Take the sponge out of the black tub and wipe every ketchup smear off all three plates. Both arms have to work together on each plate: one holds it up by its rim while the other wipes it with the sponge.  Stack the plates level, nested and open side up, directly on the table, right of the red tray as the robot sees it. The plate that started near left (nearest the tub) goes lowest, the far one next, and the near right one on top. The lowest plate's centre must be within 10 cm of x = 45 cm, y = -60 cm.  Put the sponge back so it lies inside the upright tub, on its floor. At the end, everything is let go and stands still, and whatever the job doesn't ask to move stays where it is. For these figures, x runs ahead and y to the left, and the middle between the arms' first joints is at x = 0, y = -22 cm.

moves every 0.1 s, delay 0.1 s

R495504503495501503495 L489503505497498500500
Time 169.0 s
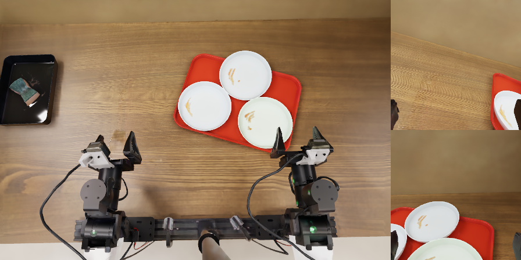C573 R566678306497503600600503502094 L444685304502511599595469502094

R490508505490502505495 L478505511494496499500
R488509508486503508491 L469507516491495499500
R491499508488507511494 L470504517490497500500
R496491507492508511500 L478495515494500501500
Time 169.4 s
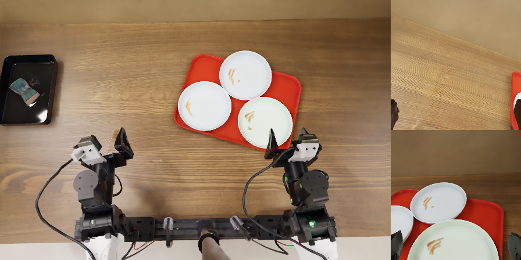C573 R561687308495521598600507503084 L433692308492526596593467517094

R495491508492509511493 L478487518496500502500
R493493509491509512493 L473486520496499502500
R492492509492507511500 L474487519497498503500
R492492509492507512493 L471488520497497503494
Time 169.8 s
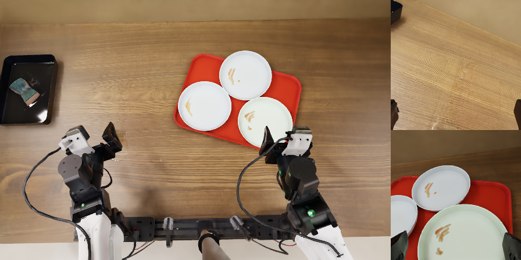C573 R557690310498536593599514496078 L425695313488537592591467525094

R489492510491507513493 L467489521496497503494
R488491510493506512500 L468485521497497504500
R487492511492506513494 L467486522497496504500
R485493512491506513494 L465488523495496504500
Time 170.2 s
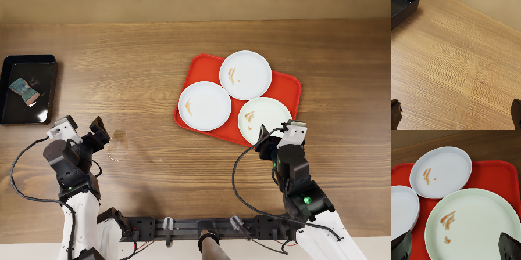C573 R554694311500550587597520489068 L416697318484546587589469533089

R485491512493505512500 L466490520495496504500
R482492512492505513493 L463491520495495505500
R481495512490505514493 L460493521494493505500
R480492513492504514500 L463493519494494504500
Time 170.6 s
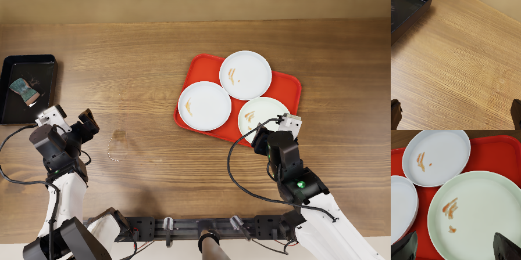C573 R551698313501564577595524480059 L406699324481555581587471540089

R479494512492503514493 L460493518494493504500
R477496512490503514493 L457493520493492505500
R479495512491503513500 L460493519494493505500
R478495513491504514493 L458493519494493505494
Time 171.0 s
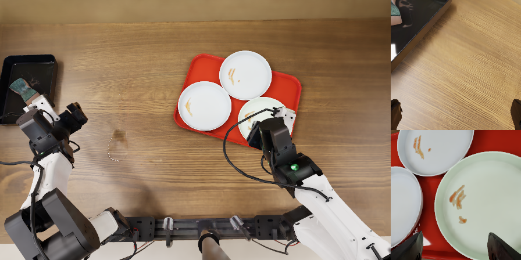C573 R547701315497574567592529472053 L396702329476563574584475548089

R477496514490504514493 L456494519492492504494
R479496513491504513500 L459494518494493504500
R479497514490504513493 L458494519494493505500
R478498514489504513493 L456496519492492504500
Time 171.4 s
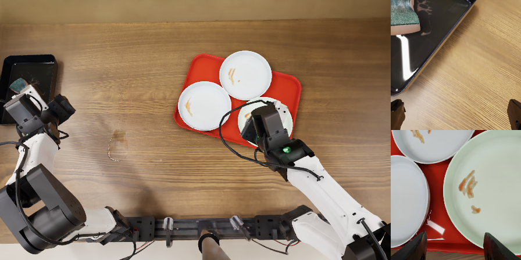C573 R541703317492582556588532465043 L386704334472571565580480556083

R480497514491504512500 L459495517493493505500
R481498514490505513493 L457495517493493505500
R481498515488505513493 L455495518492492504500
R482498515490505512500 L457495517493493504500
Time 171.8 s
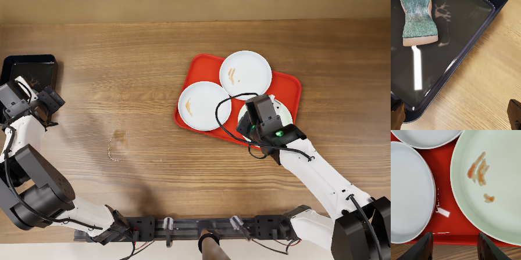C573 R537707319486589543584533457034 L375706340469578554576487563083

R482497514491504512494 L460495516494493505500
R483497512492504511494 L464495513495494505500
R485497513493504510500 L467495512495494504500
R487496512494504509500 L471495509496495504500
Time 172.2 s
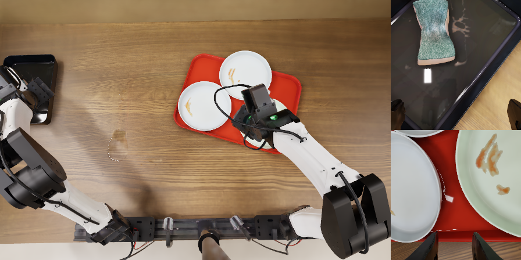C573 R532709321480592533580535451028 L366708344466582546573493568083

R489495512495503507500 L474494509497495504500
R490494512496503507500 L477494507498496504495
R491494511497503506500 L479494506498496503495
R492494510498503506500 L481494505499496503500
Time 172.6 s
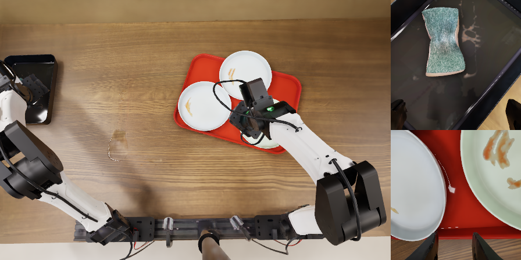C573 R530710321477594527577534447028 L362709346464584541571496570079

R492494511498503505500 L480494506499496503500
R493494511498503505500 L481495505499497503500
R493494511498503505500 L482495505499497503500
R495494510499502504500 L485495503500497503500
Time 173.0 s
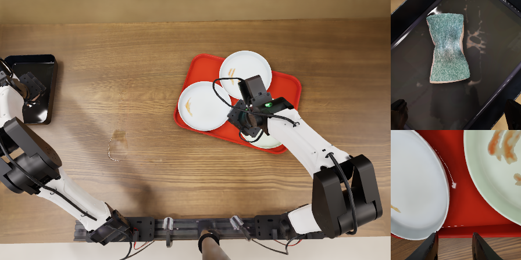C573 R529711322475594523576534445028 L359709347463585538570498571079

R496493510500502503500 L487494502500497503500
R497493509501502503500 L489493502501498502500
R497492510502502503500 L489493502501498502500
R498492509502502503500 L489494502501498502500
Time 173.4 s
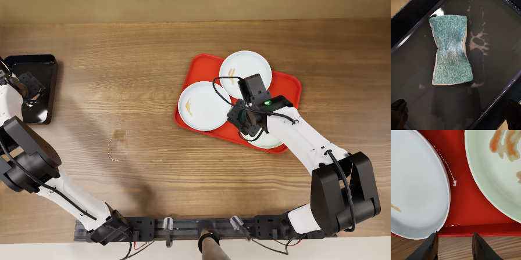C573 R528711322474594522576534444028 L359709347463585538570499571079

R498493509502502502500 L490494502501498502500
R498494508 L492496501
R498496506 L495497500
R499498503 L497499500
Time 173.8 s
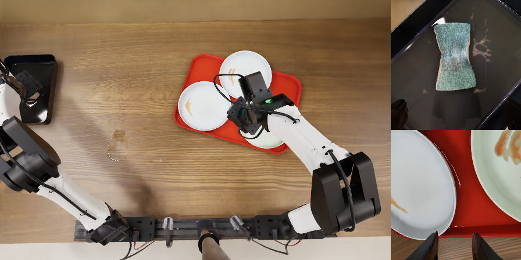C573 R528709324473593524574536444028 L356708348461584538569500572079

hold
hold
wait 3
R496514505499500500500 L493509508500498500500
R492528509497500499500 L485519515500497500500
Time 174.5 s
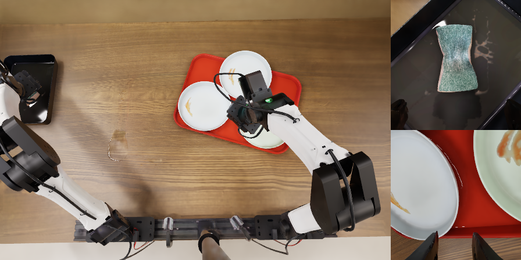C573 R528710325472593525574537444028 L355708349460583538569500573079

R493526505496500499500 L488519512
R493523501497500499500 L488524511500497499500
R492517503499499500500 L486520513501497500500
R493519501 L484518515502497501500
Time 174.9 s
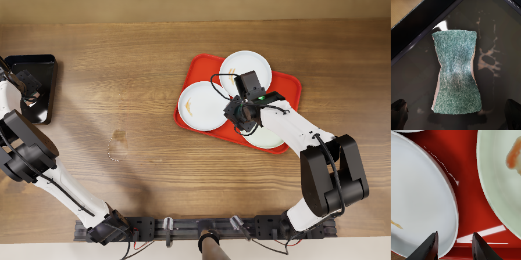C573 R526718329473594523573535442028 L351716353460584536567500575079

R493520499497499499500 L488519510501497501495
R492516499 L492517507501498501495
R492513498 L494513505
R492509498 L495510505
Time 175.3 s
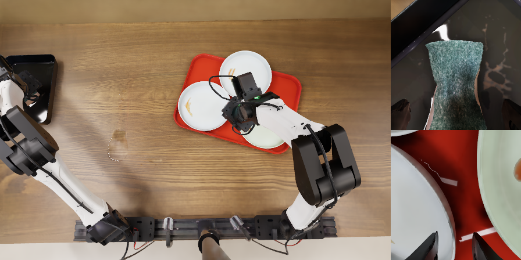C573 R526724330474594521573533440028 L348723356459584535565500576075

R493506496 L495508504
R494504496 L495507503
R494502495 L496507503
R495502495 L496508503
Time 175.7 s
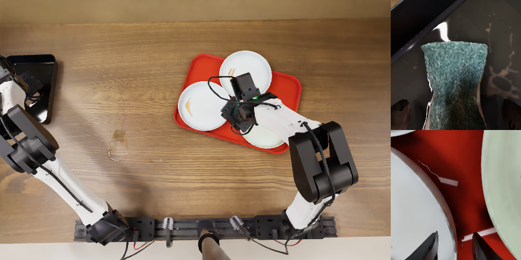C573 R525725330474594521573534440028 L347726356459584535565500576075

R495502495 L497508503
R495502495 L497507503
R496502496 L498504502
R498502497 L498501502
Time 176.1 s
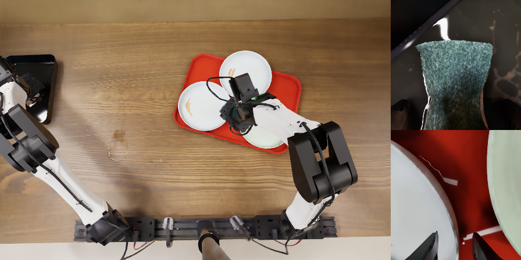C573 R524725329473594521574534441028 L347728357459584535565500576075

R500502498 L498499502
R501502498 L499499502
R501502498 L499499502
R501502498 L499500501
R501502498
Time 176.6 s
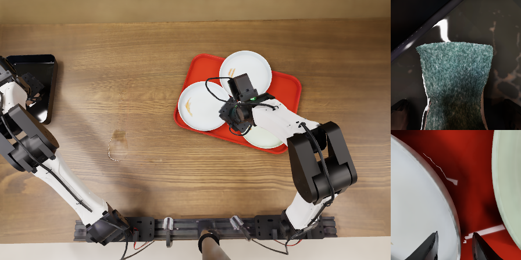C573 R524725329473594521574534441028 L346728357458584535565500576075

R501502498
R501502498
R501502498
R501502498
R501501498
R501501498
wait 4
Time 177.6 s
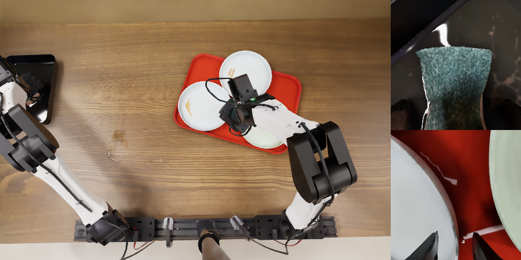C573 R524725329473594520574533441028 L346728358458583536565500576075

hold
hold
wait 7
L500499500500500500495
L500499500500500500495
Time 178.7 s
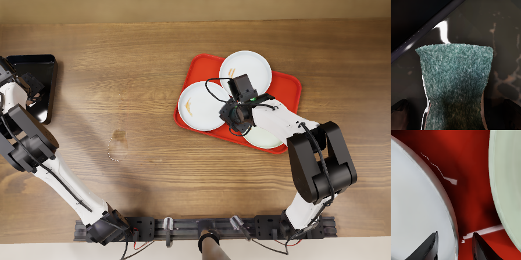C573 R524725329473594520574533441028 L346728357458584536565500576072

L500500500500500500494
L500500500500500500494
L500499501500500500494
L500499500500500500494
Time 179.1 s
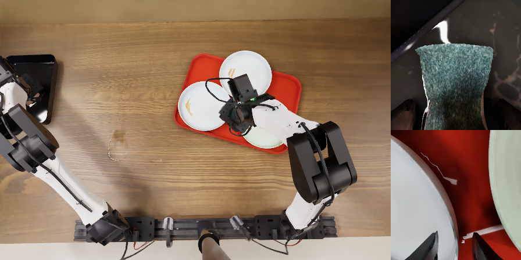C573 R524725329473594520574533441028 L346728357458584536565500576064

L500499500500500500494
L500499501500500500494
L500499501500500500494
L500499500500500500494
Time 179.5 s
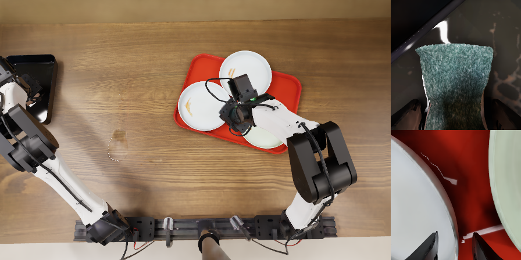C573 R524725329473594520574533441028 L346728357458584536565500576055

L500499501500500500494
L500499501500500500494
L500499501500500500494
L499499501500500500494
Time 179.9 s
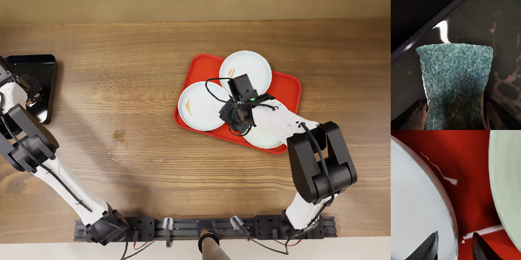C573 R524725329473594520574533441028 L346728357458584536565500576046

L499499501500500500494
L499499501500500500494
L499499501500500500494
L499498502500500501494
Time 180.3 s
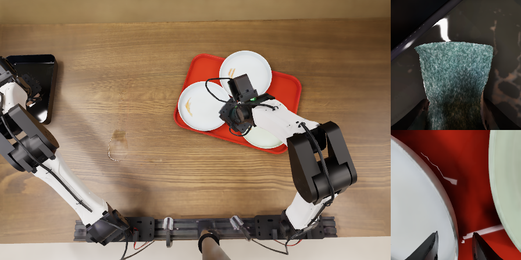C573 R524725329473594520574533441028 L346729357459584535565500576041

L499498502501500501495
L499498502501500501495
L499499501500500501507
L499499501
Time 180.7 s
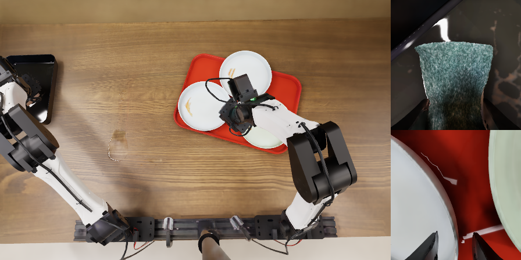C573 R524725329473594520574533441028 L346728357459584535565500576041

L499499501
hold
L499499501
hold
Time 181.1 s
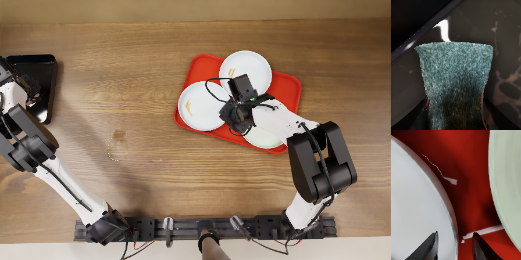C573 R524725329473594520574533441028 L346728357458584535564500577041

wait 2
R500500500500500500473 L503486501
R500500500500500500473 L506472500
R500500500500500500493 L508458500
L508444501
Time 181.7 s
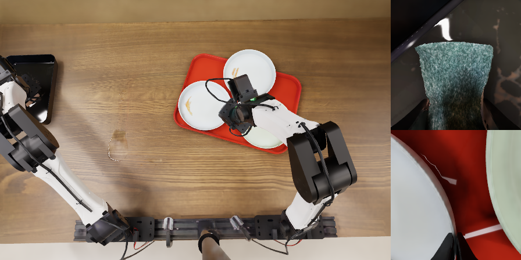C573 R524725328474594520574533441003 L347728356460586532564502577041

L508432503504500502500
L512423507507502504500
L516421508508503504500
L520424506507504504500
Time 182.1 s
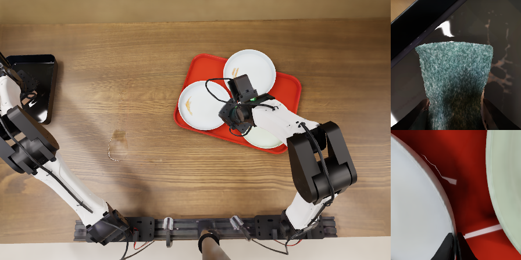C573 R524725328474594520574533441003 L350716355461587531565502576041

L529436504506508503500
L537446502505512502500
L546456497504516501500
L538471497502513500500
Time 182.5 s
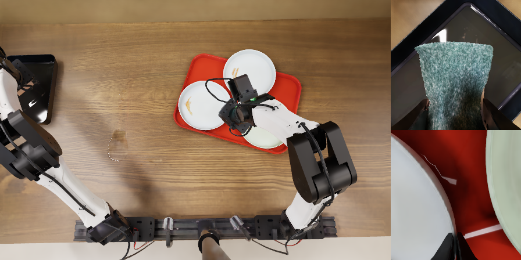C573 R524725328474594520574533441003 L358701355461584537570502571041

L540480497502515500500
L545486495502517500500
L552486493501520499500
R498493502502500500498 L555481495502522499500
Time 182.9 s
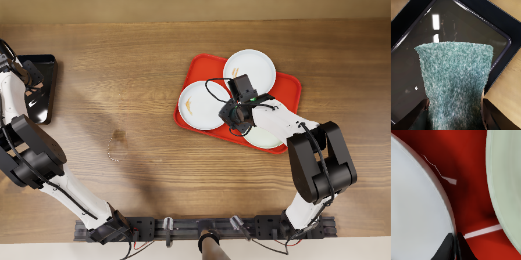C573 R524725328474594520574533441003 L369701354467585540579502562041

R495487502504500501498 L555479496503522500500
R493481503506500502498 L555481495503522500500
R493469503506500502498 L555483494503522500500
R494460503506500502498 L555485494503522500500
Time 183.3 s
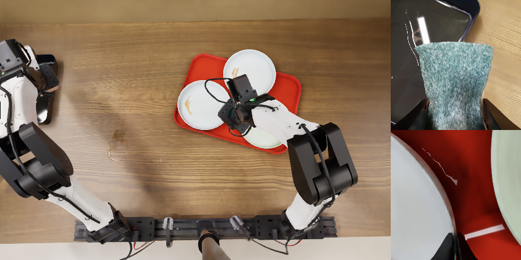C573 R523723328473594521574535442003 L384698353475585547589501545041

R495456505505500502498 L555486493503522499500
R495457512505496502498 L555486492503522499500
R496460516505491502498 L555486492503523499500
R499465515505488502498 L555486492503522499500
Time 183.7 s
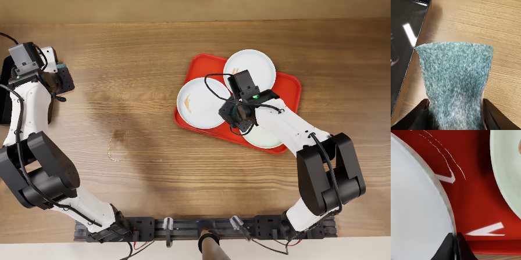C573 R523714327474595519576532443003 L398697352485585551596500527041

R499471514504484502498 L556487492503522499500
R502476515503483502498 L556488491503522499500
R502481516503482502498 L555489490502522499500
R502488514502481502498 L555489489502522499500
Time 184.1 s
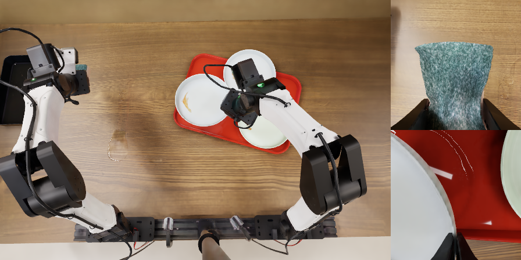C573 R524707329472595516583532454003 L413696351496585553600500508041

R502492511500481501498 L555490487502522499500
R502491511500481501498 L555491485502522498500
R501491513501483502498 L555492485501522498500
R500491512502486503498 L555492485501522498500
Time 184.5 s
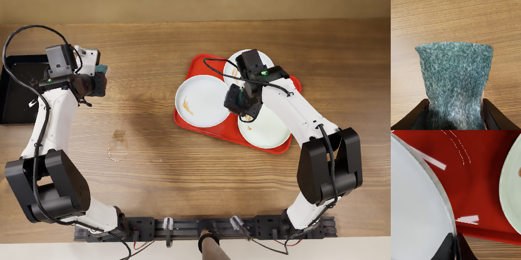C573 R526706331471595508590530468003 L428695350506584554599501488041

R500493511502487502498 L554492485501522498500
R499494508501491502498 L554492484501522498500
R498495508502494503498 L553492483501521498500
R499496507501497503498 L553492482501521497500
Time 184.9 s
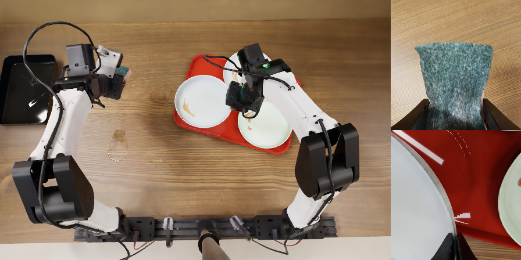C573 R526705332471595505592530476003 L443694349516584551595501469041

R499496506501498503498 L553492482501521497500
R499496506501499503498 L552492482501521497500
R499496506 L552492482501521497500
R499497506 L551491483501521497500
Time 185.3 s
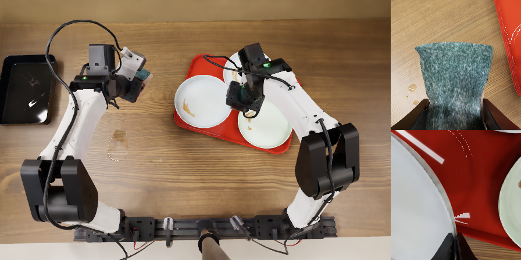C573 R526705332469595506592531477003 L458694346526584547587500451041

R499498504 L551490484501522497500
R499499501 L551488486501522497500
R499500500 L551487489502521497500
L552491490501521497500
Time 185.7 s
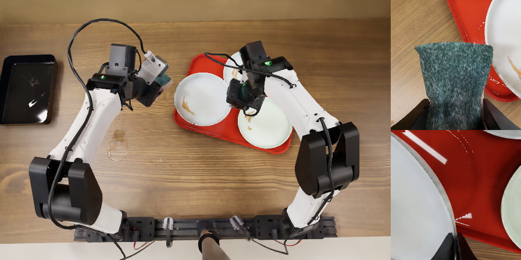C573 R526704333468594506592533478003 L473692343535584541576500435041

L550495488500521498500
L550495488500521497500
L550494488500521497500
L550493488500521497500
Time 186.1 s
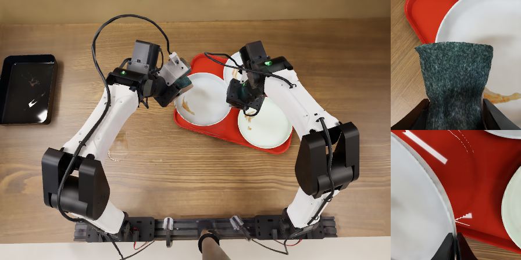C573 R526704333468594506592533478003 L488692341542584534563500422041

L547502487499521497500
L542510487499519497500
L531511488499515497500
L520513490500510497500
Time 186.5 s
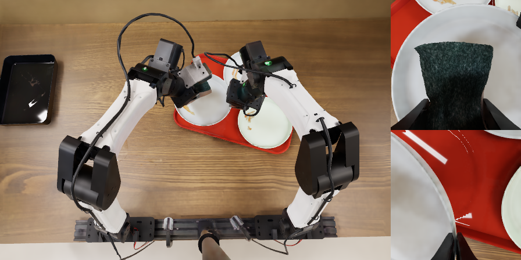C573 R526704333468594506592533478003 L500696339546585525549499413041

L511512493501507496500
L506516490499506497500
L504520484496505498500
L503519485496505498500
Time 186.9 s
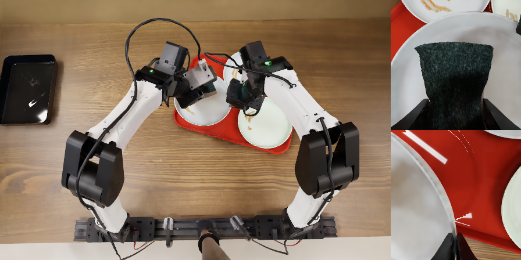C573 R526704333468594506592533478003 L502698341549583527546502411041

L503517486496504498500
L503516486496504498500
L502516486496504498500
L502516486496504498500
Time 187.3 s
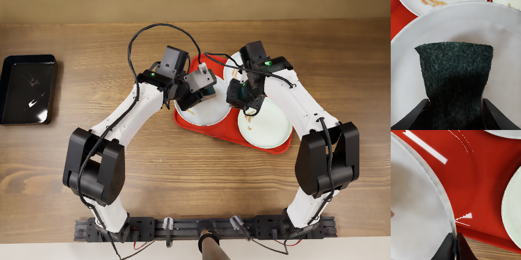C573 R526704333468594506592533478003 L502702341549583527546502411041

L503516486496504498500
L503514486496504498500
L502510486496504498500
L502507486496504498500
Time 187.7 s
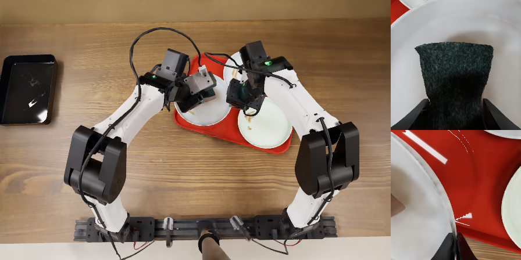C573 R526704333468594506592533478003 L502704340549583526546502411041

L503506486496504498500
L503506486496503498500
L503506486496503498500
L502504489497503498500
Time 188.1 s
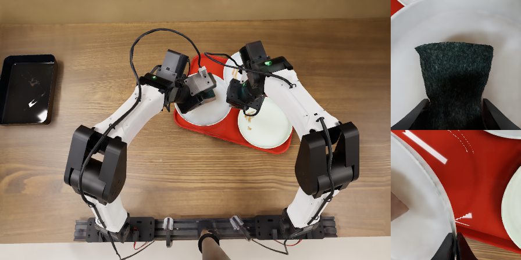C573 R526704333468595506592532478003 L502705339549583524545500411041

L501502492
R499498500 L501500495
R498498500 L500499497
R498497500 L499499499
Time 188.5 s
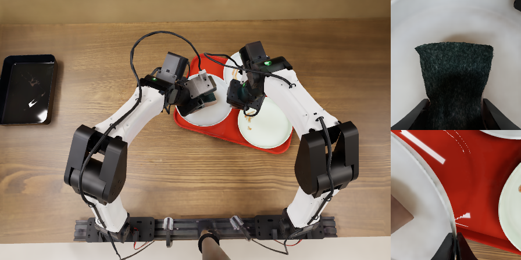C573 R527705333469595505592531478003 L503706337551583522543498410041

R498497500 L499498499
R498498500 L500498499
R498498500 L500498499
R498498500 L499498500
R498498500 L499498500
R498498500 L500498501
R499498500 L500498501
R499498500 L500498501
R499498500 L500498501
R499498500
R499498500
R499498500
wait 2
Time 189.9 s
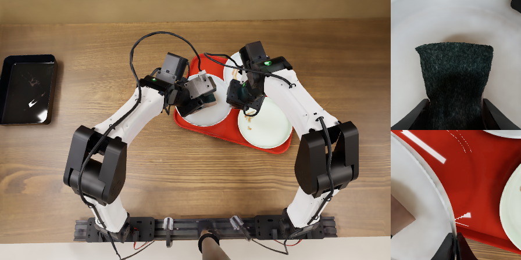C573 R526705333468595505592532478003 L503706337551583522542497409040

hold
L497500509500507500500
L495501517500515500500
L500502522502517499500
R503500501 L504505524503517498500
R504500500 L504506510502509499500
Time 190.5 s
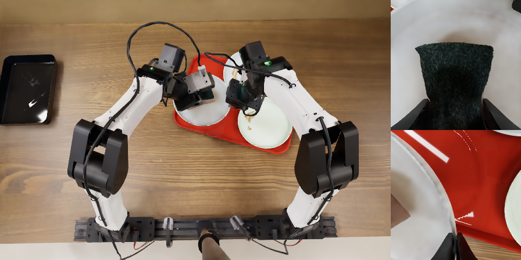C573 R525704333466594505591534478003 L502705340552584514532496405040

R503500501 L502505502502502498500
R503500501 L499505490502491499500
R503500500 L497505478500484499500
L503503475497477501500
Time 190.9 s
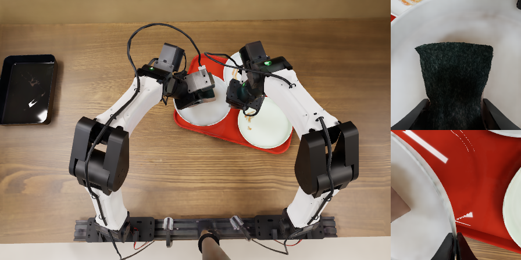C573 R526704333467594505592533478003 L502705340554581521535501406040

R502500501 L513506477495474501500
L517506487496477501500
L513505493496480501500
L500504501497489501500
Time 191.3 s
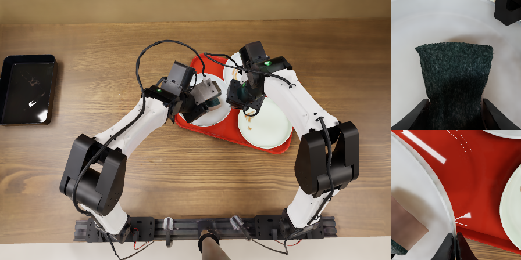C573 R526705333469595505592532478003 L507706333548583528552499415040

L492502504499497500500
L484502509500508500500
L477502513500516500500
L482502523501522501500
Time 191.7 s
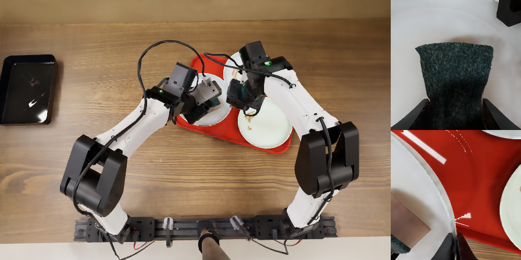C573 R526704333468595506592532478003 L503705333548584525551496414040

L496503532503526499500
L509504528504525498500
L511503522504521497500
L507503510504511498500
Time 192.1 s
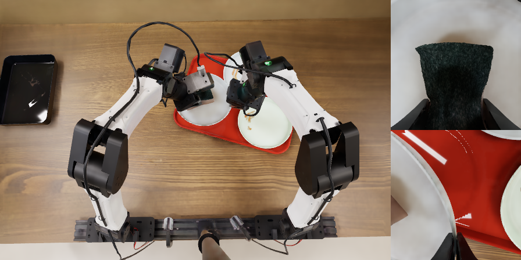C573 R526704333468595506592532478003 L501705340552584514532496405040

L502503502503502498500
L501503491502492498500
L501502480500484499500
L501486483497485500500
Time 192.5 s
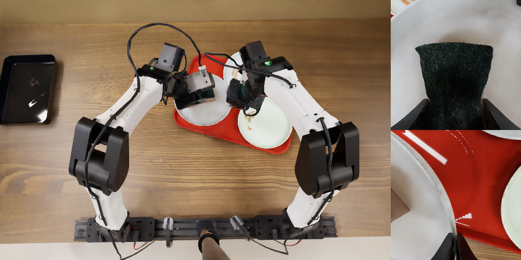C573 R526704333468595506592533478003 L502705340553582521535501406040

L505474490495490501500
L503458501498494500500
L503440510504496498500
L491447506507497497500
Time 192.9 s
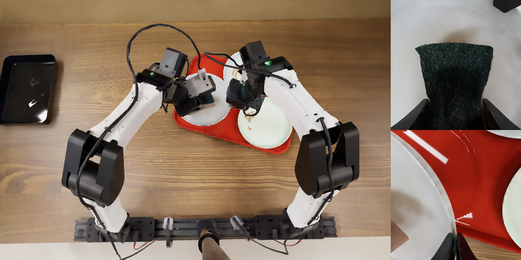C573 R526704333467594506592533478003 L501697334549586516542494409040

L479462498507498497500
L471479491504498498500
L463493485
L463500482
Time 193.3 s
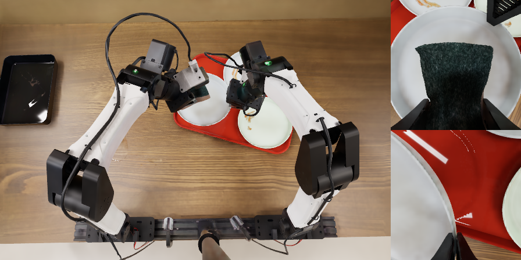C573 R526704333467594506592533478003 L493687332550584523546497411040

L465500482
L466497482502502499500
L468497483502503499500
L472497485502503498500
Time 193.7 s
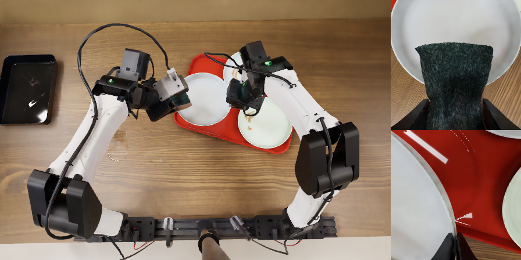C573 R526704333467594506592533478003 L480687326548584523548497412040

L479498489503503498500
L484499490502503498500
L487499491501503498500
L489499493501503498500
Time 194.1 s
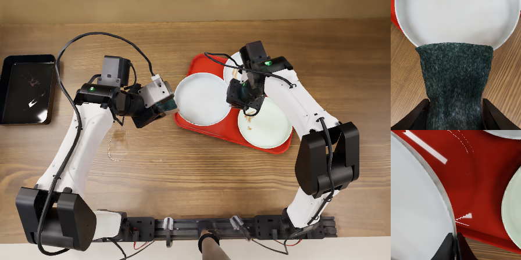C573 R526704333468594506592533478003 L473687322549584524548497412040

L491499494502503498500
L493499495502503498500
L493499495501502498500
L493500496
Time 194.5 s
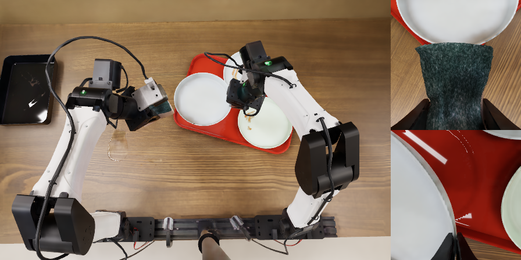C573 R526704333468594506592533478003 L470687321549584524547498412040

L494500495
L496500496
L498499498
hold
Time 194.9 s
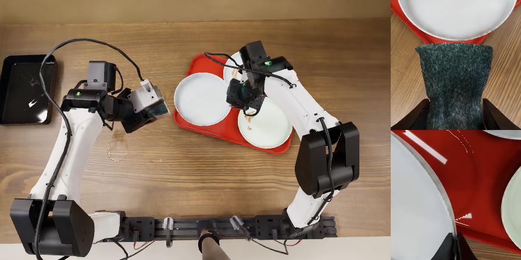C573 R526704333468594506592533478003 L468687319549584524547498412040

hold
hold
hold
hold
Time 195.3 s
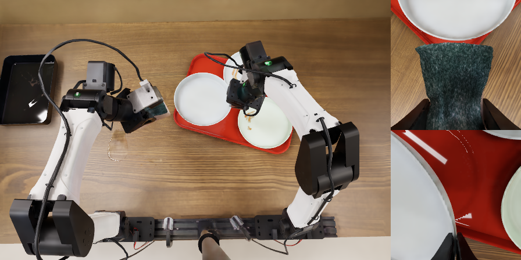C573 R526704333468594506592533478003 L468686319550583524547498412040

hold
hold
hold
hold
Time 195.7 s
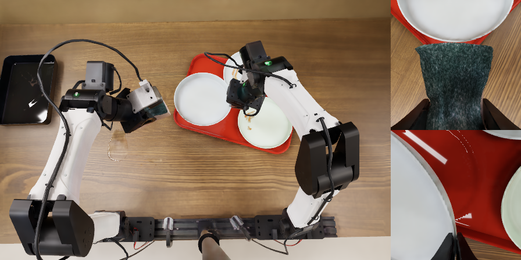C573 R526704333468594506592533478003 L468686319551582524546497411040

R515501500499503500498
R530502500500507500498
R531502499500508500498
R532499499502508500498
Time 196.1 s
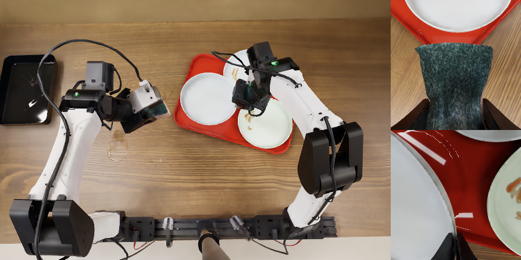C573 R534706333469595506590531470003 L468686319551582524546497411040

R532496500503508500498
R539497499502509500498
R528497500502506500498
R528498500503505500498 L504501501
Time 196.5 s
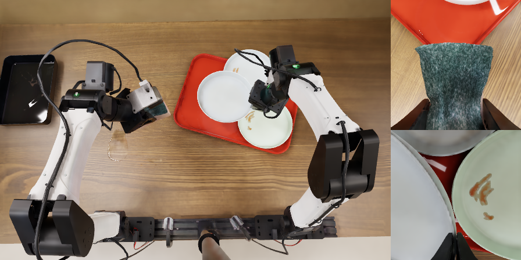C573 R546706333470595510586531459003 L468686319551582524546497411040

R531499500503506500498 L508501501
R539499500503508500498 L511501502
R528498501503505500498 L509501503
R527498500502505500498 L512501504
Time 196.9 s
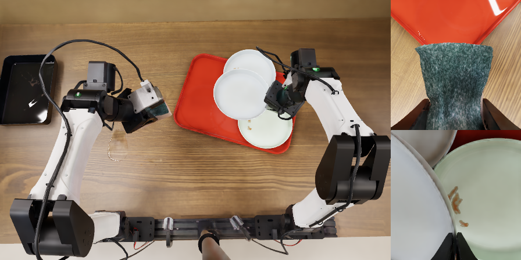C573 R558707333472595514581532451003 L469686319552582524545497411040

R530498500502506499498 L515501505
R538499500503508499498 L519501505
R527499499503505500498 L514502504
R528499499503505499498 L514502506
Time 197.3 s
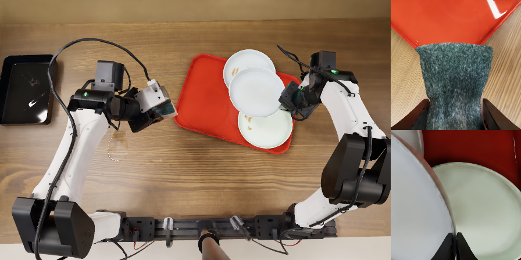C573 R569708333474595518576532443003 L474686320552582524544497410040

R531499500502506499498 L515502507
R539499500502508499498 L519503508
R528498501502505500498 L514502508
R528499502502505499498 L513501508500498502500
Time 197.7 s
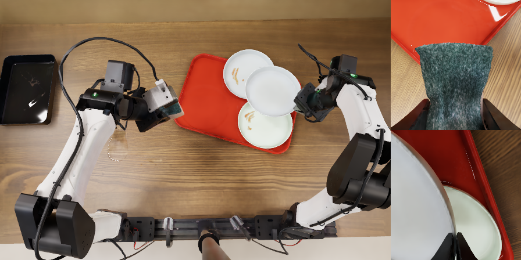C573 R581708332476595521569532435003 L479687320552582523544497410040

R531501504502506499498 L513499509
R540501505503508499498 L516498510
R530501506502505500498 L512498510
R531502507502505500498 L510496511501497501500
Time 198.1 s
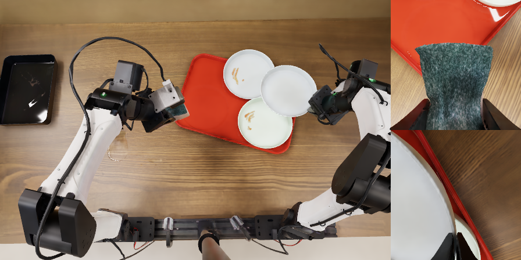C573 R592708330479595524562532429003 L482688320551583522544496410040

R534503508502506500498 L509495512502497501500
R541503508502508500498 L511494512502498501500
R530502508502505500498 L509494512502498500500
R530502509502505500498 L507494511503498500500
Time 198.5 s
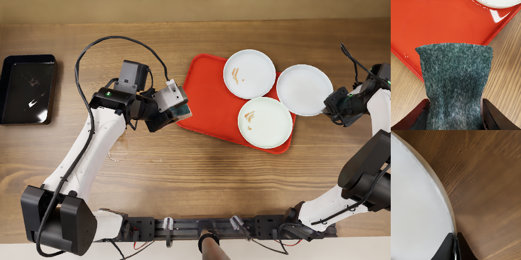C573 R603709330482595526555532423003 L484688320551583521545495411040

R534502509502506500498 L505494511503498500500
R543503508502508499498 L505494509
R531503507502506500498 L505494509
R529510507502505500498 L505495509
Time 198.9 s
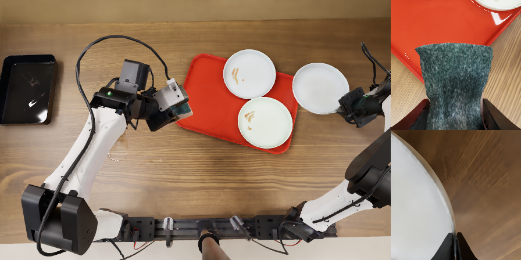C573 R614710330485595529547532418003 L484688321551583522546496411040

R531516508502505500498 L503495508
R535520507501506500498 L502497505
R524515506501503501498 L501498503
R514516508
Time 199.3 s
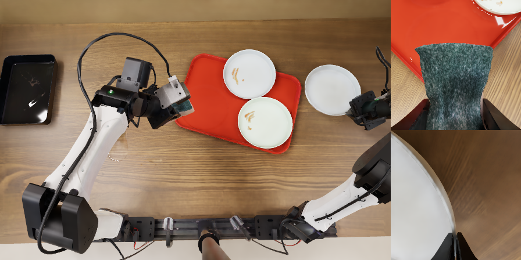C573 R624716330487595530541532415003 L485687323550583524546498411040

R509517509
R507520508
R504520504
R501520503499498502498
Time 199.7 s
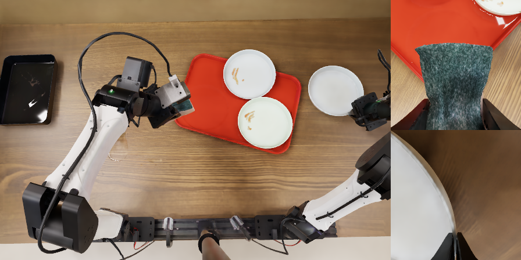C573 R627719332489594532541533415003 L485687323550583524547498412040

R498519502498498503498
R497520501498498503498
R498516502499498502498
R498514502499498502498
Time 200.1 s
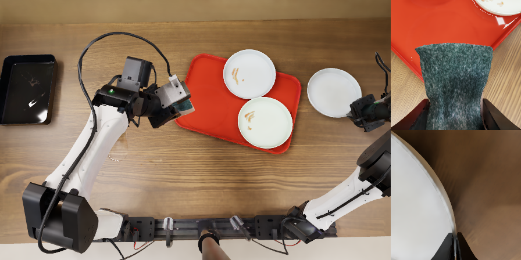C573 R627723332488594531541533415003 L485687323550583524547498412040

R497516501498498503498
R497518501498498503498
R498515502499498502498
R498510503
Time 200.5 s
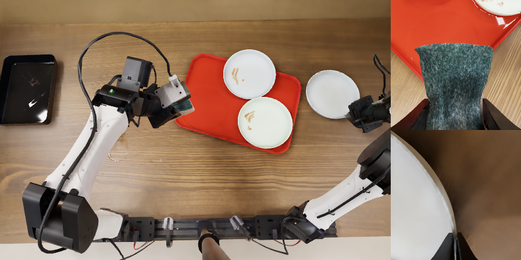C573 R627725332487595529540532414003 L485687323550583524547498412040

R498508503
R498508502
R498508502
R497508502
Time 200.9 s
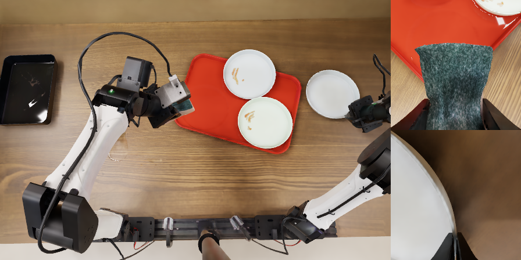C573 R627726332487595529540532414003 L485687323550583524547498412040

R498507502
R498505501
R498504501
R499504500
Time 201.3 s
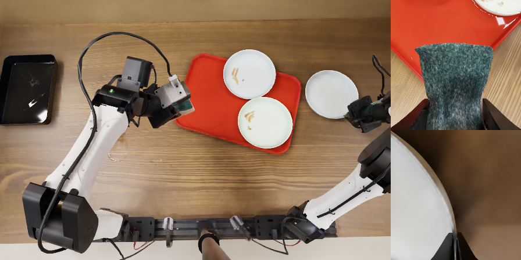C573 R627726332486594530541533415003 L485687323550583524547498412040

R499504500
R499504500
R499504499
R500504499
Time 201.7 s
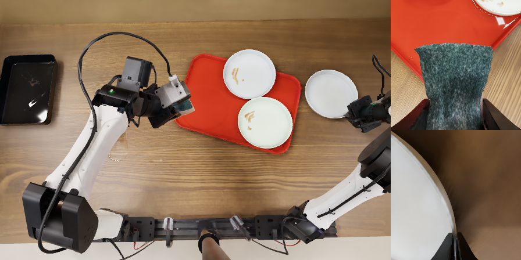C573 R627726333486594530541534415003 L485687323550583524547498412040

R500504498
R500502498
R500500498
R500500498498500500524
R501500498498500500524
R501499498499501500516
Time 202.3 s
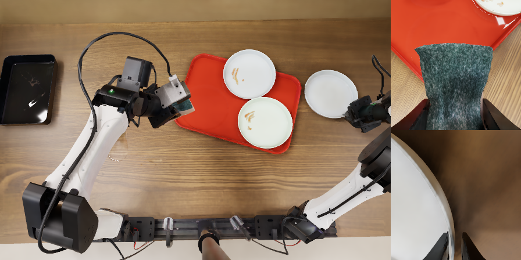C573 R626728332484594529541533415026 L485687323550583524547498412040

R503493501
R502492501
R502492500
R505485502502500497500
R507478503504500495500
R509466505507500493500
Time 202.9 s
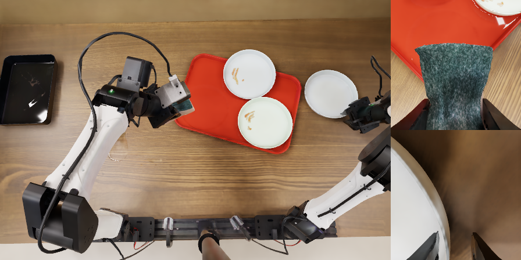C573 R626728332484595528541533415027 L485687323550583524547498412040

R511455506509500491500
R498449510509500492500
R485452512506499494500
R472462513504497497500
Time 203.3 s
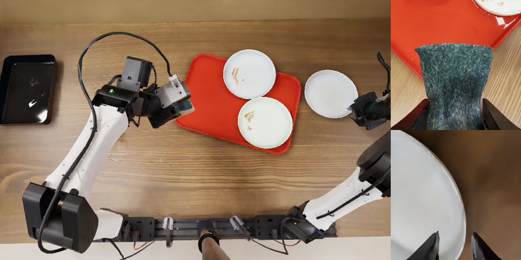C573 R627717334490593535544535417027 L485687323550583524547498412040

R462470517503494498500
R462474518503493498500
R462478515503492498500
R461481515504490497500
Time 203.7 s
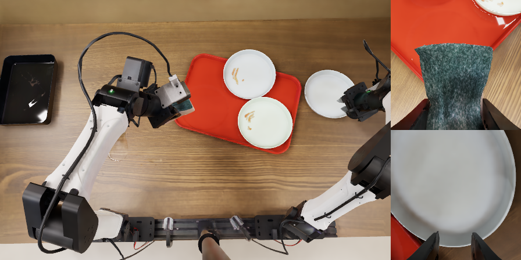C573 R614713339487593533552535422027 L485687323550583524547498412040

R461483513504489497500
R459486512503488497500
R458489511503487498500
R458490510503487498500
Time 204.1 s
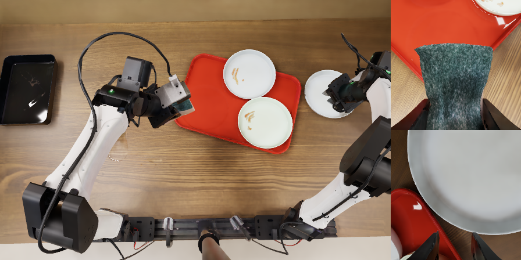C573 R601710345483593533562536430027 L485687323550583524547498412040

R458490510503486498500
R457489511504485497500
R459488511504485497500
R461488512504486497500
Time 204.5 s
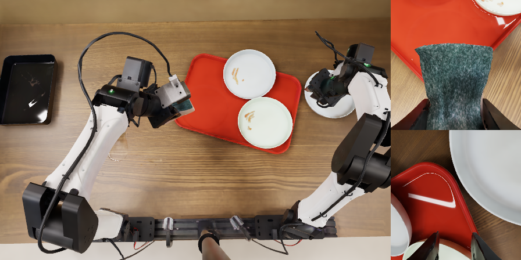C573 R587710348479593531572536441027 L485687323550583524547498412040

R466487512504488498500
R471487513504489498500
R476490511504491498500
R481494508503493498500
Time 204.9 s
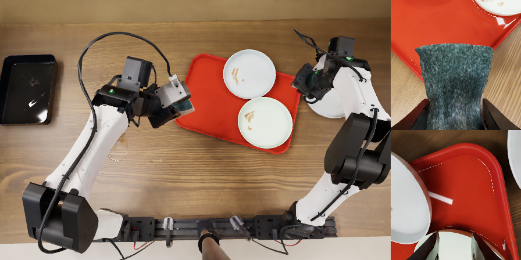C573 R578708352477592531579536451027 L485687323550583524547498412040

R485497506502494499500
R487497507502494499500
R488497507502495499500
R488498506501495499500
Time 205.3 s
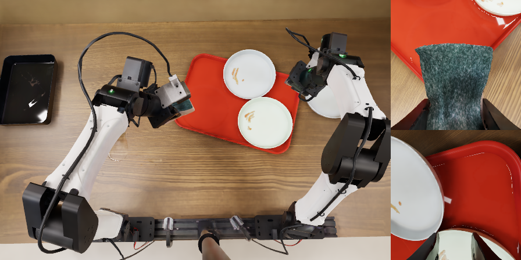C573 R574707353476592531582536456027 L485687323550583524547498412040

R488499505501495499500
R489499505501496499500
R489499504500496499500
R492499504500497499500
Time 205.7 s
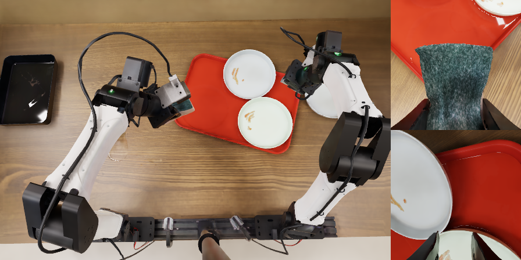C573 R571707354475592530583536459027 L485687323550583524547498412040

R495499503
R497500502
R497500502
R497500502
R497500502
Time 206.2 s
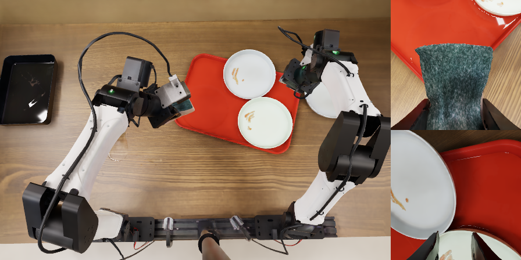C573 R570707355475592530584536459027 L485687323550583524547498412040

R497500501
hold
hold
hold
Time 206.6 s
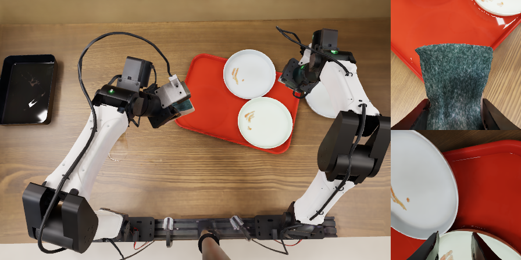C573 R569707355475592530585536460027 L485687323550583524547498412040

hold
R497513504
R494523507498500500500
R493527507
R493526505497501500500
R496518507
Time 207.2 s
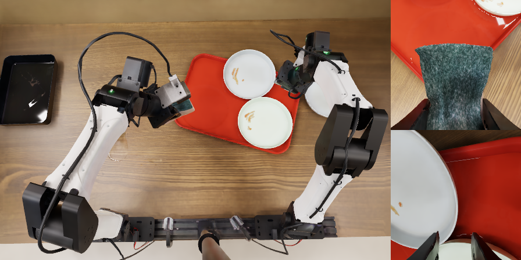C573 R567714357475593527586534461027 L485687323550583524547498412040

R497515506
R497514504499502500500
R497513502498503500500
R498511503499503500500
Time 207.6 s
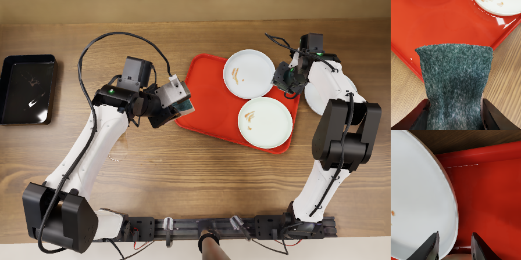C573 R566719358476593526586533461027 L485687323550583524547498412040

R498509504
R499508504
R498509503
R499509501499502501500
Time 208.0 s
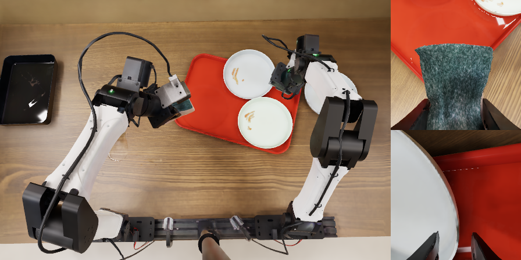C573 R565721360476593527586533461027 L485687323550583524547498412040

R499506500499502501500
R500503500
hold
hold
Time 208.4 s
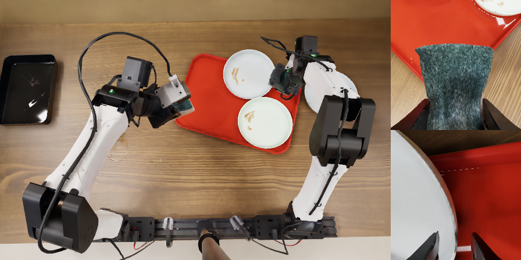C573 R565723360476594526586533461027 L485687323550583524547498412040

R500501501500502501474
R500501501500502501474
R500501500499502501493
hold
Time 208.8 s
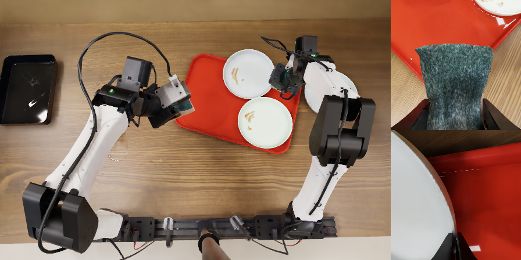C573 R565723360476593526586533460003 L485687323550583524547498412040

hold
hold
R500491503502500500498
R500480506505500500498
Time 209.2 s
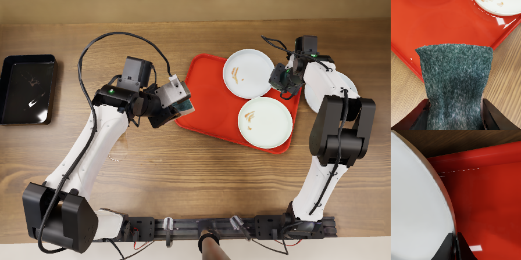C573 R565723360476593526585533459003 L485687323550583524547498412040

R499466506505500500498
R499451505506499500498
R499445507507499500498
R489447497505492500498
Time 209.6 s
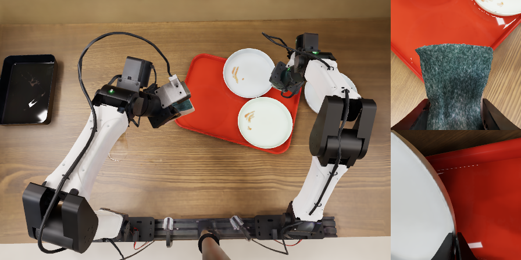C573 R565718360476594524585533458003 L485687323550583524547498412040

R479452486502486500498
R478462486503486501498
R475468486503483501498 L513502507500501500500
R475471481502482502498 L526502513500503500500
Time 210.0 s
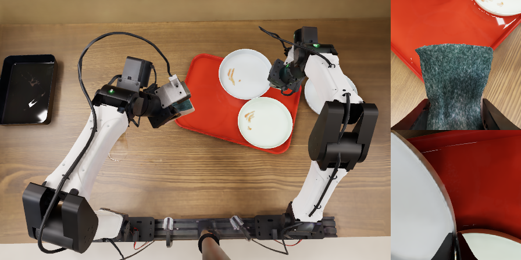C573 R560712355474595517588531464003 L486687323551583524546498411040

R476472482502482502498 L529503515
R476471483503482503498 L529503516499501501500
R476472483503483503498 L530502519
R476472482502483503498 L534502522500500501500
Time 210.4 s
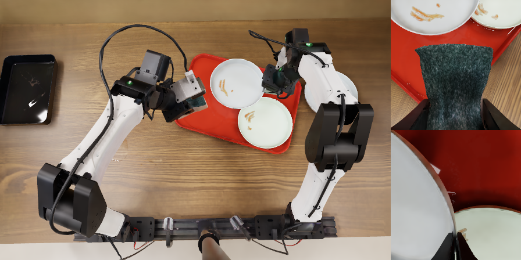C573 R553711347471595506592530475003 L498688328553582521540497409040

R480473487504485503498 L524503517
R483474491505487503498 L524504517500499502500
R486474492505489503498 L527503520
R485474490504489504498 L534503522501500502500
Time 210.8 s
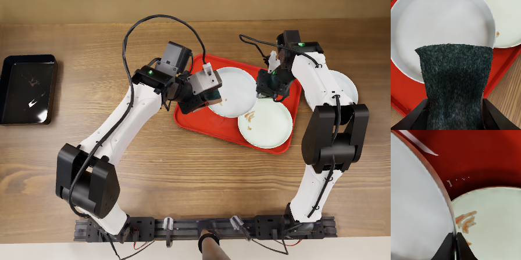C573 R549710343470595499594530484000 L509688334553582520538498408040

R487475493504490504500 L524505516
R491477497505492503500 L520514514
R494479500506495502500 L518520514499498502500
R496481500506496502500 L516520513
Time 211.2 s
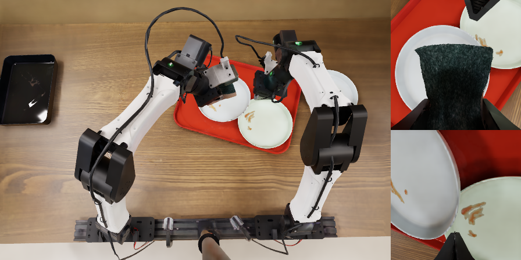C573 R546708341468595497594531489000 L518691339554582519536498407040

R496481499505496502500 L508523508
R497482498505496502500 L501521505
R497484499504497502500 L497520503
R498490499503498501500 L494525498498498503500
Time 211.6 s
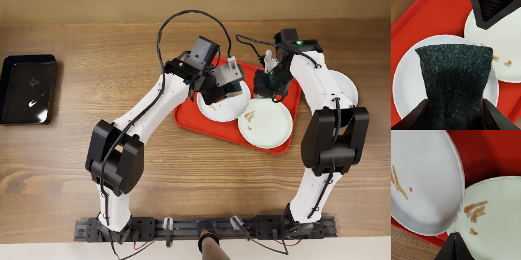C573 R546704341467594500594533492000 L522695342555581521536500407040

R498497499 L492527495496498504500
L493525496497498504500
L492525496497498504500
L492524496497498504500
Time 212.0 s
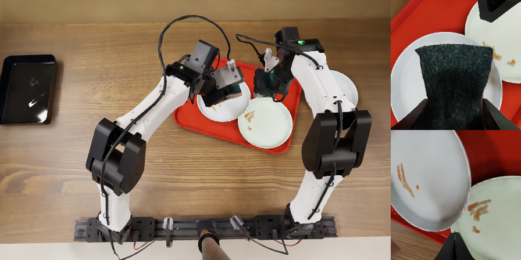C573 R545703341467594501594533494000 L522699341555581521536499407040

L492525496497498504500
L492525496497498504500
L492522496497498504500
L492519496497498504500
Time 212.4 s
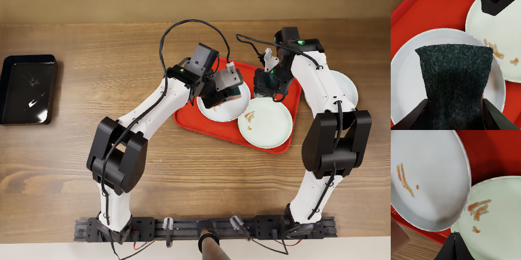C573 R545703341467594501594533494000 L522702341555581520536499407040

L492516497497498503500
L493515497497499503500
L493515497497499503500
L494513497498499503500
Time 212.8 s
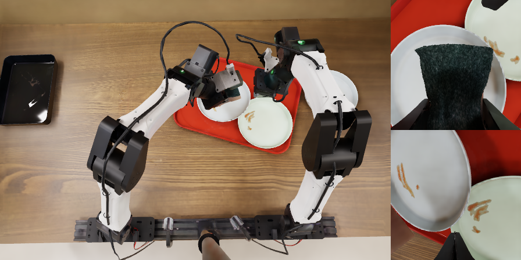C573 R545703341467594501594533494000 L522704340554582519536498407040

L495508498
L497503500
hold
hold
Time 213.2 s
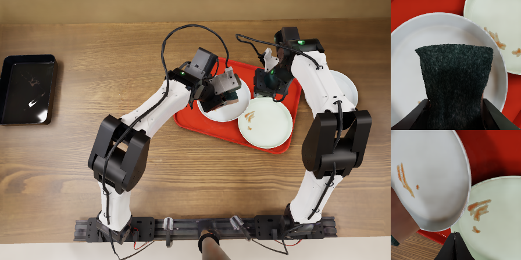C573 R545703341467594501594533494000 L520706340552583519537498407040

hold
R501501504500497499514 L494486497
R502501509500495498507 L487473493
R502500511501495498500 L487472494
R502504518503493497500 L480461495504499498500
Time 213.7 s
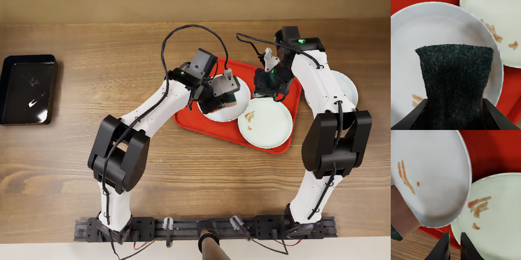C573 R545701342467594501594533496005 L518706337550586515537495407040

R503509518501491496505 L472457491505498497500
R503511520501490495505 L467457487505498497500
R504511521501489495509 L464462485505498497500
R504510522502489494507 L464468482504499497500
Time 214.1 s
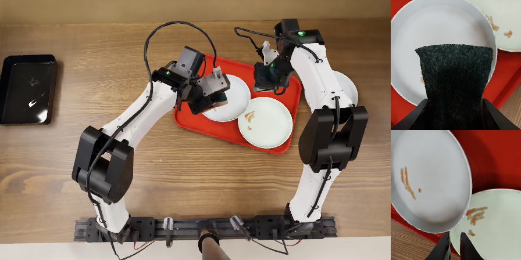C573 R545701346469595500595531504012 L508698334549585519541497409040

R504510522502489494500 L463473480503499497500
R504510521502489494506 L465475481503499497500
R504510518501490495505 L469475482503500497500
R504511516501491496500 L474477484503500497500
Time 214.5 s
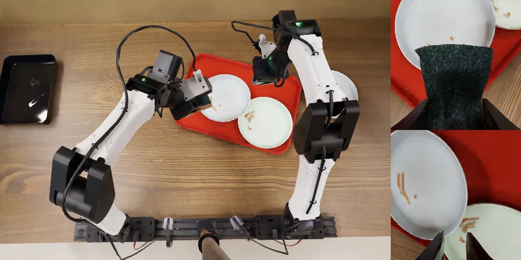C573 R546700352473596499595527514020 L496694329548585521545497411040

R503512514501493496500 L480479486503501497500
R503512512500494497500 L485482488503501497500
R503512510500495497500 L488483489503502497500
R502512509500496497500 L489484490503501497500
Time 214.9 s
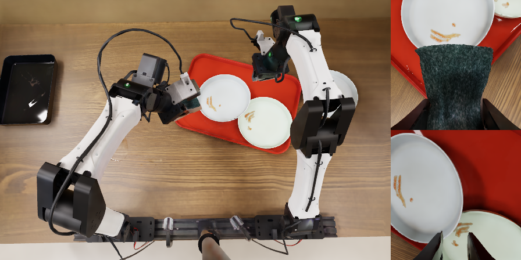C573 R546700354474597499595525520020 L490692326548585522546497411040

R502512508499496497500 L491484491503501497500
R502512508499497497500 L492484492503501498500
R502513508499497497500 L492485492502501498500
R502513507499497498500 L492485492502501498500
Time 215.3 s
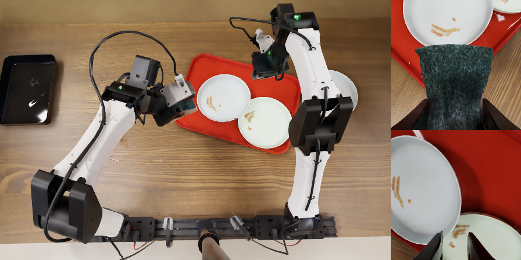C573 R547700355476597499595524522020 L487690324548585522547497412040

R502512507499497498500 L491485492503501497500
R502512506499498498500 L495486493503502497500
R502512506 L497487495503502497500
R502513505 L500488495502502497500
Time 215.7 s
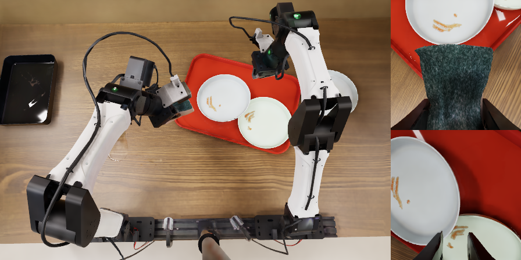C573 R547700356476597499594524523020 L485690324548585523547497412040

R502513505 L500488495502502497500
R502513505 L500488495502501498500
R501511503 L499488496502501498500
R501506502 L500489497503501498500
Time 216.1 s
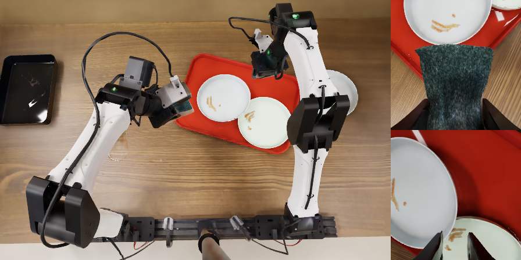C573 R547703357477597498594523524020 L485688323549584523547497412040

L500493499
L500497499
hold
hold
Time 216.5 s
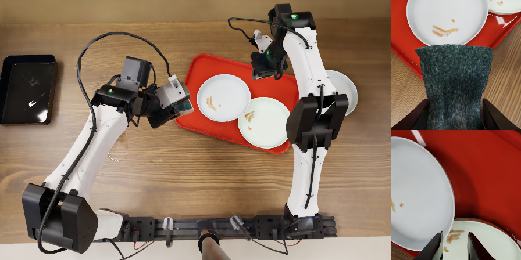C573 R547703357478597498594522524020 L485687323550583524546498411040

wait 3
R496513496496500497500
R492523494493500495500
R491527493492500494500
R494526493492501495500
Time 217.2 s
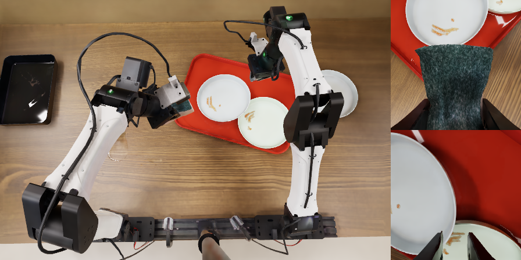C573 R545709356481598492594520526020 L485687322550583524546498411040

R499519495494503497500
R501514497496503498500
R501512498497503498500
R500511497497503499500
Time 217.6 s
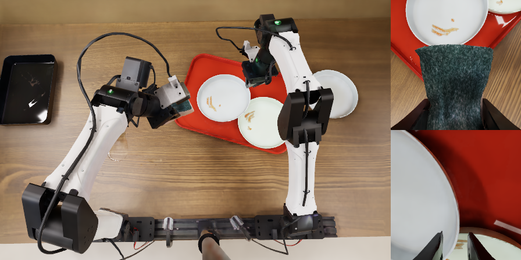C573 R544715354483598487595519525020 L485687322550583524546498411040

R499512497496503499500
R499512496496503499500
R499512497497503499500
R499510498497502499500
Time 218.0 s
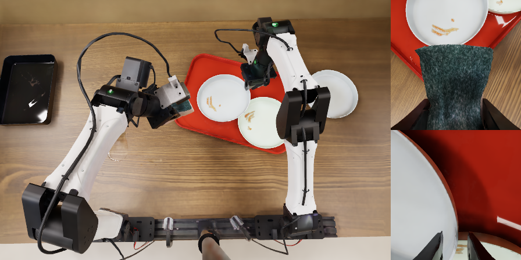C573 R544718354484597484595520524020 L485687322550583524546498411040

R499507497497502499500
R500506498
R500502499
hold
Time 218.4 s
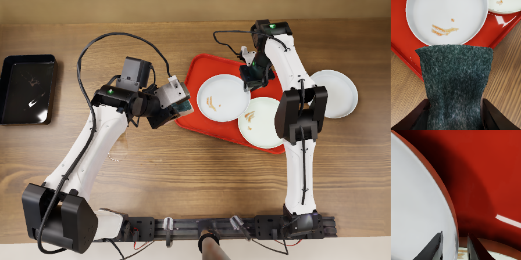C573 R543720353484597483595520524020 L485687322550583524546498411040

hold
R501500499500503500480
R501500499500502500480
R501500498
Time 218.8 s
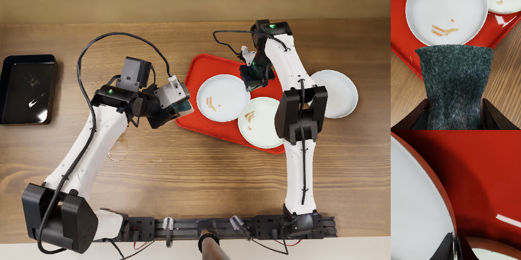C573 R543720353484597483595519523003 L485687322550583524546498411040

R501500497
R501500498
R501500497
R500489501502500500498
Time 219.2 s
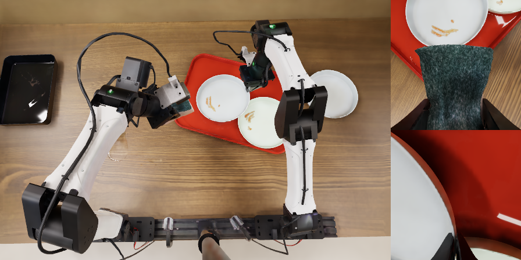C573 R543721353484597482596520521003 L485687322550583524546498411040

R499477505506500500498
R499462508510500501498 L513501507500503500500
R499448509514500502498 L526502514500505500500
R498445508514500503498 L531503518499506500500
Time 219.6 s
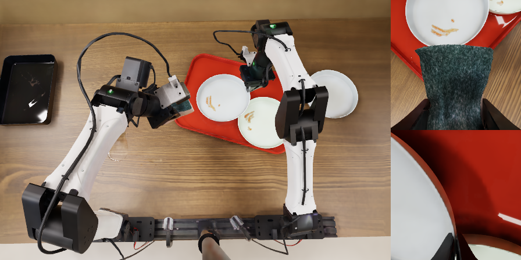C573 R543716353484598485596519522003 L486687323551583524545498410040

R499455498510503506498 L538504520499507500500
R500471488505506509498 L540504522499507500500
R501481480501508511498 L544503524500507500500
R500483484501507511498 L534503519499505500500
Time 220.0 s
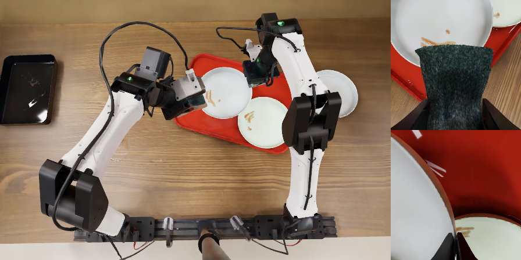C573 R543708349480598491596522520003 L498688330553583519536499407040

R501482489502507510498 L534504518499505500500
R501482492502506510498 L537504520499506500500
R500484491501506510498 L544506521498507500500
R500485495502505509498 L536508514498506501500
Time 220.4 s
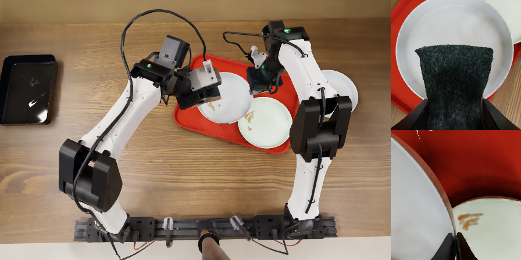C573 R544708344473596489595528513003 L508688336554583517530499405040

R500485500503504507498 L532517513498506501500
R499484503504503506498 L530522513498506501500
R498484505505502505498 L527523512498505501500
R499484505505501505498 L520527505498504500500
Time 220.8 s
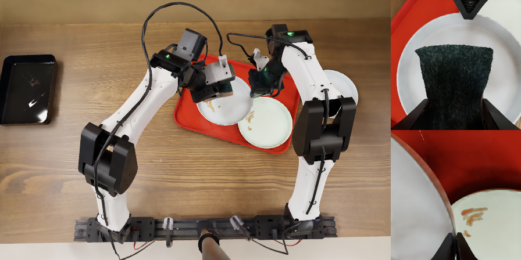C573 R544708343471595489595530511003 L516693340554583513526498404040

R500484505505501504498 L513524503500503500500
R500484505505501504498 L509524500
R500487504504501503498 L506528494496503502500
R499492502502500502498 L505529494496503502500
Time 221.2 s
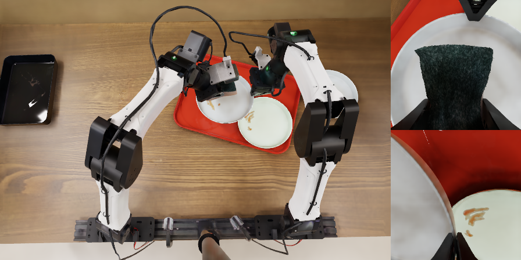C573 R544705344468595493594532510003 L518696342555582515526500403040

R499498501 L506527495496503501500
L505528494496503502500
L505528494496503502500
L505527494496502501500
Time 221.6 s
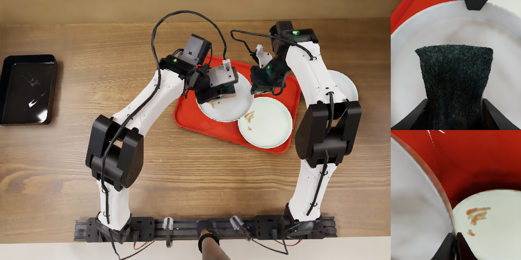C573 R543704344467594493594533510003 L518699342555582515525501403039

L504527494496502501500
L504525494496502502500
L505521494496502502500
L505518495496502501500
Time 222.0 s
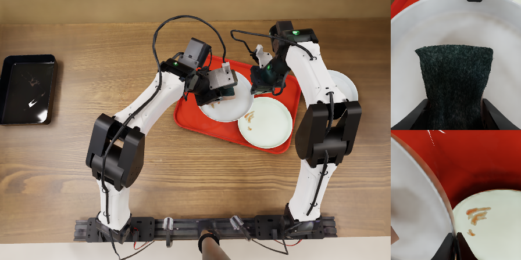C573 R543704344467594493594533510003 L518702342555582515525501403039

L505518495496502501500
L505518495496502501500
L505518495496502501500
L504515495496502501500
L504509495497502501500
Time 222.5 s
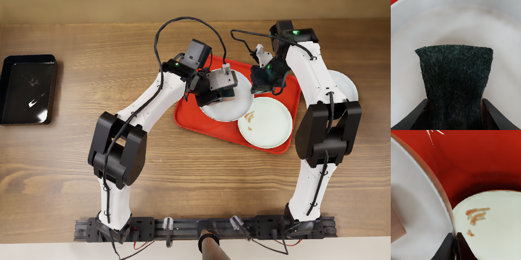C573 R544704344468595494594532511003 L518704342555582513525499403039

L502507496
R498500500 L501504497
R497500500 L500503498
R497500501 L500502498
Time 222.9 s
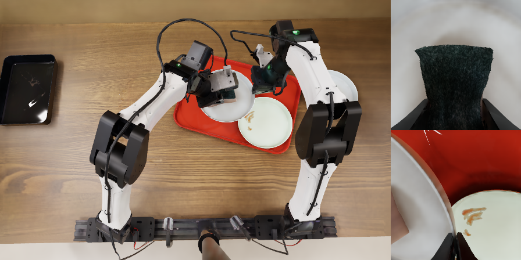C573 R544704344469595494594531512003 L519706341555583512524498403039

R497500501
R497499501
R497498501
R497497501
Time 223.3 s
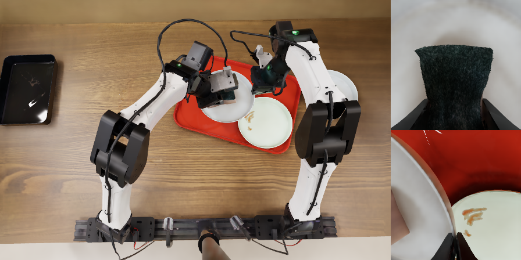C573 R544705344469595493594532512003 L519706341554583511523497403039

R498497501
R498497501
R498498501
R497499500
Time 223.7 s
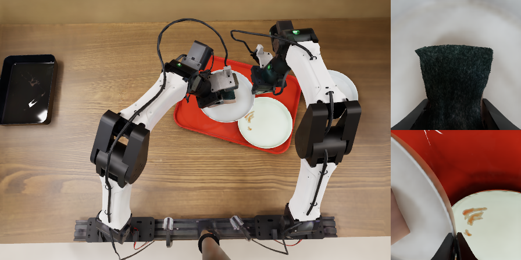C573 R544704344469595493594532511003 L519706341555583511523498403039

R498499500
R498499500
R498499500
R498499500
R498499500
R498499500
L500500508500508500500
L499501517500515500500
L502501521502517498500
L504502520504516497500
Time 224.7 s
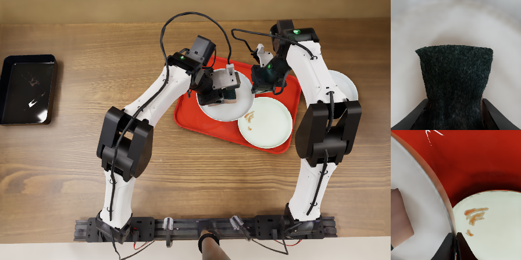C573 R545704344468594494594533508003 L521706342554584502513494401039

R499501498 L497501512505507498500
R497501498501497501498 L491500506505499498500
R497501498501497501498 L486501495503489499500
R496500497500497501498 L481498484501481500500
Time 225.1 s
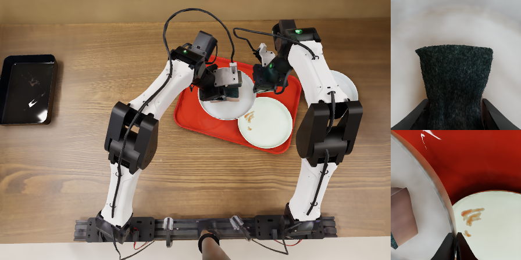C573 R545704345468595494594532508003 L522707343558582503507498400039

R497501497 L488497479499474502500
R500501498 L497499477497471503500
R504502499499503499498 L506501480495475503500
R504502499499503499498 L507502484494479503500
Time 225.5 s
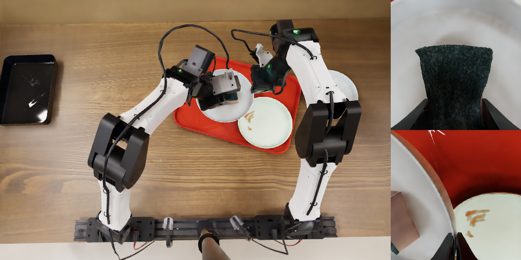C573 R544704344467594493593534513003 L522706338555582517528501404039

R503501499499503499498 L496502495496488502500
L487499501498495501500
L480497509499506500500
L474497515500514500500
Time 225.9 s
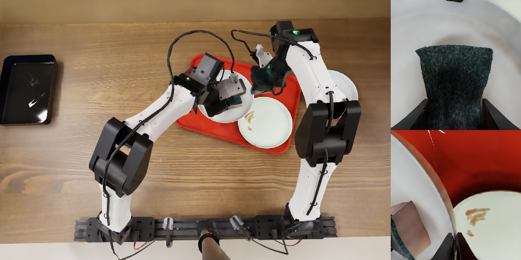C573 R543704344466594493593535511003 L523706336552584516533497406039

R503500500 L482498526502520499500
R505501499501499497498 L491501533503523499500
R505501497500498497498 L497501531505520499500
R504500496500497498498 L500499528507516498500
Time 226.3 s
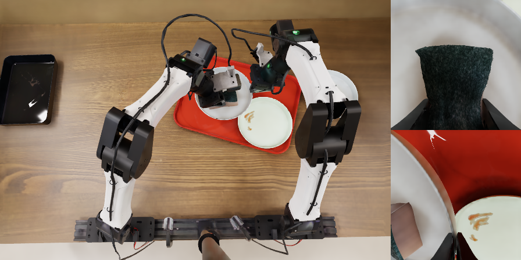C573 R543705346467594495594533508003 L521707340555584499513491401039

R501498496500497500498 L494497519508507498500
R500498497500497500498 L489497510507499499500
R500498498 L487496498505488499500
R499497499 L484493487503480501500
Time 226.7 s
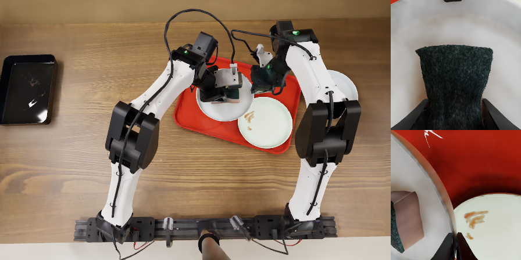C573 R544705344468595494594532510003 L523708342558581501506496400039

R499497500 L486476490501481503500
R499497503 L489462497499486504500
R501498503 L493448503501490502500
R502499502 L496432508505492499500
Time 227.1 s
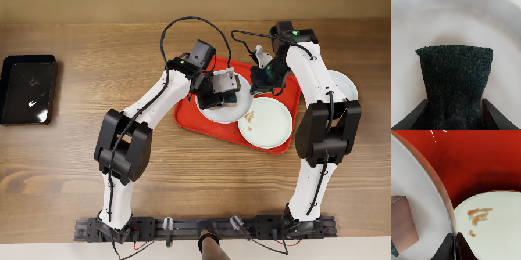C573 R542704343465593493593536512003 L520704337552585503519491402039

R504502502500502497498 L485437505508491497500
R505506502499502496498 L472446500510490495500
R505506502499501496498 L463457493508490496500
R505506502499501497498 L456469491507489497500
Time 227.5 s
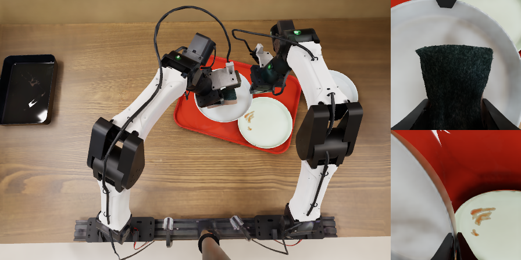C573 R543703344465593494593536511003 L516693334553585507524493403039

R504505502 L454477492506488498500
R503505501 L454480489505488498500
R502504501 L455479490506489498500
R501504501 L457479491507489498500
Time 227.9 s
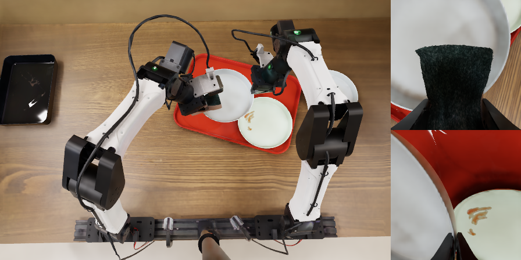C573 R543703344467594494593534511003 L503692328551585511533493406039

R500504501 L462480493507490498500
R500504501 L468482494506492498500
R500503501 L473483496506493498500
R500503501 L476484498506494498500
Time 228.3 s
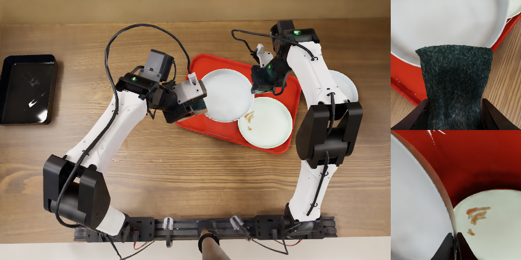C573 R544703344467594494594534511003 L493691325551585515539493408039

R500502500 L479484498506494498500
L481483499507495498500
L483484500507496498500
L484484501507496498500
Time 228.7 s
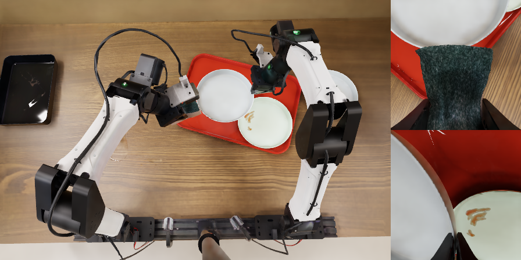C573 R543704344467594493594534511003 L489691323550585517542493410039

L485485500507496499500
L485485500507496499500
L486484501507497499500
L488485503507497499500
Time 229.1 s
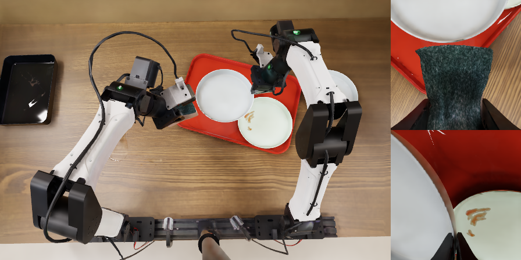C573 R543704344467594493594534511003 L487691322550585518544493410039

L490486503506498499500
L491486503506498499500
L491486503506498499500
L491486503506498499500
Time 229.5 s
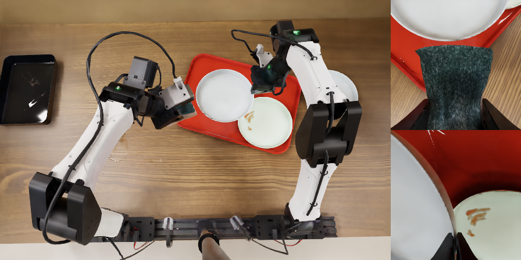C573 R543704344467594493594534511003 L486690322550585519545494411039

L493488502505498499500
L497494502503499499500
L499499501
L499501501
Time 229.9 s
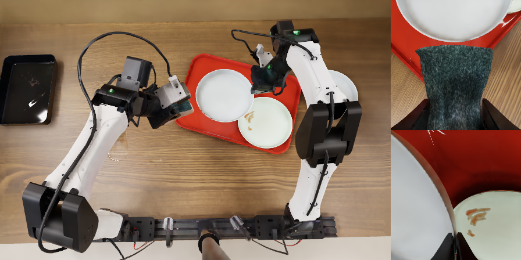C573 R543704344467594493594534511003 L485687322550583523546497411039

hold
hold
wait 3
R513501498500506500498
R526501496500512500498
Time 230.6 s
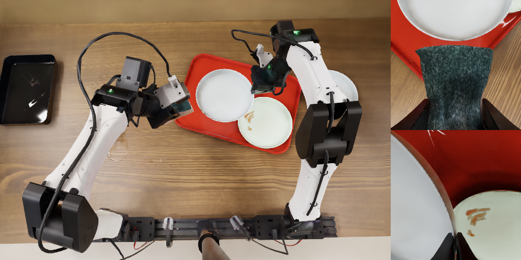C573 R544704344467594494594534510003 L485687322550583524546497411039

R539501493500517499498
R543492492502520499498
R534485494504517499498
R533484494504517499498 L501500496
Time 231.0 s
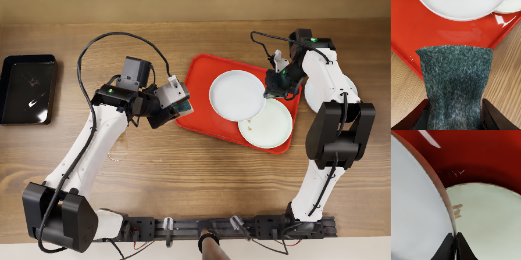C573 R558708342466594498594534492003 L485687322550583524546497411039

R535488493503518499498 L501499493
R531491493502516499498 L501499491
R534490493502517499498 L502498488
R535490493503518498498 L503499485
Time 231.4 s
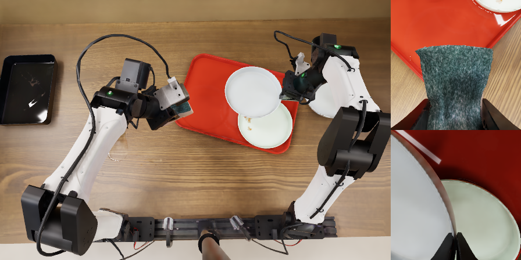C573 R569708341466594505591534476003 L484687321550583524546498411039

R532489494503516498498 L503500487
R534489493503517498498 L504500485
R536491493503518498498 L505500482
R532491493502517498498 L505500483
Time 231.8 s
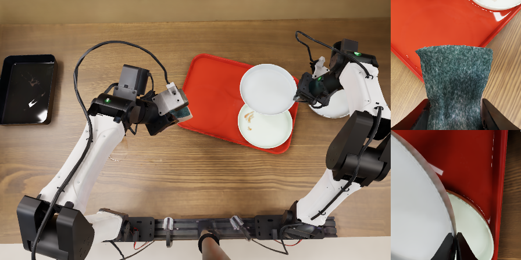C573 R581708339468594512585534460003 L484687316551583524545498411039

R534491493502518498498 L504499484
R536491493502518498498 L504501484
R533491493502516498498 L503502486
R536491493502517498498 L502502487
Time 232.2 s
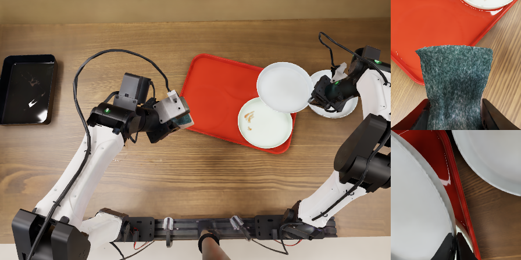C573 R593708337471594518576534445003 L485686312552582524545498411039

R537491493502518497498 L502502488
R533491494502517497498 L502502489
R535492493501518497498 L502502491
R537492492501519498498 L501503491
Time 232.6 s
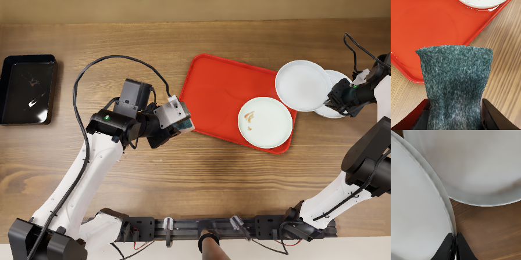C573 R604708336475594524566535433003 L485686309552582524545498411039

R534492493501517497498 L501503492
R537493494501518497498 L501502495
R539494496501518497498 L501502497
R537494498501517497498 L501503497
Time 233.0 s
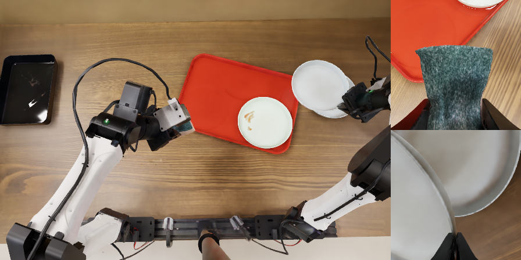C573 R615708333480594528552535422003 L485686308552582524545498411039

R534507500501513497498 L501503497
R527519501500509497498 L501503497
R521525499499507498498 L500502498
R513520496498505499498 L500501498
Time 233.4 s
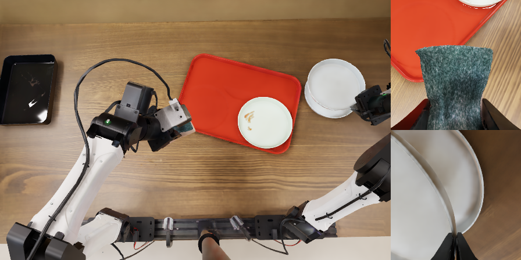C573 R625711334486593534544536418003 L486686307551583524546498411039

R506520494496503501498
R502521495496502501498
R501519496496502501498
R500516495496501501498
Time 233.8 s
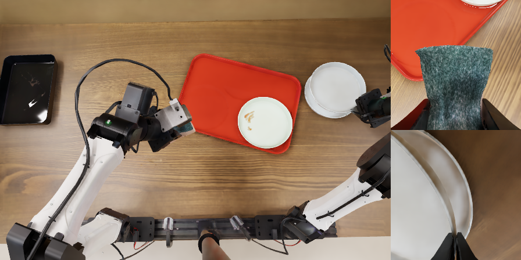C573 R627716333485593532543536417003 L486686307550583525547498412039

R500515495496501500498
R501515496497501500498
R501513495497501500498
R500513494496501501498
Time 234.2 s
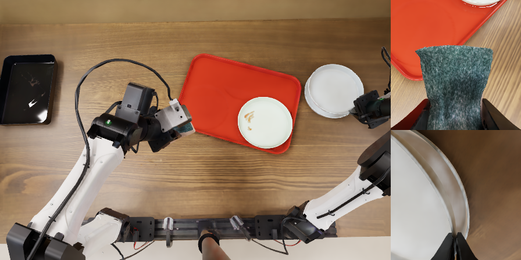C573 R627719333484594532542535417003 L486686307550583524547498412039

R500514495496501501498
R500515496496501501498
R500511496497501500498
R501506497
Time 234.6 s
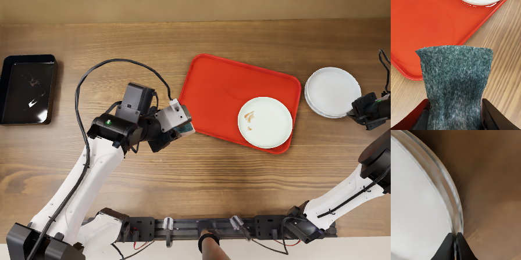C573 R627722333482594529541534416003 L486687307550583524547498412039

R501504498
R501504497
R501504497
R501504497
R500504497
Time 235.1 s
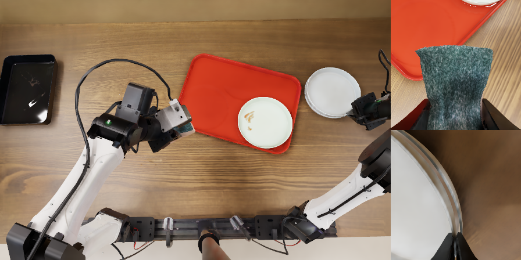C573 R627722333483594529542534416003 L486687307550583524547498412039

R500503497
R500502498
hold
hold
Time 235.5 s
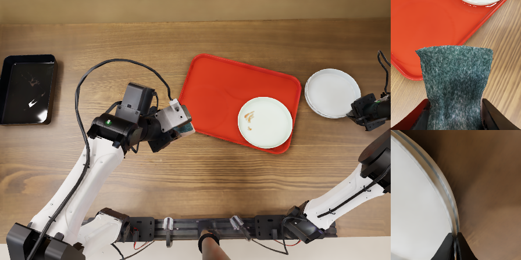C573 R627723332484594528541533415003 L486687307550583524547498412039

hold
hold
hold
R499500500500500500517
R499500500500500500517
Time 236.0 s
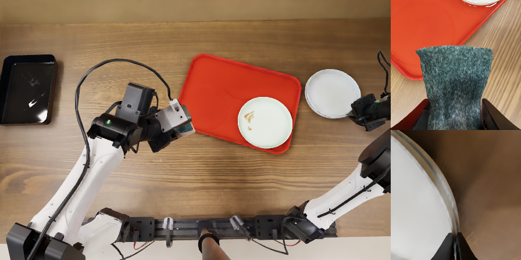C573 R627723332484595528541532415008 L486687307550583524547498412039

R500500500500500500511
hold
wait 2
R501492501502500498500
R503485502503500497500
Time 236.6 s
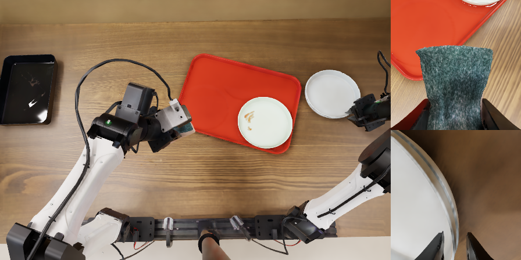C573 R627723332484595528541533415019 L486687307550583524547498412039

R505473502506500495500
R508460503508500493500
R496451499508500493500
R483450494507500495500
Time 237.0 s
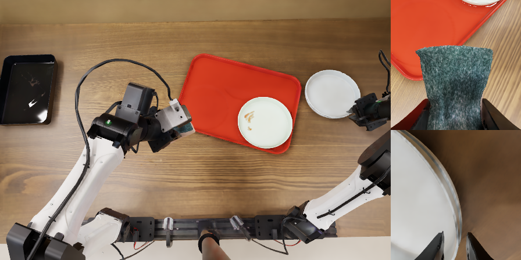C573 R627718332487594532542534416019 L486687307550583524547498412039

R470460487505499497505
R463471484503499498505
R458479484
R459485485503499499500
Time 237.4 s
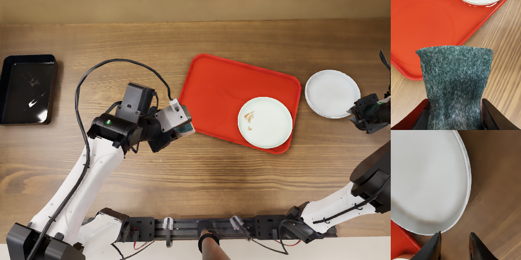C573 R617709326488593534543536417023 L486687307550583524547498412039

R462488485504499499500
R462491483504499499500
R461492483504499499500
R460492483504499499500
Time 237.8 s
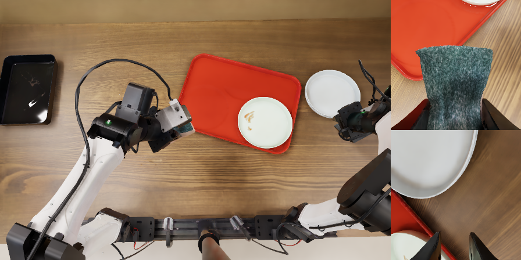C573 R604709319488593535544537418023 L486687307550583524547498412039

R461492484504499500500
R462493484504499500500
R462494483504499500500
R461495483504499499500
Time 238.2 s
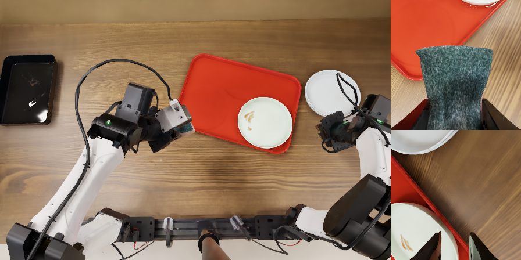C573 R591709313486592537545539420023 L486687307550583524547498412039

R463495484504500499500
R467496485503500499500
R473496487
R479497490503501500500
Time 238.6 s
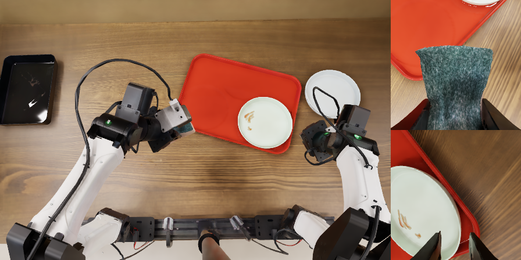C573 R579709307485591539547541422023 L486687307550583524547498412039

R485496493503502500500
R487497494
R489496496
R490497496
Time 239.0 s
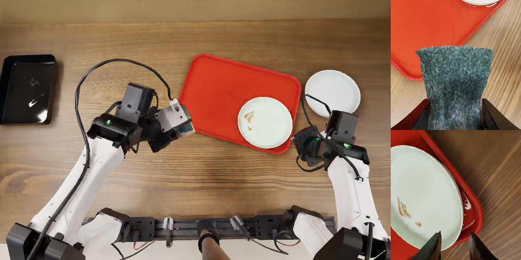C573 R574709305485590540546542422023 L486687307550583524547498412039

R491497497
R492497497502500499500
R492496497
R492496497
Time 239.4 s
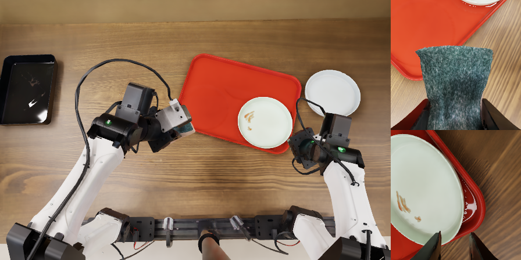C573 R571709303485590540546542422023 L486687307550583524546498412039

R494496498
R497497499
R499497499
R499497500
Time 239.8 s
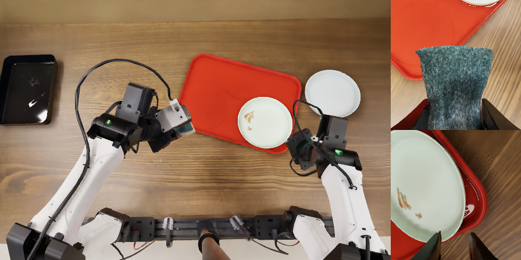C573 R570709303485590540545543422023 L486687307550583524546498412039

R499497500
R499497500
R499497500
hold
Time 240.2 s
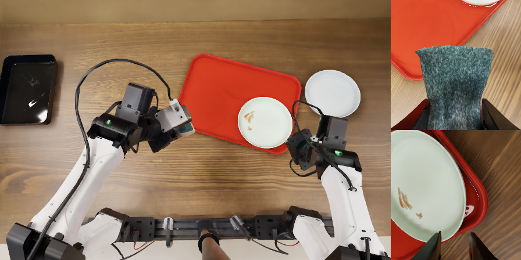C573 R570709303486590542546543423023 L486687307550583524546498411039

hold
hold
hold
R499514502496499501500
R499525505492499501500
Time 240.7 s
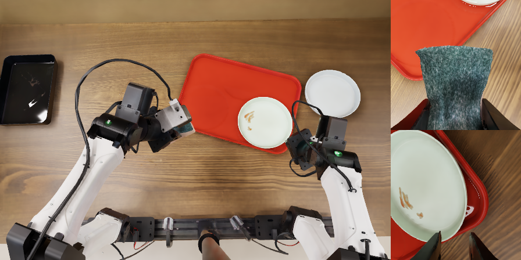C573 R570709303486590542546543423023 L486687307550583524546498411039

R498529504490500502500
R497526503491500502500
R498521504494500501500
R498519504494500501500
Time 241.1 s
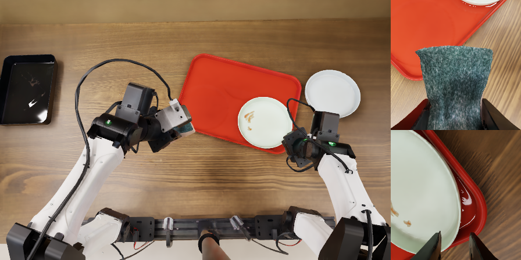C573 R569717305484593533546537420023 L486687307550583524546498411039

R498517503495500501500
R498514503496501501500
R498511504
R499511503497501500500
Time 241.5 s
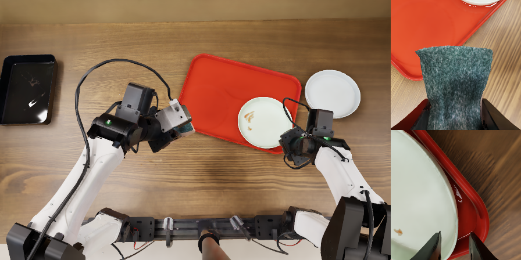C573 R568721306483594530546534418023 L486687307550583524546498411039

R499511502497500500500
R499512501497500500500
R499509502
R500507500
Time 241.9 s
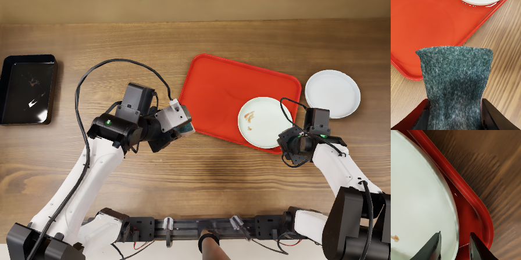C573 R568724307483594529546533418023 L486687307550583524546498411039

R500505499
R500504499
R500504500
R500504500
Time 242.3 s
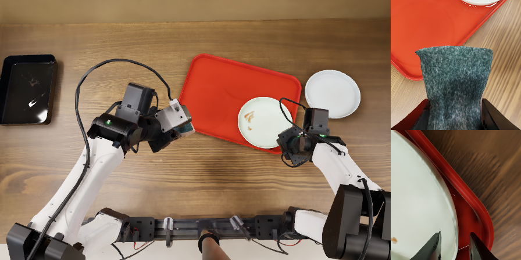C573 R568725307483595528546533418023 L486687307550583524546498411039

R500503500
hold
hold
hold
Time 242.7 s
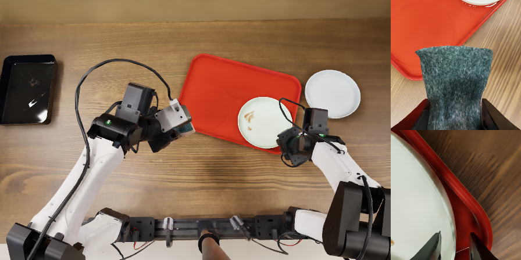C573 R568725307483595527546532417023 L486687307550583524546498411039

L500500500501500500507
R500499501500500500477
R500499501500500500477
R500499501500500500495
hold
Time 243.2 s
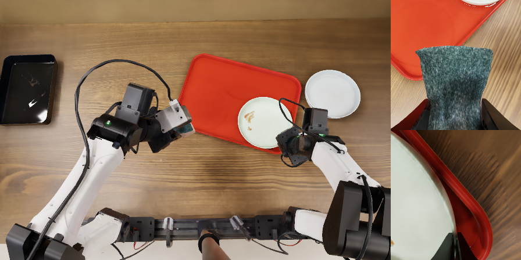C573 R568725307483595527546532417003 L486687307550583524546498411038

hold
hold
R501491504503500500498
R501484508507500500498
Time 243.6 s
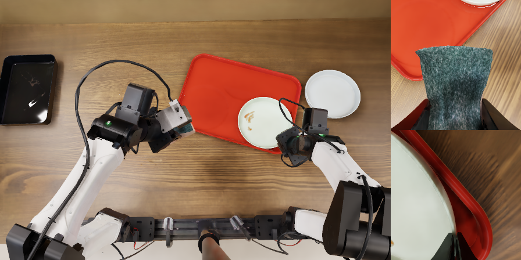C573 R568725307483595527546532417003 L486687307550583524546498411038

R501469510509500499498
R502456511511500499498
R502460513510500499498
R493459517508495499498
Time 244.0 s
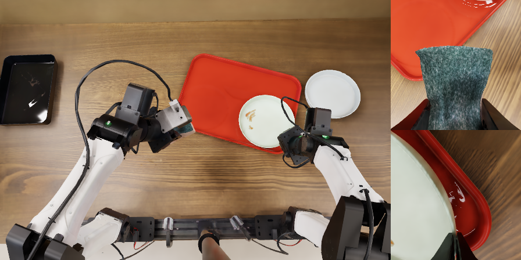C573 R568717308485593532546536419003 L486687307550583524546498411038

R484461513503489500498
R474466515503483500498 L513501508500502501500
R469472518504479500498 L526502515500503501500
R476484512502483500498 L522502515
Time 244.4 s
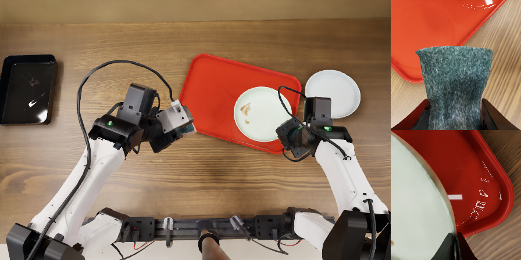C573 R561709310481594529557534425003 L490687307551583523543499410038

R478489509501484501498 L524500520499501500500
R478489508501484501498 L529497524500501500500
R475487510501482502498 L536497527500502499500
R473487510501481502498 L537499526500502500500
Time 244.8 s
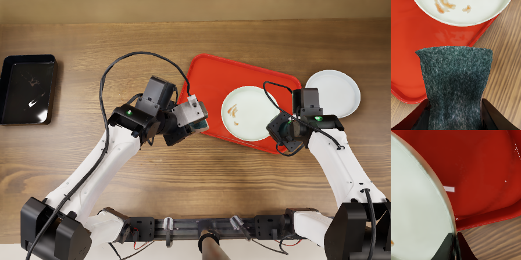C573 R555708312478595523568532434003 L499688312552583520539498408038

R472487510501481502498 L537499527500502500500
R473487510501481502498 L536499527500502500500
R476488509501483502498 L537502527500502500500
R479489508501485503498 L538504527500502500500
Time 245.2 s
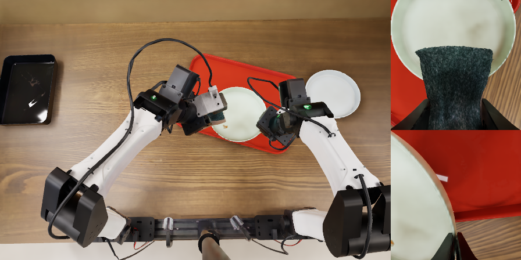C573 R547706314475596516578530445003 L511689318552583517534498406038

R482490507501488503498 L534504524500502500500
R488491506502491503498 L525514520
R492491505502494503498 L518520517500500500500
R494492503502496503498 L511519513
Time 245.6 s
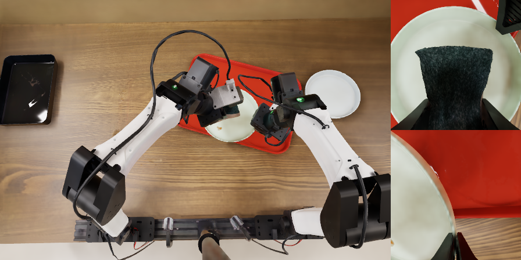C573 R544705315474596513582529451003 L520693324554583516531499405038

R494492504502497503498 L506521508
R494492503502497503498 L503519507
R495492504502497503498 L500523503
R496494503502497502498 L498526499497499503500
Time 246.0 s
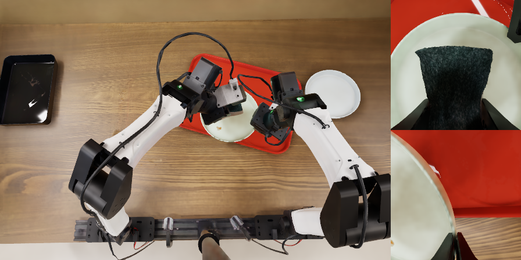C573 R544704315473595513583530453003 L522695326555581518531500405038

R497496502 L497526499496499503500
R498498500 L498523500497499502500
L498523501497499502500
L497523500496499503500
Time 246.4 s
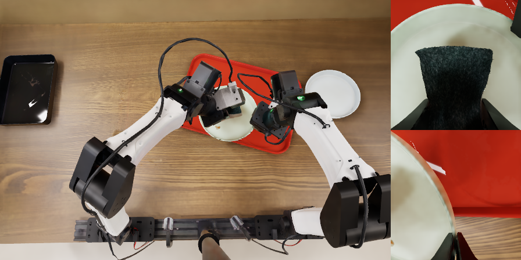C573 R543704315471595514583532455003 L522699326555582518531501405038

L497523500496499503500
L498521501497499502500
L498519501497499502500
L497516500497499502500
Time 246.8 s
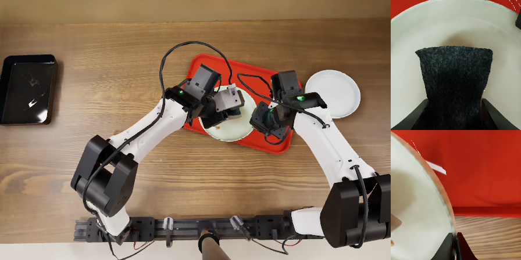C573 R543704315471595514583532455003 L522702325555582518531500405038

L497515500497499502500
L498514501497499502500
L498512501497499502500
L498510501497499502500
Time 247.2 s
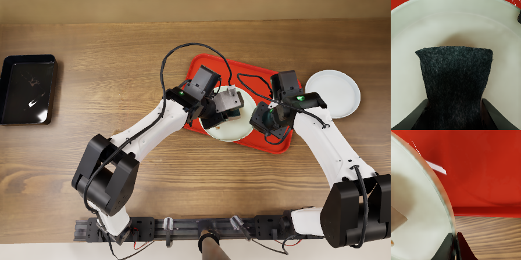C573 R543704315471595514583532455003 L521704325554583517531499405038

L499505501
L499503501
L499502501
hold
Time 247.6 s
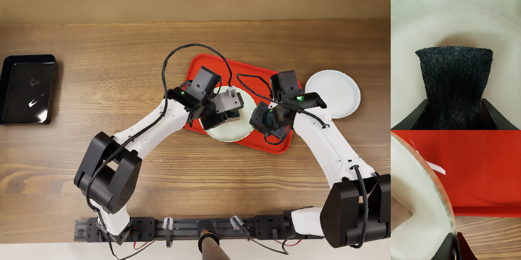C573 R543704315472595513583531455003 L521705325553583516531498405038

hold
hold
hold
hold
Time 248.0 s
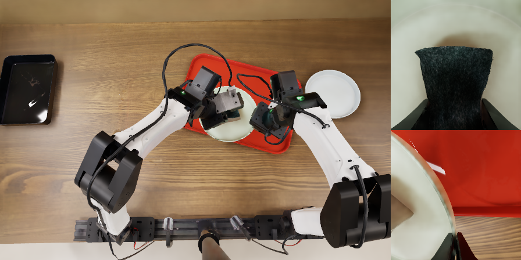C573 R543704315472595513583531455003 L521705325553583516531498405038

L499500509500508500500
L497500517501515500500
L500500520502518499500
R498499500 L502499519504517498500
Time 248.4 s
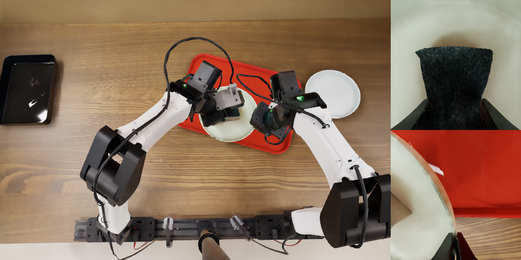C573 R544704315473595514584530454003 L521706328553584508523494403038

R498499500 L501499508505509498500
R498499500 L497498499505502498500
R498498500 L494498488503492498500
R497499500 L490498477502484499500
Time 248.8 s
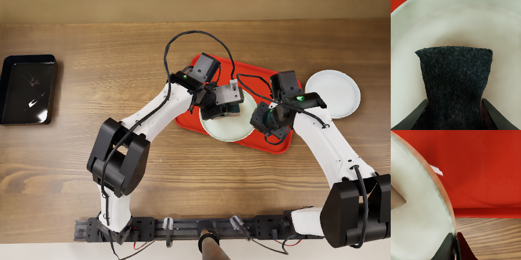C573 R544704315473595513584530454003 L522706330556583509519498402038

R497499500 L497496474500477501500
L507498471498475502500
L512501477497478501500
L510501484497481501500
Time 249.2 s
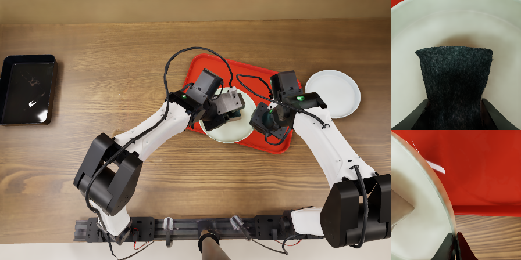C573 R543704315472595513584531456003 L524705324552583522539500408038

L499500492498490500500
L492499496499499500500
L484499502499510499500
L479498506500519499500
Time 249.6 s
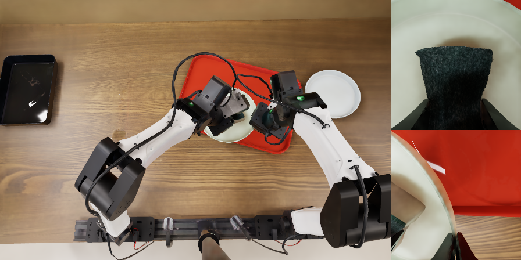C573 R543704315471595513583532455003 L524706323550583523544498410038

L485498516501524499500
R503501499 L494501524503527500500
R504501498 L503503523504524500500
R502500498 L506501517505521498500
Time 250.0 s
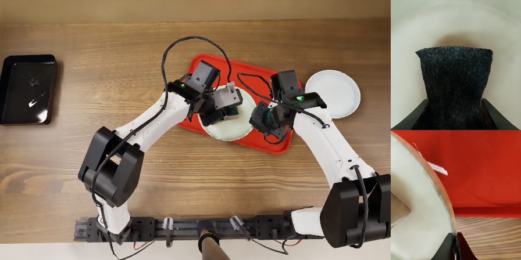C573 R543704316472595514583532453003 L521706328553584508525494403038

R500500498 L502499506505511498500
R499500498 L498499498504503498500
R499499498 L496497488503492499500
R499500498 L494496478502484499500
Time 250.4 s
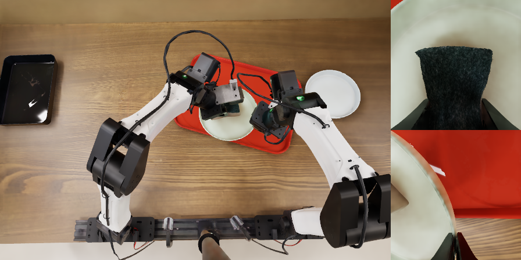C573 R543704315472595514583531454003 L522706330556583508519496402038

R498499499 L495479483501485501500
R499499502 L500465488499490501500
R501500502 L501450494501495500500
R503501503 L503433500504497497500
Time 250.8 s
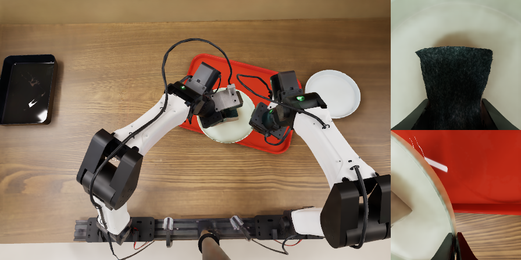C573 R542703315469594513584534457003 L520704324549587510531493405038

R504502502500502498498 L491438497508497495500
R505504501499502497498 L480448492510496493500
R504504501499502497498 L470465485507496495500
R504503501499502497498 L463481482504495497500
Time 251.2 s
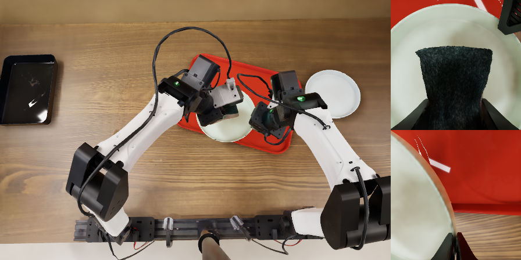C573 R542703315469594514583534456003 L516690321551585515534497406038

R504503501 L460489481503495498500
R503503501 L461489480503495498500
R501502500 L462487480505496497500
R500502500 L464487481505497497500
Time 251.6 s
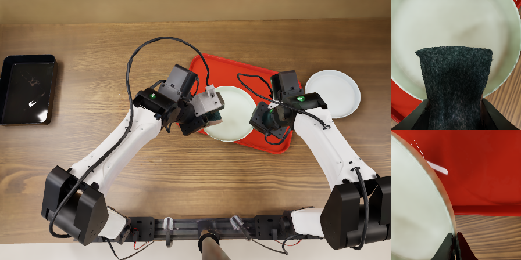C573 R543703315471595514583532455003 L503690315549585518541496409038

L468489482504498497500
L475490484504500497500
R500502499 L480492485504501497500
L484492487504501497500
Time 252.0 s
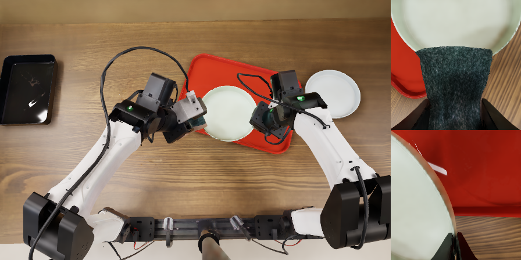C573 R543703316471595514583532455003 L493689311548585521546496411038

L487493488503502497500
L489493489503502498500
L491493490503502498500
L492493491504502497500
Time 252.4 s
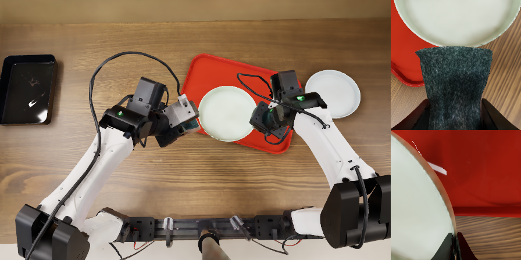C573 R543703315471595514583532455003 L489689309548585522547496412038

L491493491504502497500
L491494491504502497500
L494493492504502497500
L497493493503503498500
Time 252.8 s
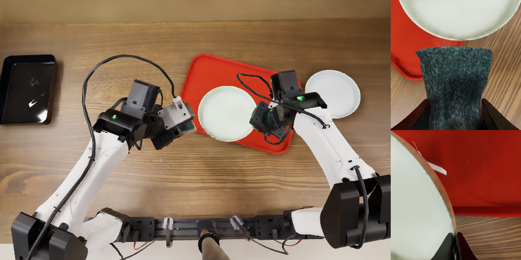C573 R543703315471595514583532455003 L486688308548585523548497412038

L499494494503503498500
L499494495504503497500
L500493496504502497500
L500493496504502497500
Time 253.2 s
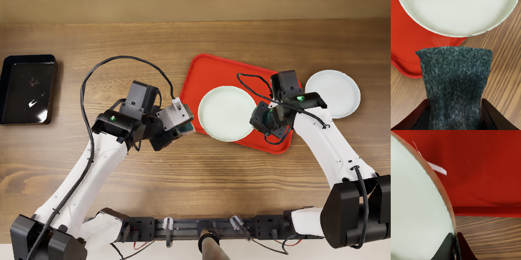C573 R543703315471595514583532455003 L486688307548585522548496412038

L501493498504502498500
L500497499502502499500
hold
hold
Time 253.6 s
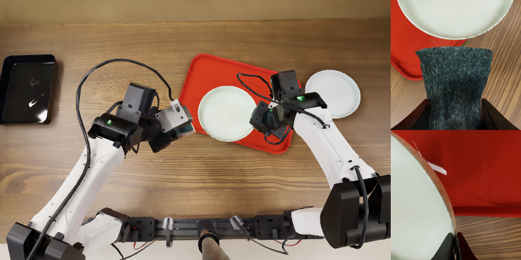C573 R543703315471595514583532455003 L486687307550583524546498411038

hold
hold
hold
R509501502500502500498 L486501505500496500500
R519500504500504500498 L472503511500493500500
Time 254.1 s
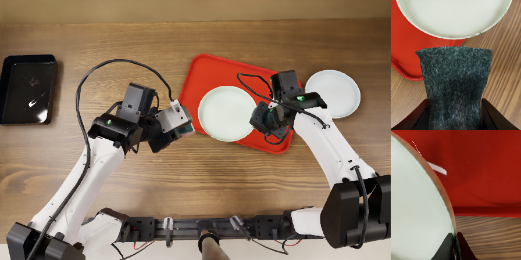C573 R543703316471595514583532455003 L485687307550583524546498411038

R521500504500504500498 L470503511500492500500
R524500504501504500498 L469504510500493500500
R526500504501504500498 L468504510500493500500
R529500505501504500498 L463505512500492500500
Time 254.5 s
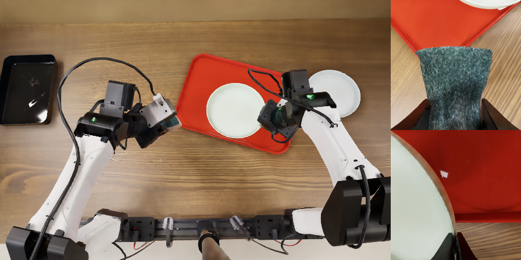C573 R551703317473595516579532448003 L473688312547583531557498418038

R522500503501502501498 L473505508499495500500
R521500504501502501498 L473507508498496500500
R524500505501503501498 L470509509498495500500
R529499506501504500498 L464509513498493500500
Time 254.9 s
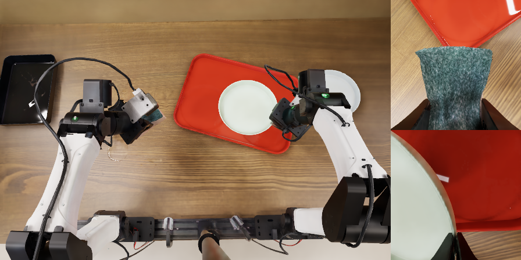C573 R560704318474595518576532443003 L462689316544583536564499423038

R522498506 L474506510498495500500
R522496508502502500498 L474505512499495499500
R524496509502503500498 L470503516500494499500
R530496509503505500498 L462502520500492500500
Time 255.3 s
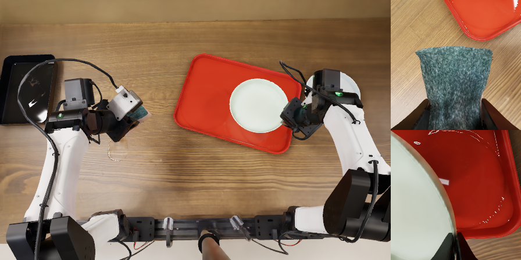C573 R568705320475595519572531438003 L451692318541583538571497430038

R523496507503503500498 L472499518501495500500
R523496508503503500498 L471497519502495500500
R525495510503503500498 L468498520502494500500
R530496510502505500498 L460499523502492500500
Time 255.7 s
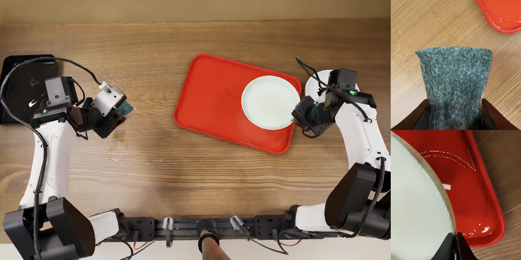C573 R576705321477595521568532434003 L440693322537583541577497437038

R523496508502503500498 L470499519501494500500
R523496507502503500498 L470499519502494500500
R525496508502503500498 L467499521502493500500
R530496509503504500498 L459500523501491500500
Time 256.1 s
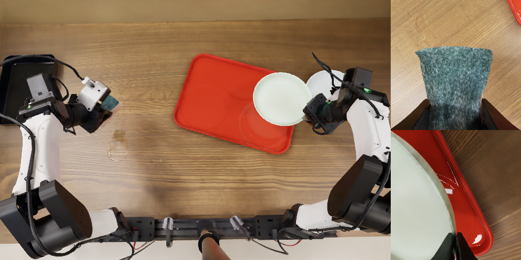C573 R585705323478595523564532430003 L429694327533583544583497444038

R523496508502503500498 L469500519501493500500
R523496507502503500498 L469501518501493500500
R526496508502504500498 L465501519501492500500
R531497509502505500498 L458502522501490500500
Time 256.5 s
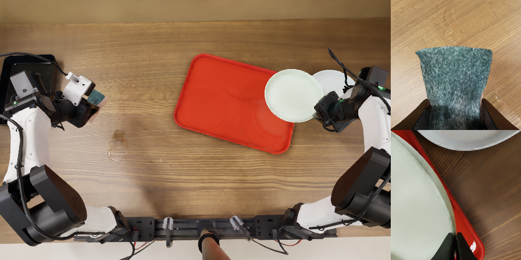C573 R593705325480595525559532426003 L418696331529583547587497451038

R524497507502503500498 L467501518500492500500
R523497507502503500498 L468502518500492500500
R526496507503504500498 L463502520500491500500
R531496509503505500498 L456504521500489500500
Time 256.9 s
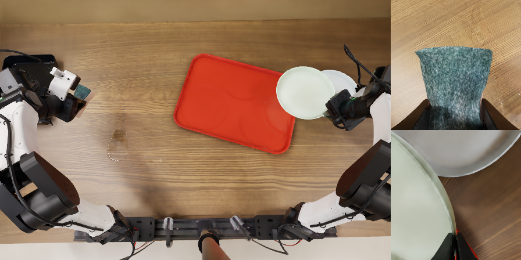C573 R601705327482595526555532423003 L408696336525583550591498458038

R524497507502504500498 L465504517499490500500
R524497507502503500498 L465504516499490500500
R526497507502504500498 L462504518499489500500
R532497508502505500498 L454505520499487500500
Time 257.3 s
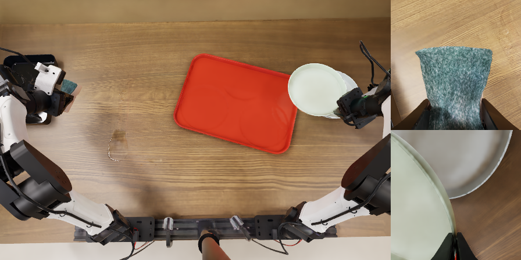C573 R610705329484595528550533420003 L396697341520582553594498466038

R524497506502504500498 L464506515498489499500
R524499506502504500498 L464506515499489499500
R525500507502504499498 L461506517499489499500
R531502508502505500498 L455507518498487499500
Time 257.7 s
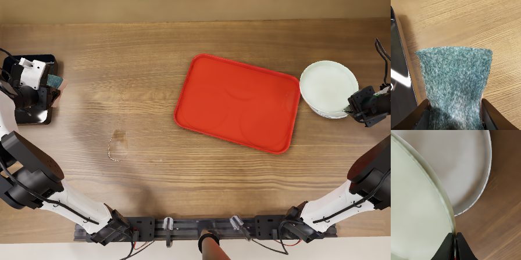C573 R618705330486594530545533417003 L385698345515582555597499475038

R524502506502504500498 L465508513498489499500
R518507504 L466509513497489499500
R513513504 L462508515498488499500
R514518506 L455509517498487499500
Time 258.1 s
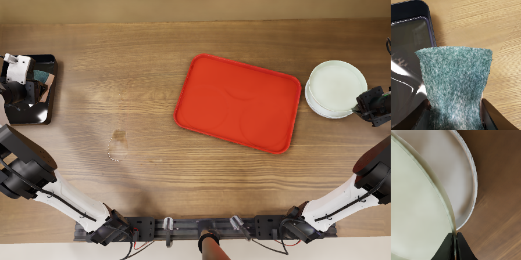C573 R624708331487594530542533415003 L374699350510582557599499484038

R511515504 L464511511497488499500
R507512502 L466515511497489499500
R504509501501499500498 L465518513498489499500
R503510501 L459521515498488499500
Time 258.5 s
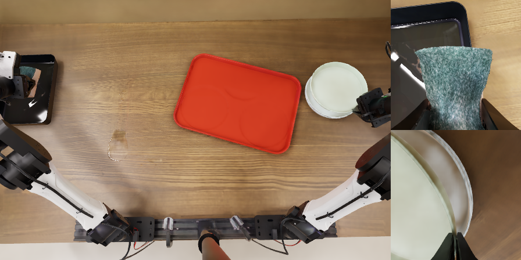C573 R627712332487594531542533415003 L362701355504582557600500493038

R502510499 L468521509497490498500
R501511498499500502498 L476529506497492498500
R501512497 L481535506498494499500
R501512497 L482540507498495499500
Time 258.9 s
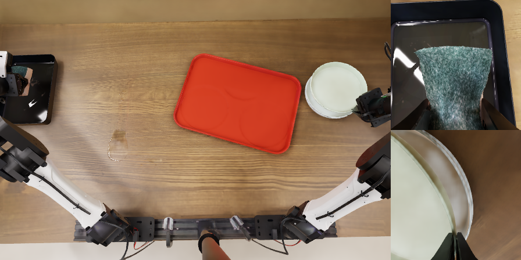C573 R627714333487594530541533415003 L354708357501582557600499500038

R501510498 L484538504498496499500
R501510498499499502498 L487533503498496499500
R500512497 L489526503499496500500
R500512497 L491523503499497500500
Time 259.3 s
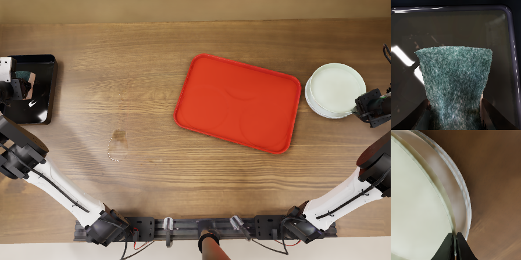C573 R627717333486595529541533415003 L351717358501582557600498501038

R500508498 L494525501498497499500
R501506498 L495527499497497498500
R501507498500500501498 L497527498497497498500
R500509497 L497526498497497498500
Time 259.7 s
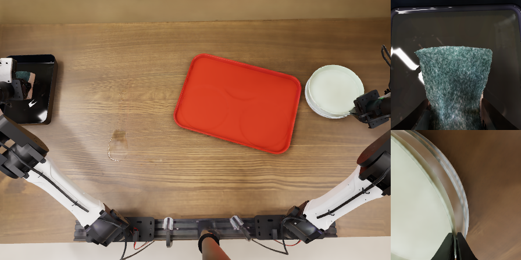C573 R627718333486595529541532415003 L350720359499581558600500501038

R500510497499500502498 L499526497496497498500
R500510497 L500529496496497497500
R500510497 L500529496496497497500
R500507497 L501527496496497497500
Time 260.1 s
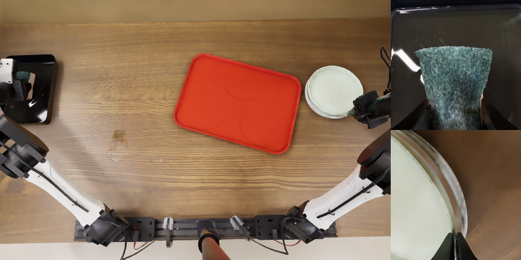C573 R627720333485595528541532414003 L349722360499581559600501501038

R500505498 L501523496496497497500
R500504498 L501521496496497497500
R500504498 L500520496496497497500
R500504498 L500520496496497497500
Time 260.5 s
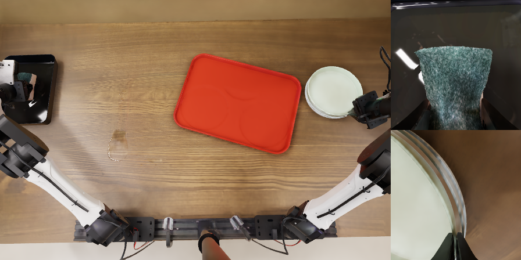C573 R627720333485595528541532414003 L349723360499581558600500502038

R500504498 L500517497496498497500
R499504497 L499509498498499499500
R499504498
R499502499
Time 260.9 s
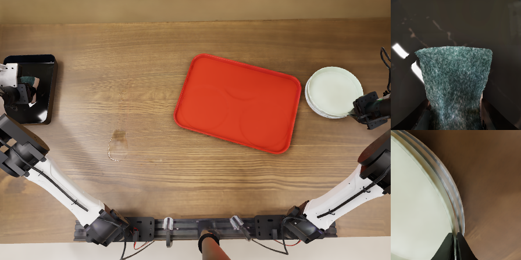C573 R627720332484595528540532414003 L350728359500583556600498503038

hold
hold
hold
R500500499500499500517 L499499500500500500540
R500500500500499500517 L499500500500500500540
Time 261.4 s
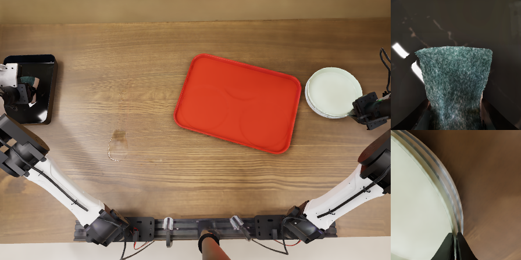C573 R627721332484594528540533415008 L349728359500583556600498503058

R500500499499500500511 L499499500500500500521
L500497501
L500495502
L500496502
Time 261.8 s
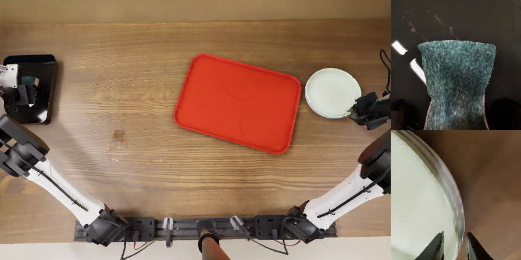C573 R627721332484594529541533415019 L349729358500584555600498504079

L500496502
R502493500501500498500 L500496502
R504485501503500497500 L501497501
R506474501505500495500 L500487502
R508462502508500493500 L500476503
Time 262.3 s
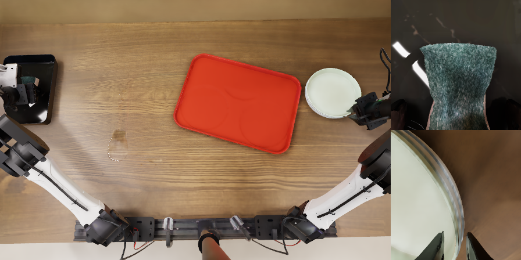C573 R627721332484594529541533415019 L349728358500584554600497504079

R510446497508500493500 L498460501
R510435491506500494500 L498453497
R513430489506499494505 L499444485
R517428493508499493505 L498430477504500504500
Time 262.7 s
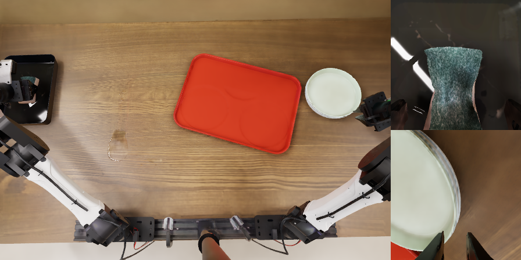C573 R629709328485594529540533414021 L350720356503586551600493505079

R513444499508498493500 L496430480505501505500
R508461503507498493500 L499440486506502505500
R503475505506498495500 L502460493505503504500
R501479504505499496500 L505474495503503503500
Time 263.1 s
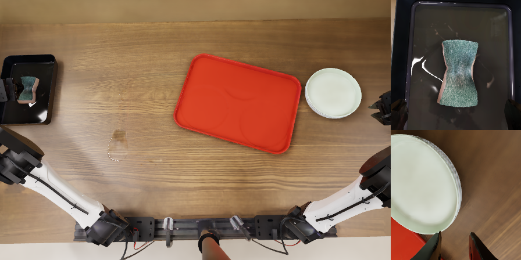C573 R632700326487594532541534415023 L348705350500584554600496506079

R501479504505499496500 L506476495502503502500
R501479504505499496500 L505474494502502502500
R501481504505499497500 L503472494503502503500
R501485504504499498500 L502470495504502504500
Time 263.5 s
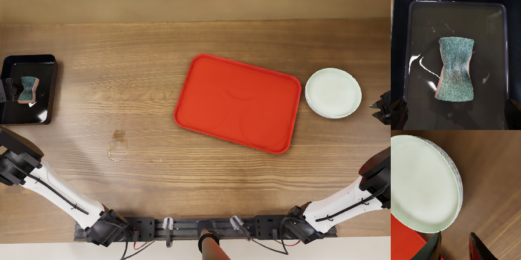C573 R632696327489593534542535416023 L349705349501585552600494506079

R500493502 L502469495504502504500
L503473496503503503500
L504479497503503502500
L502480499503502503500
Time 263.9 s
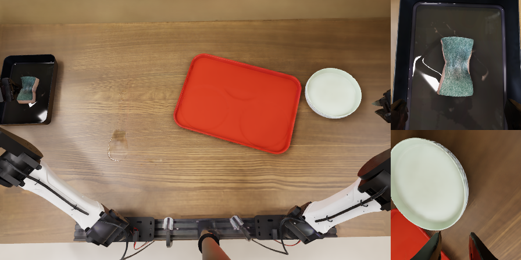C573 R632694327489593536543537417023 L349702348501585553600495506079

L501480500504502504500
L501480500504502504500
L502480500503502503500
L502483499503502502500
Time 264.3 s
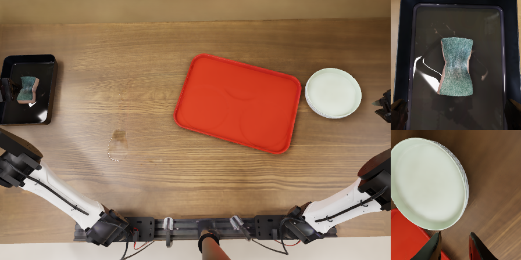C573 R632694327489593536543537417023 L349699348500584554600496505079

L502490499
L501496499
L502501499
L501504500
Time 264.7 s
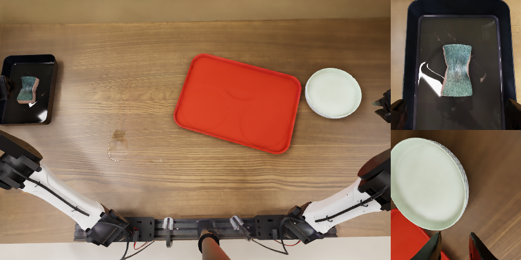C573 R632694327489593536543537417023 L349696348500583556600498504079

L501504500
L501503500
L501503500
L501503500
L500502500
hold
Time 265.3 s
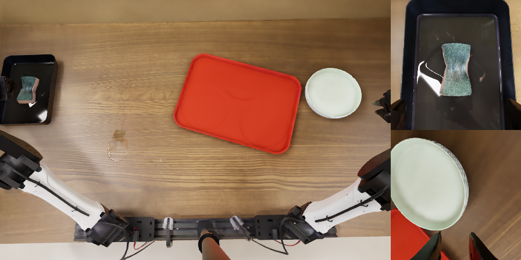C573 R632694327489593536543537417023 L349696348500583556600497504079

hold
hold
hold
hold
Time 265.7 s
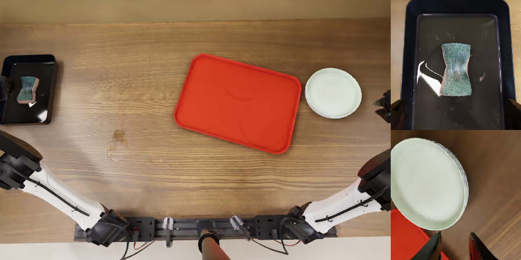C573 R632694327489593536543537417023 L349696348500583556600497504079

hold
hold
hold
hold
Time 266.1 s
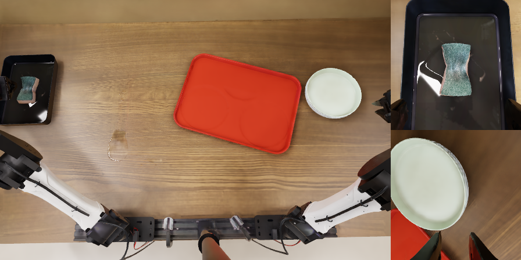C573 R632694327489593536543537417023 L349696348500583556600497504079

hold
hold
hold
hold
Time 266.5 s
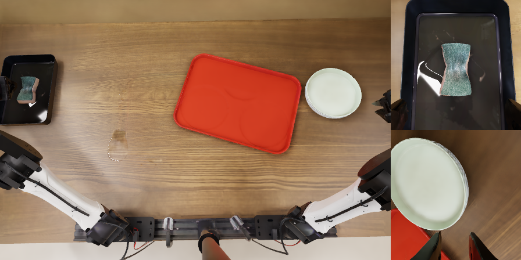C573 R632694327489593536543537417023 L349696348500583556600497504079

done
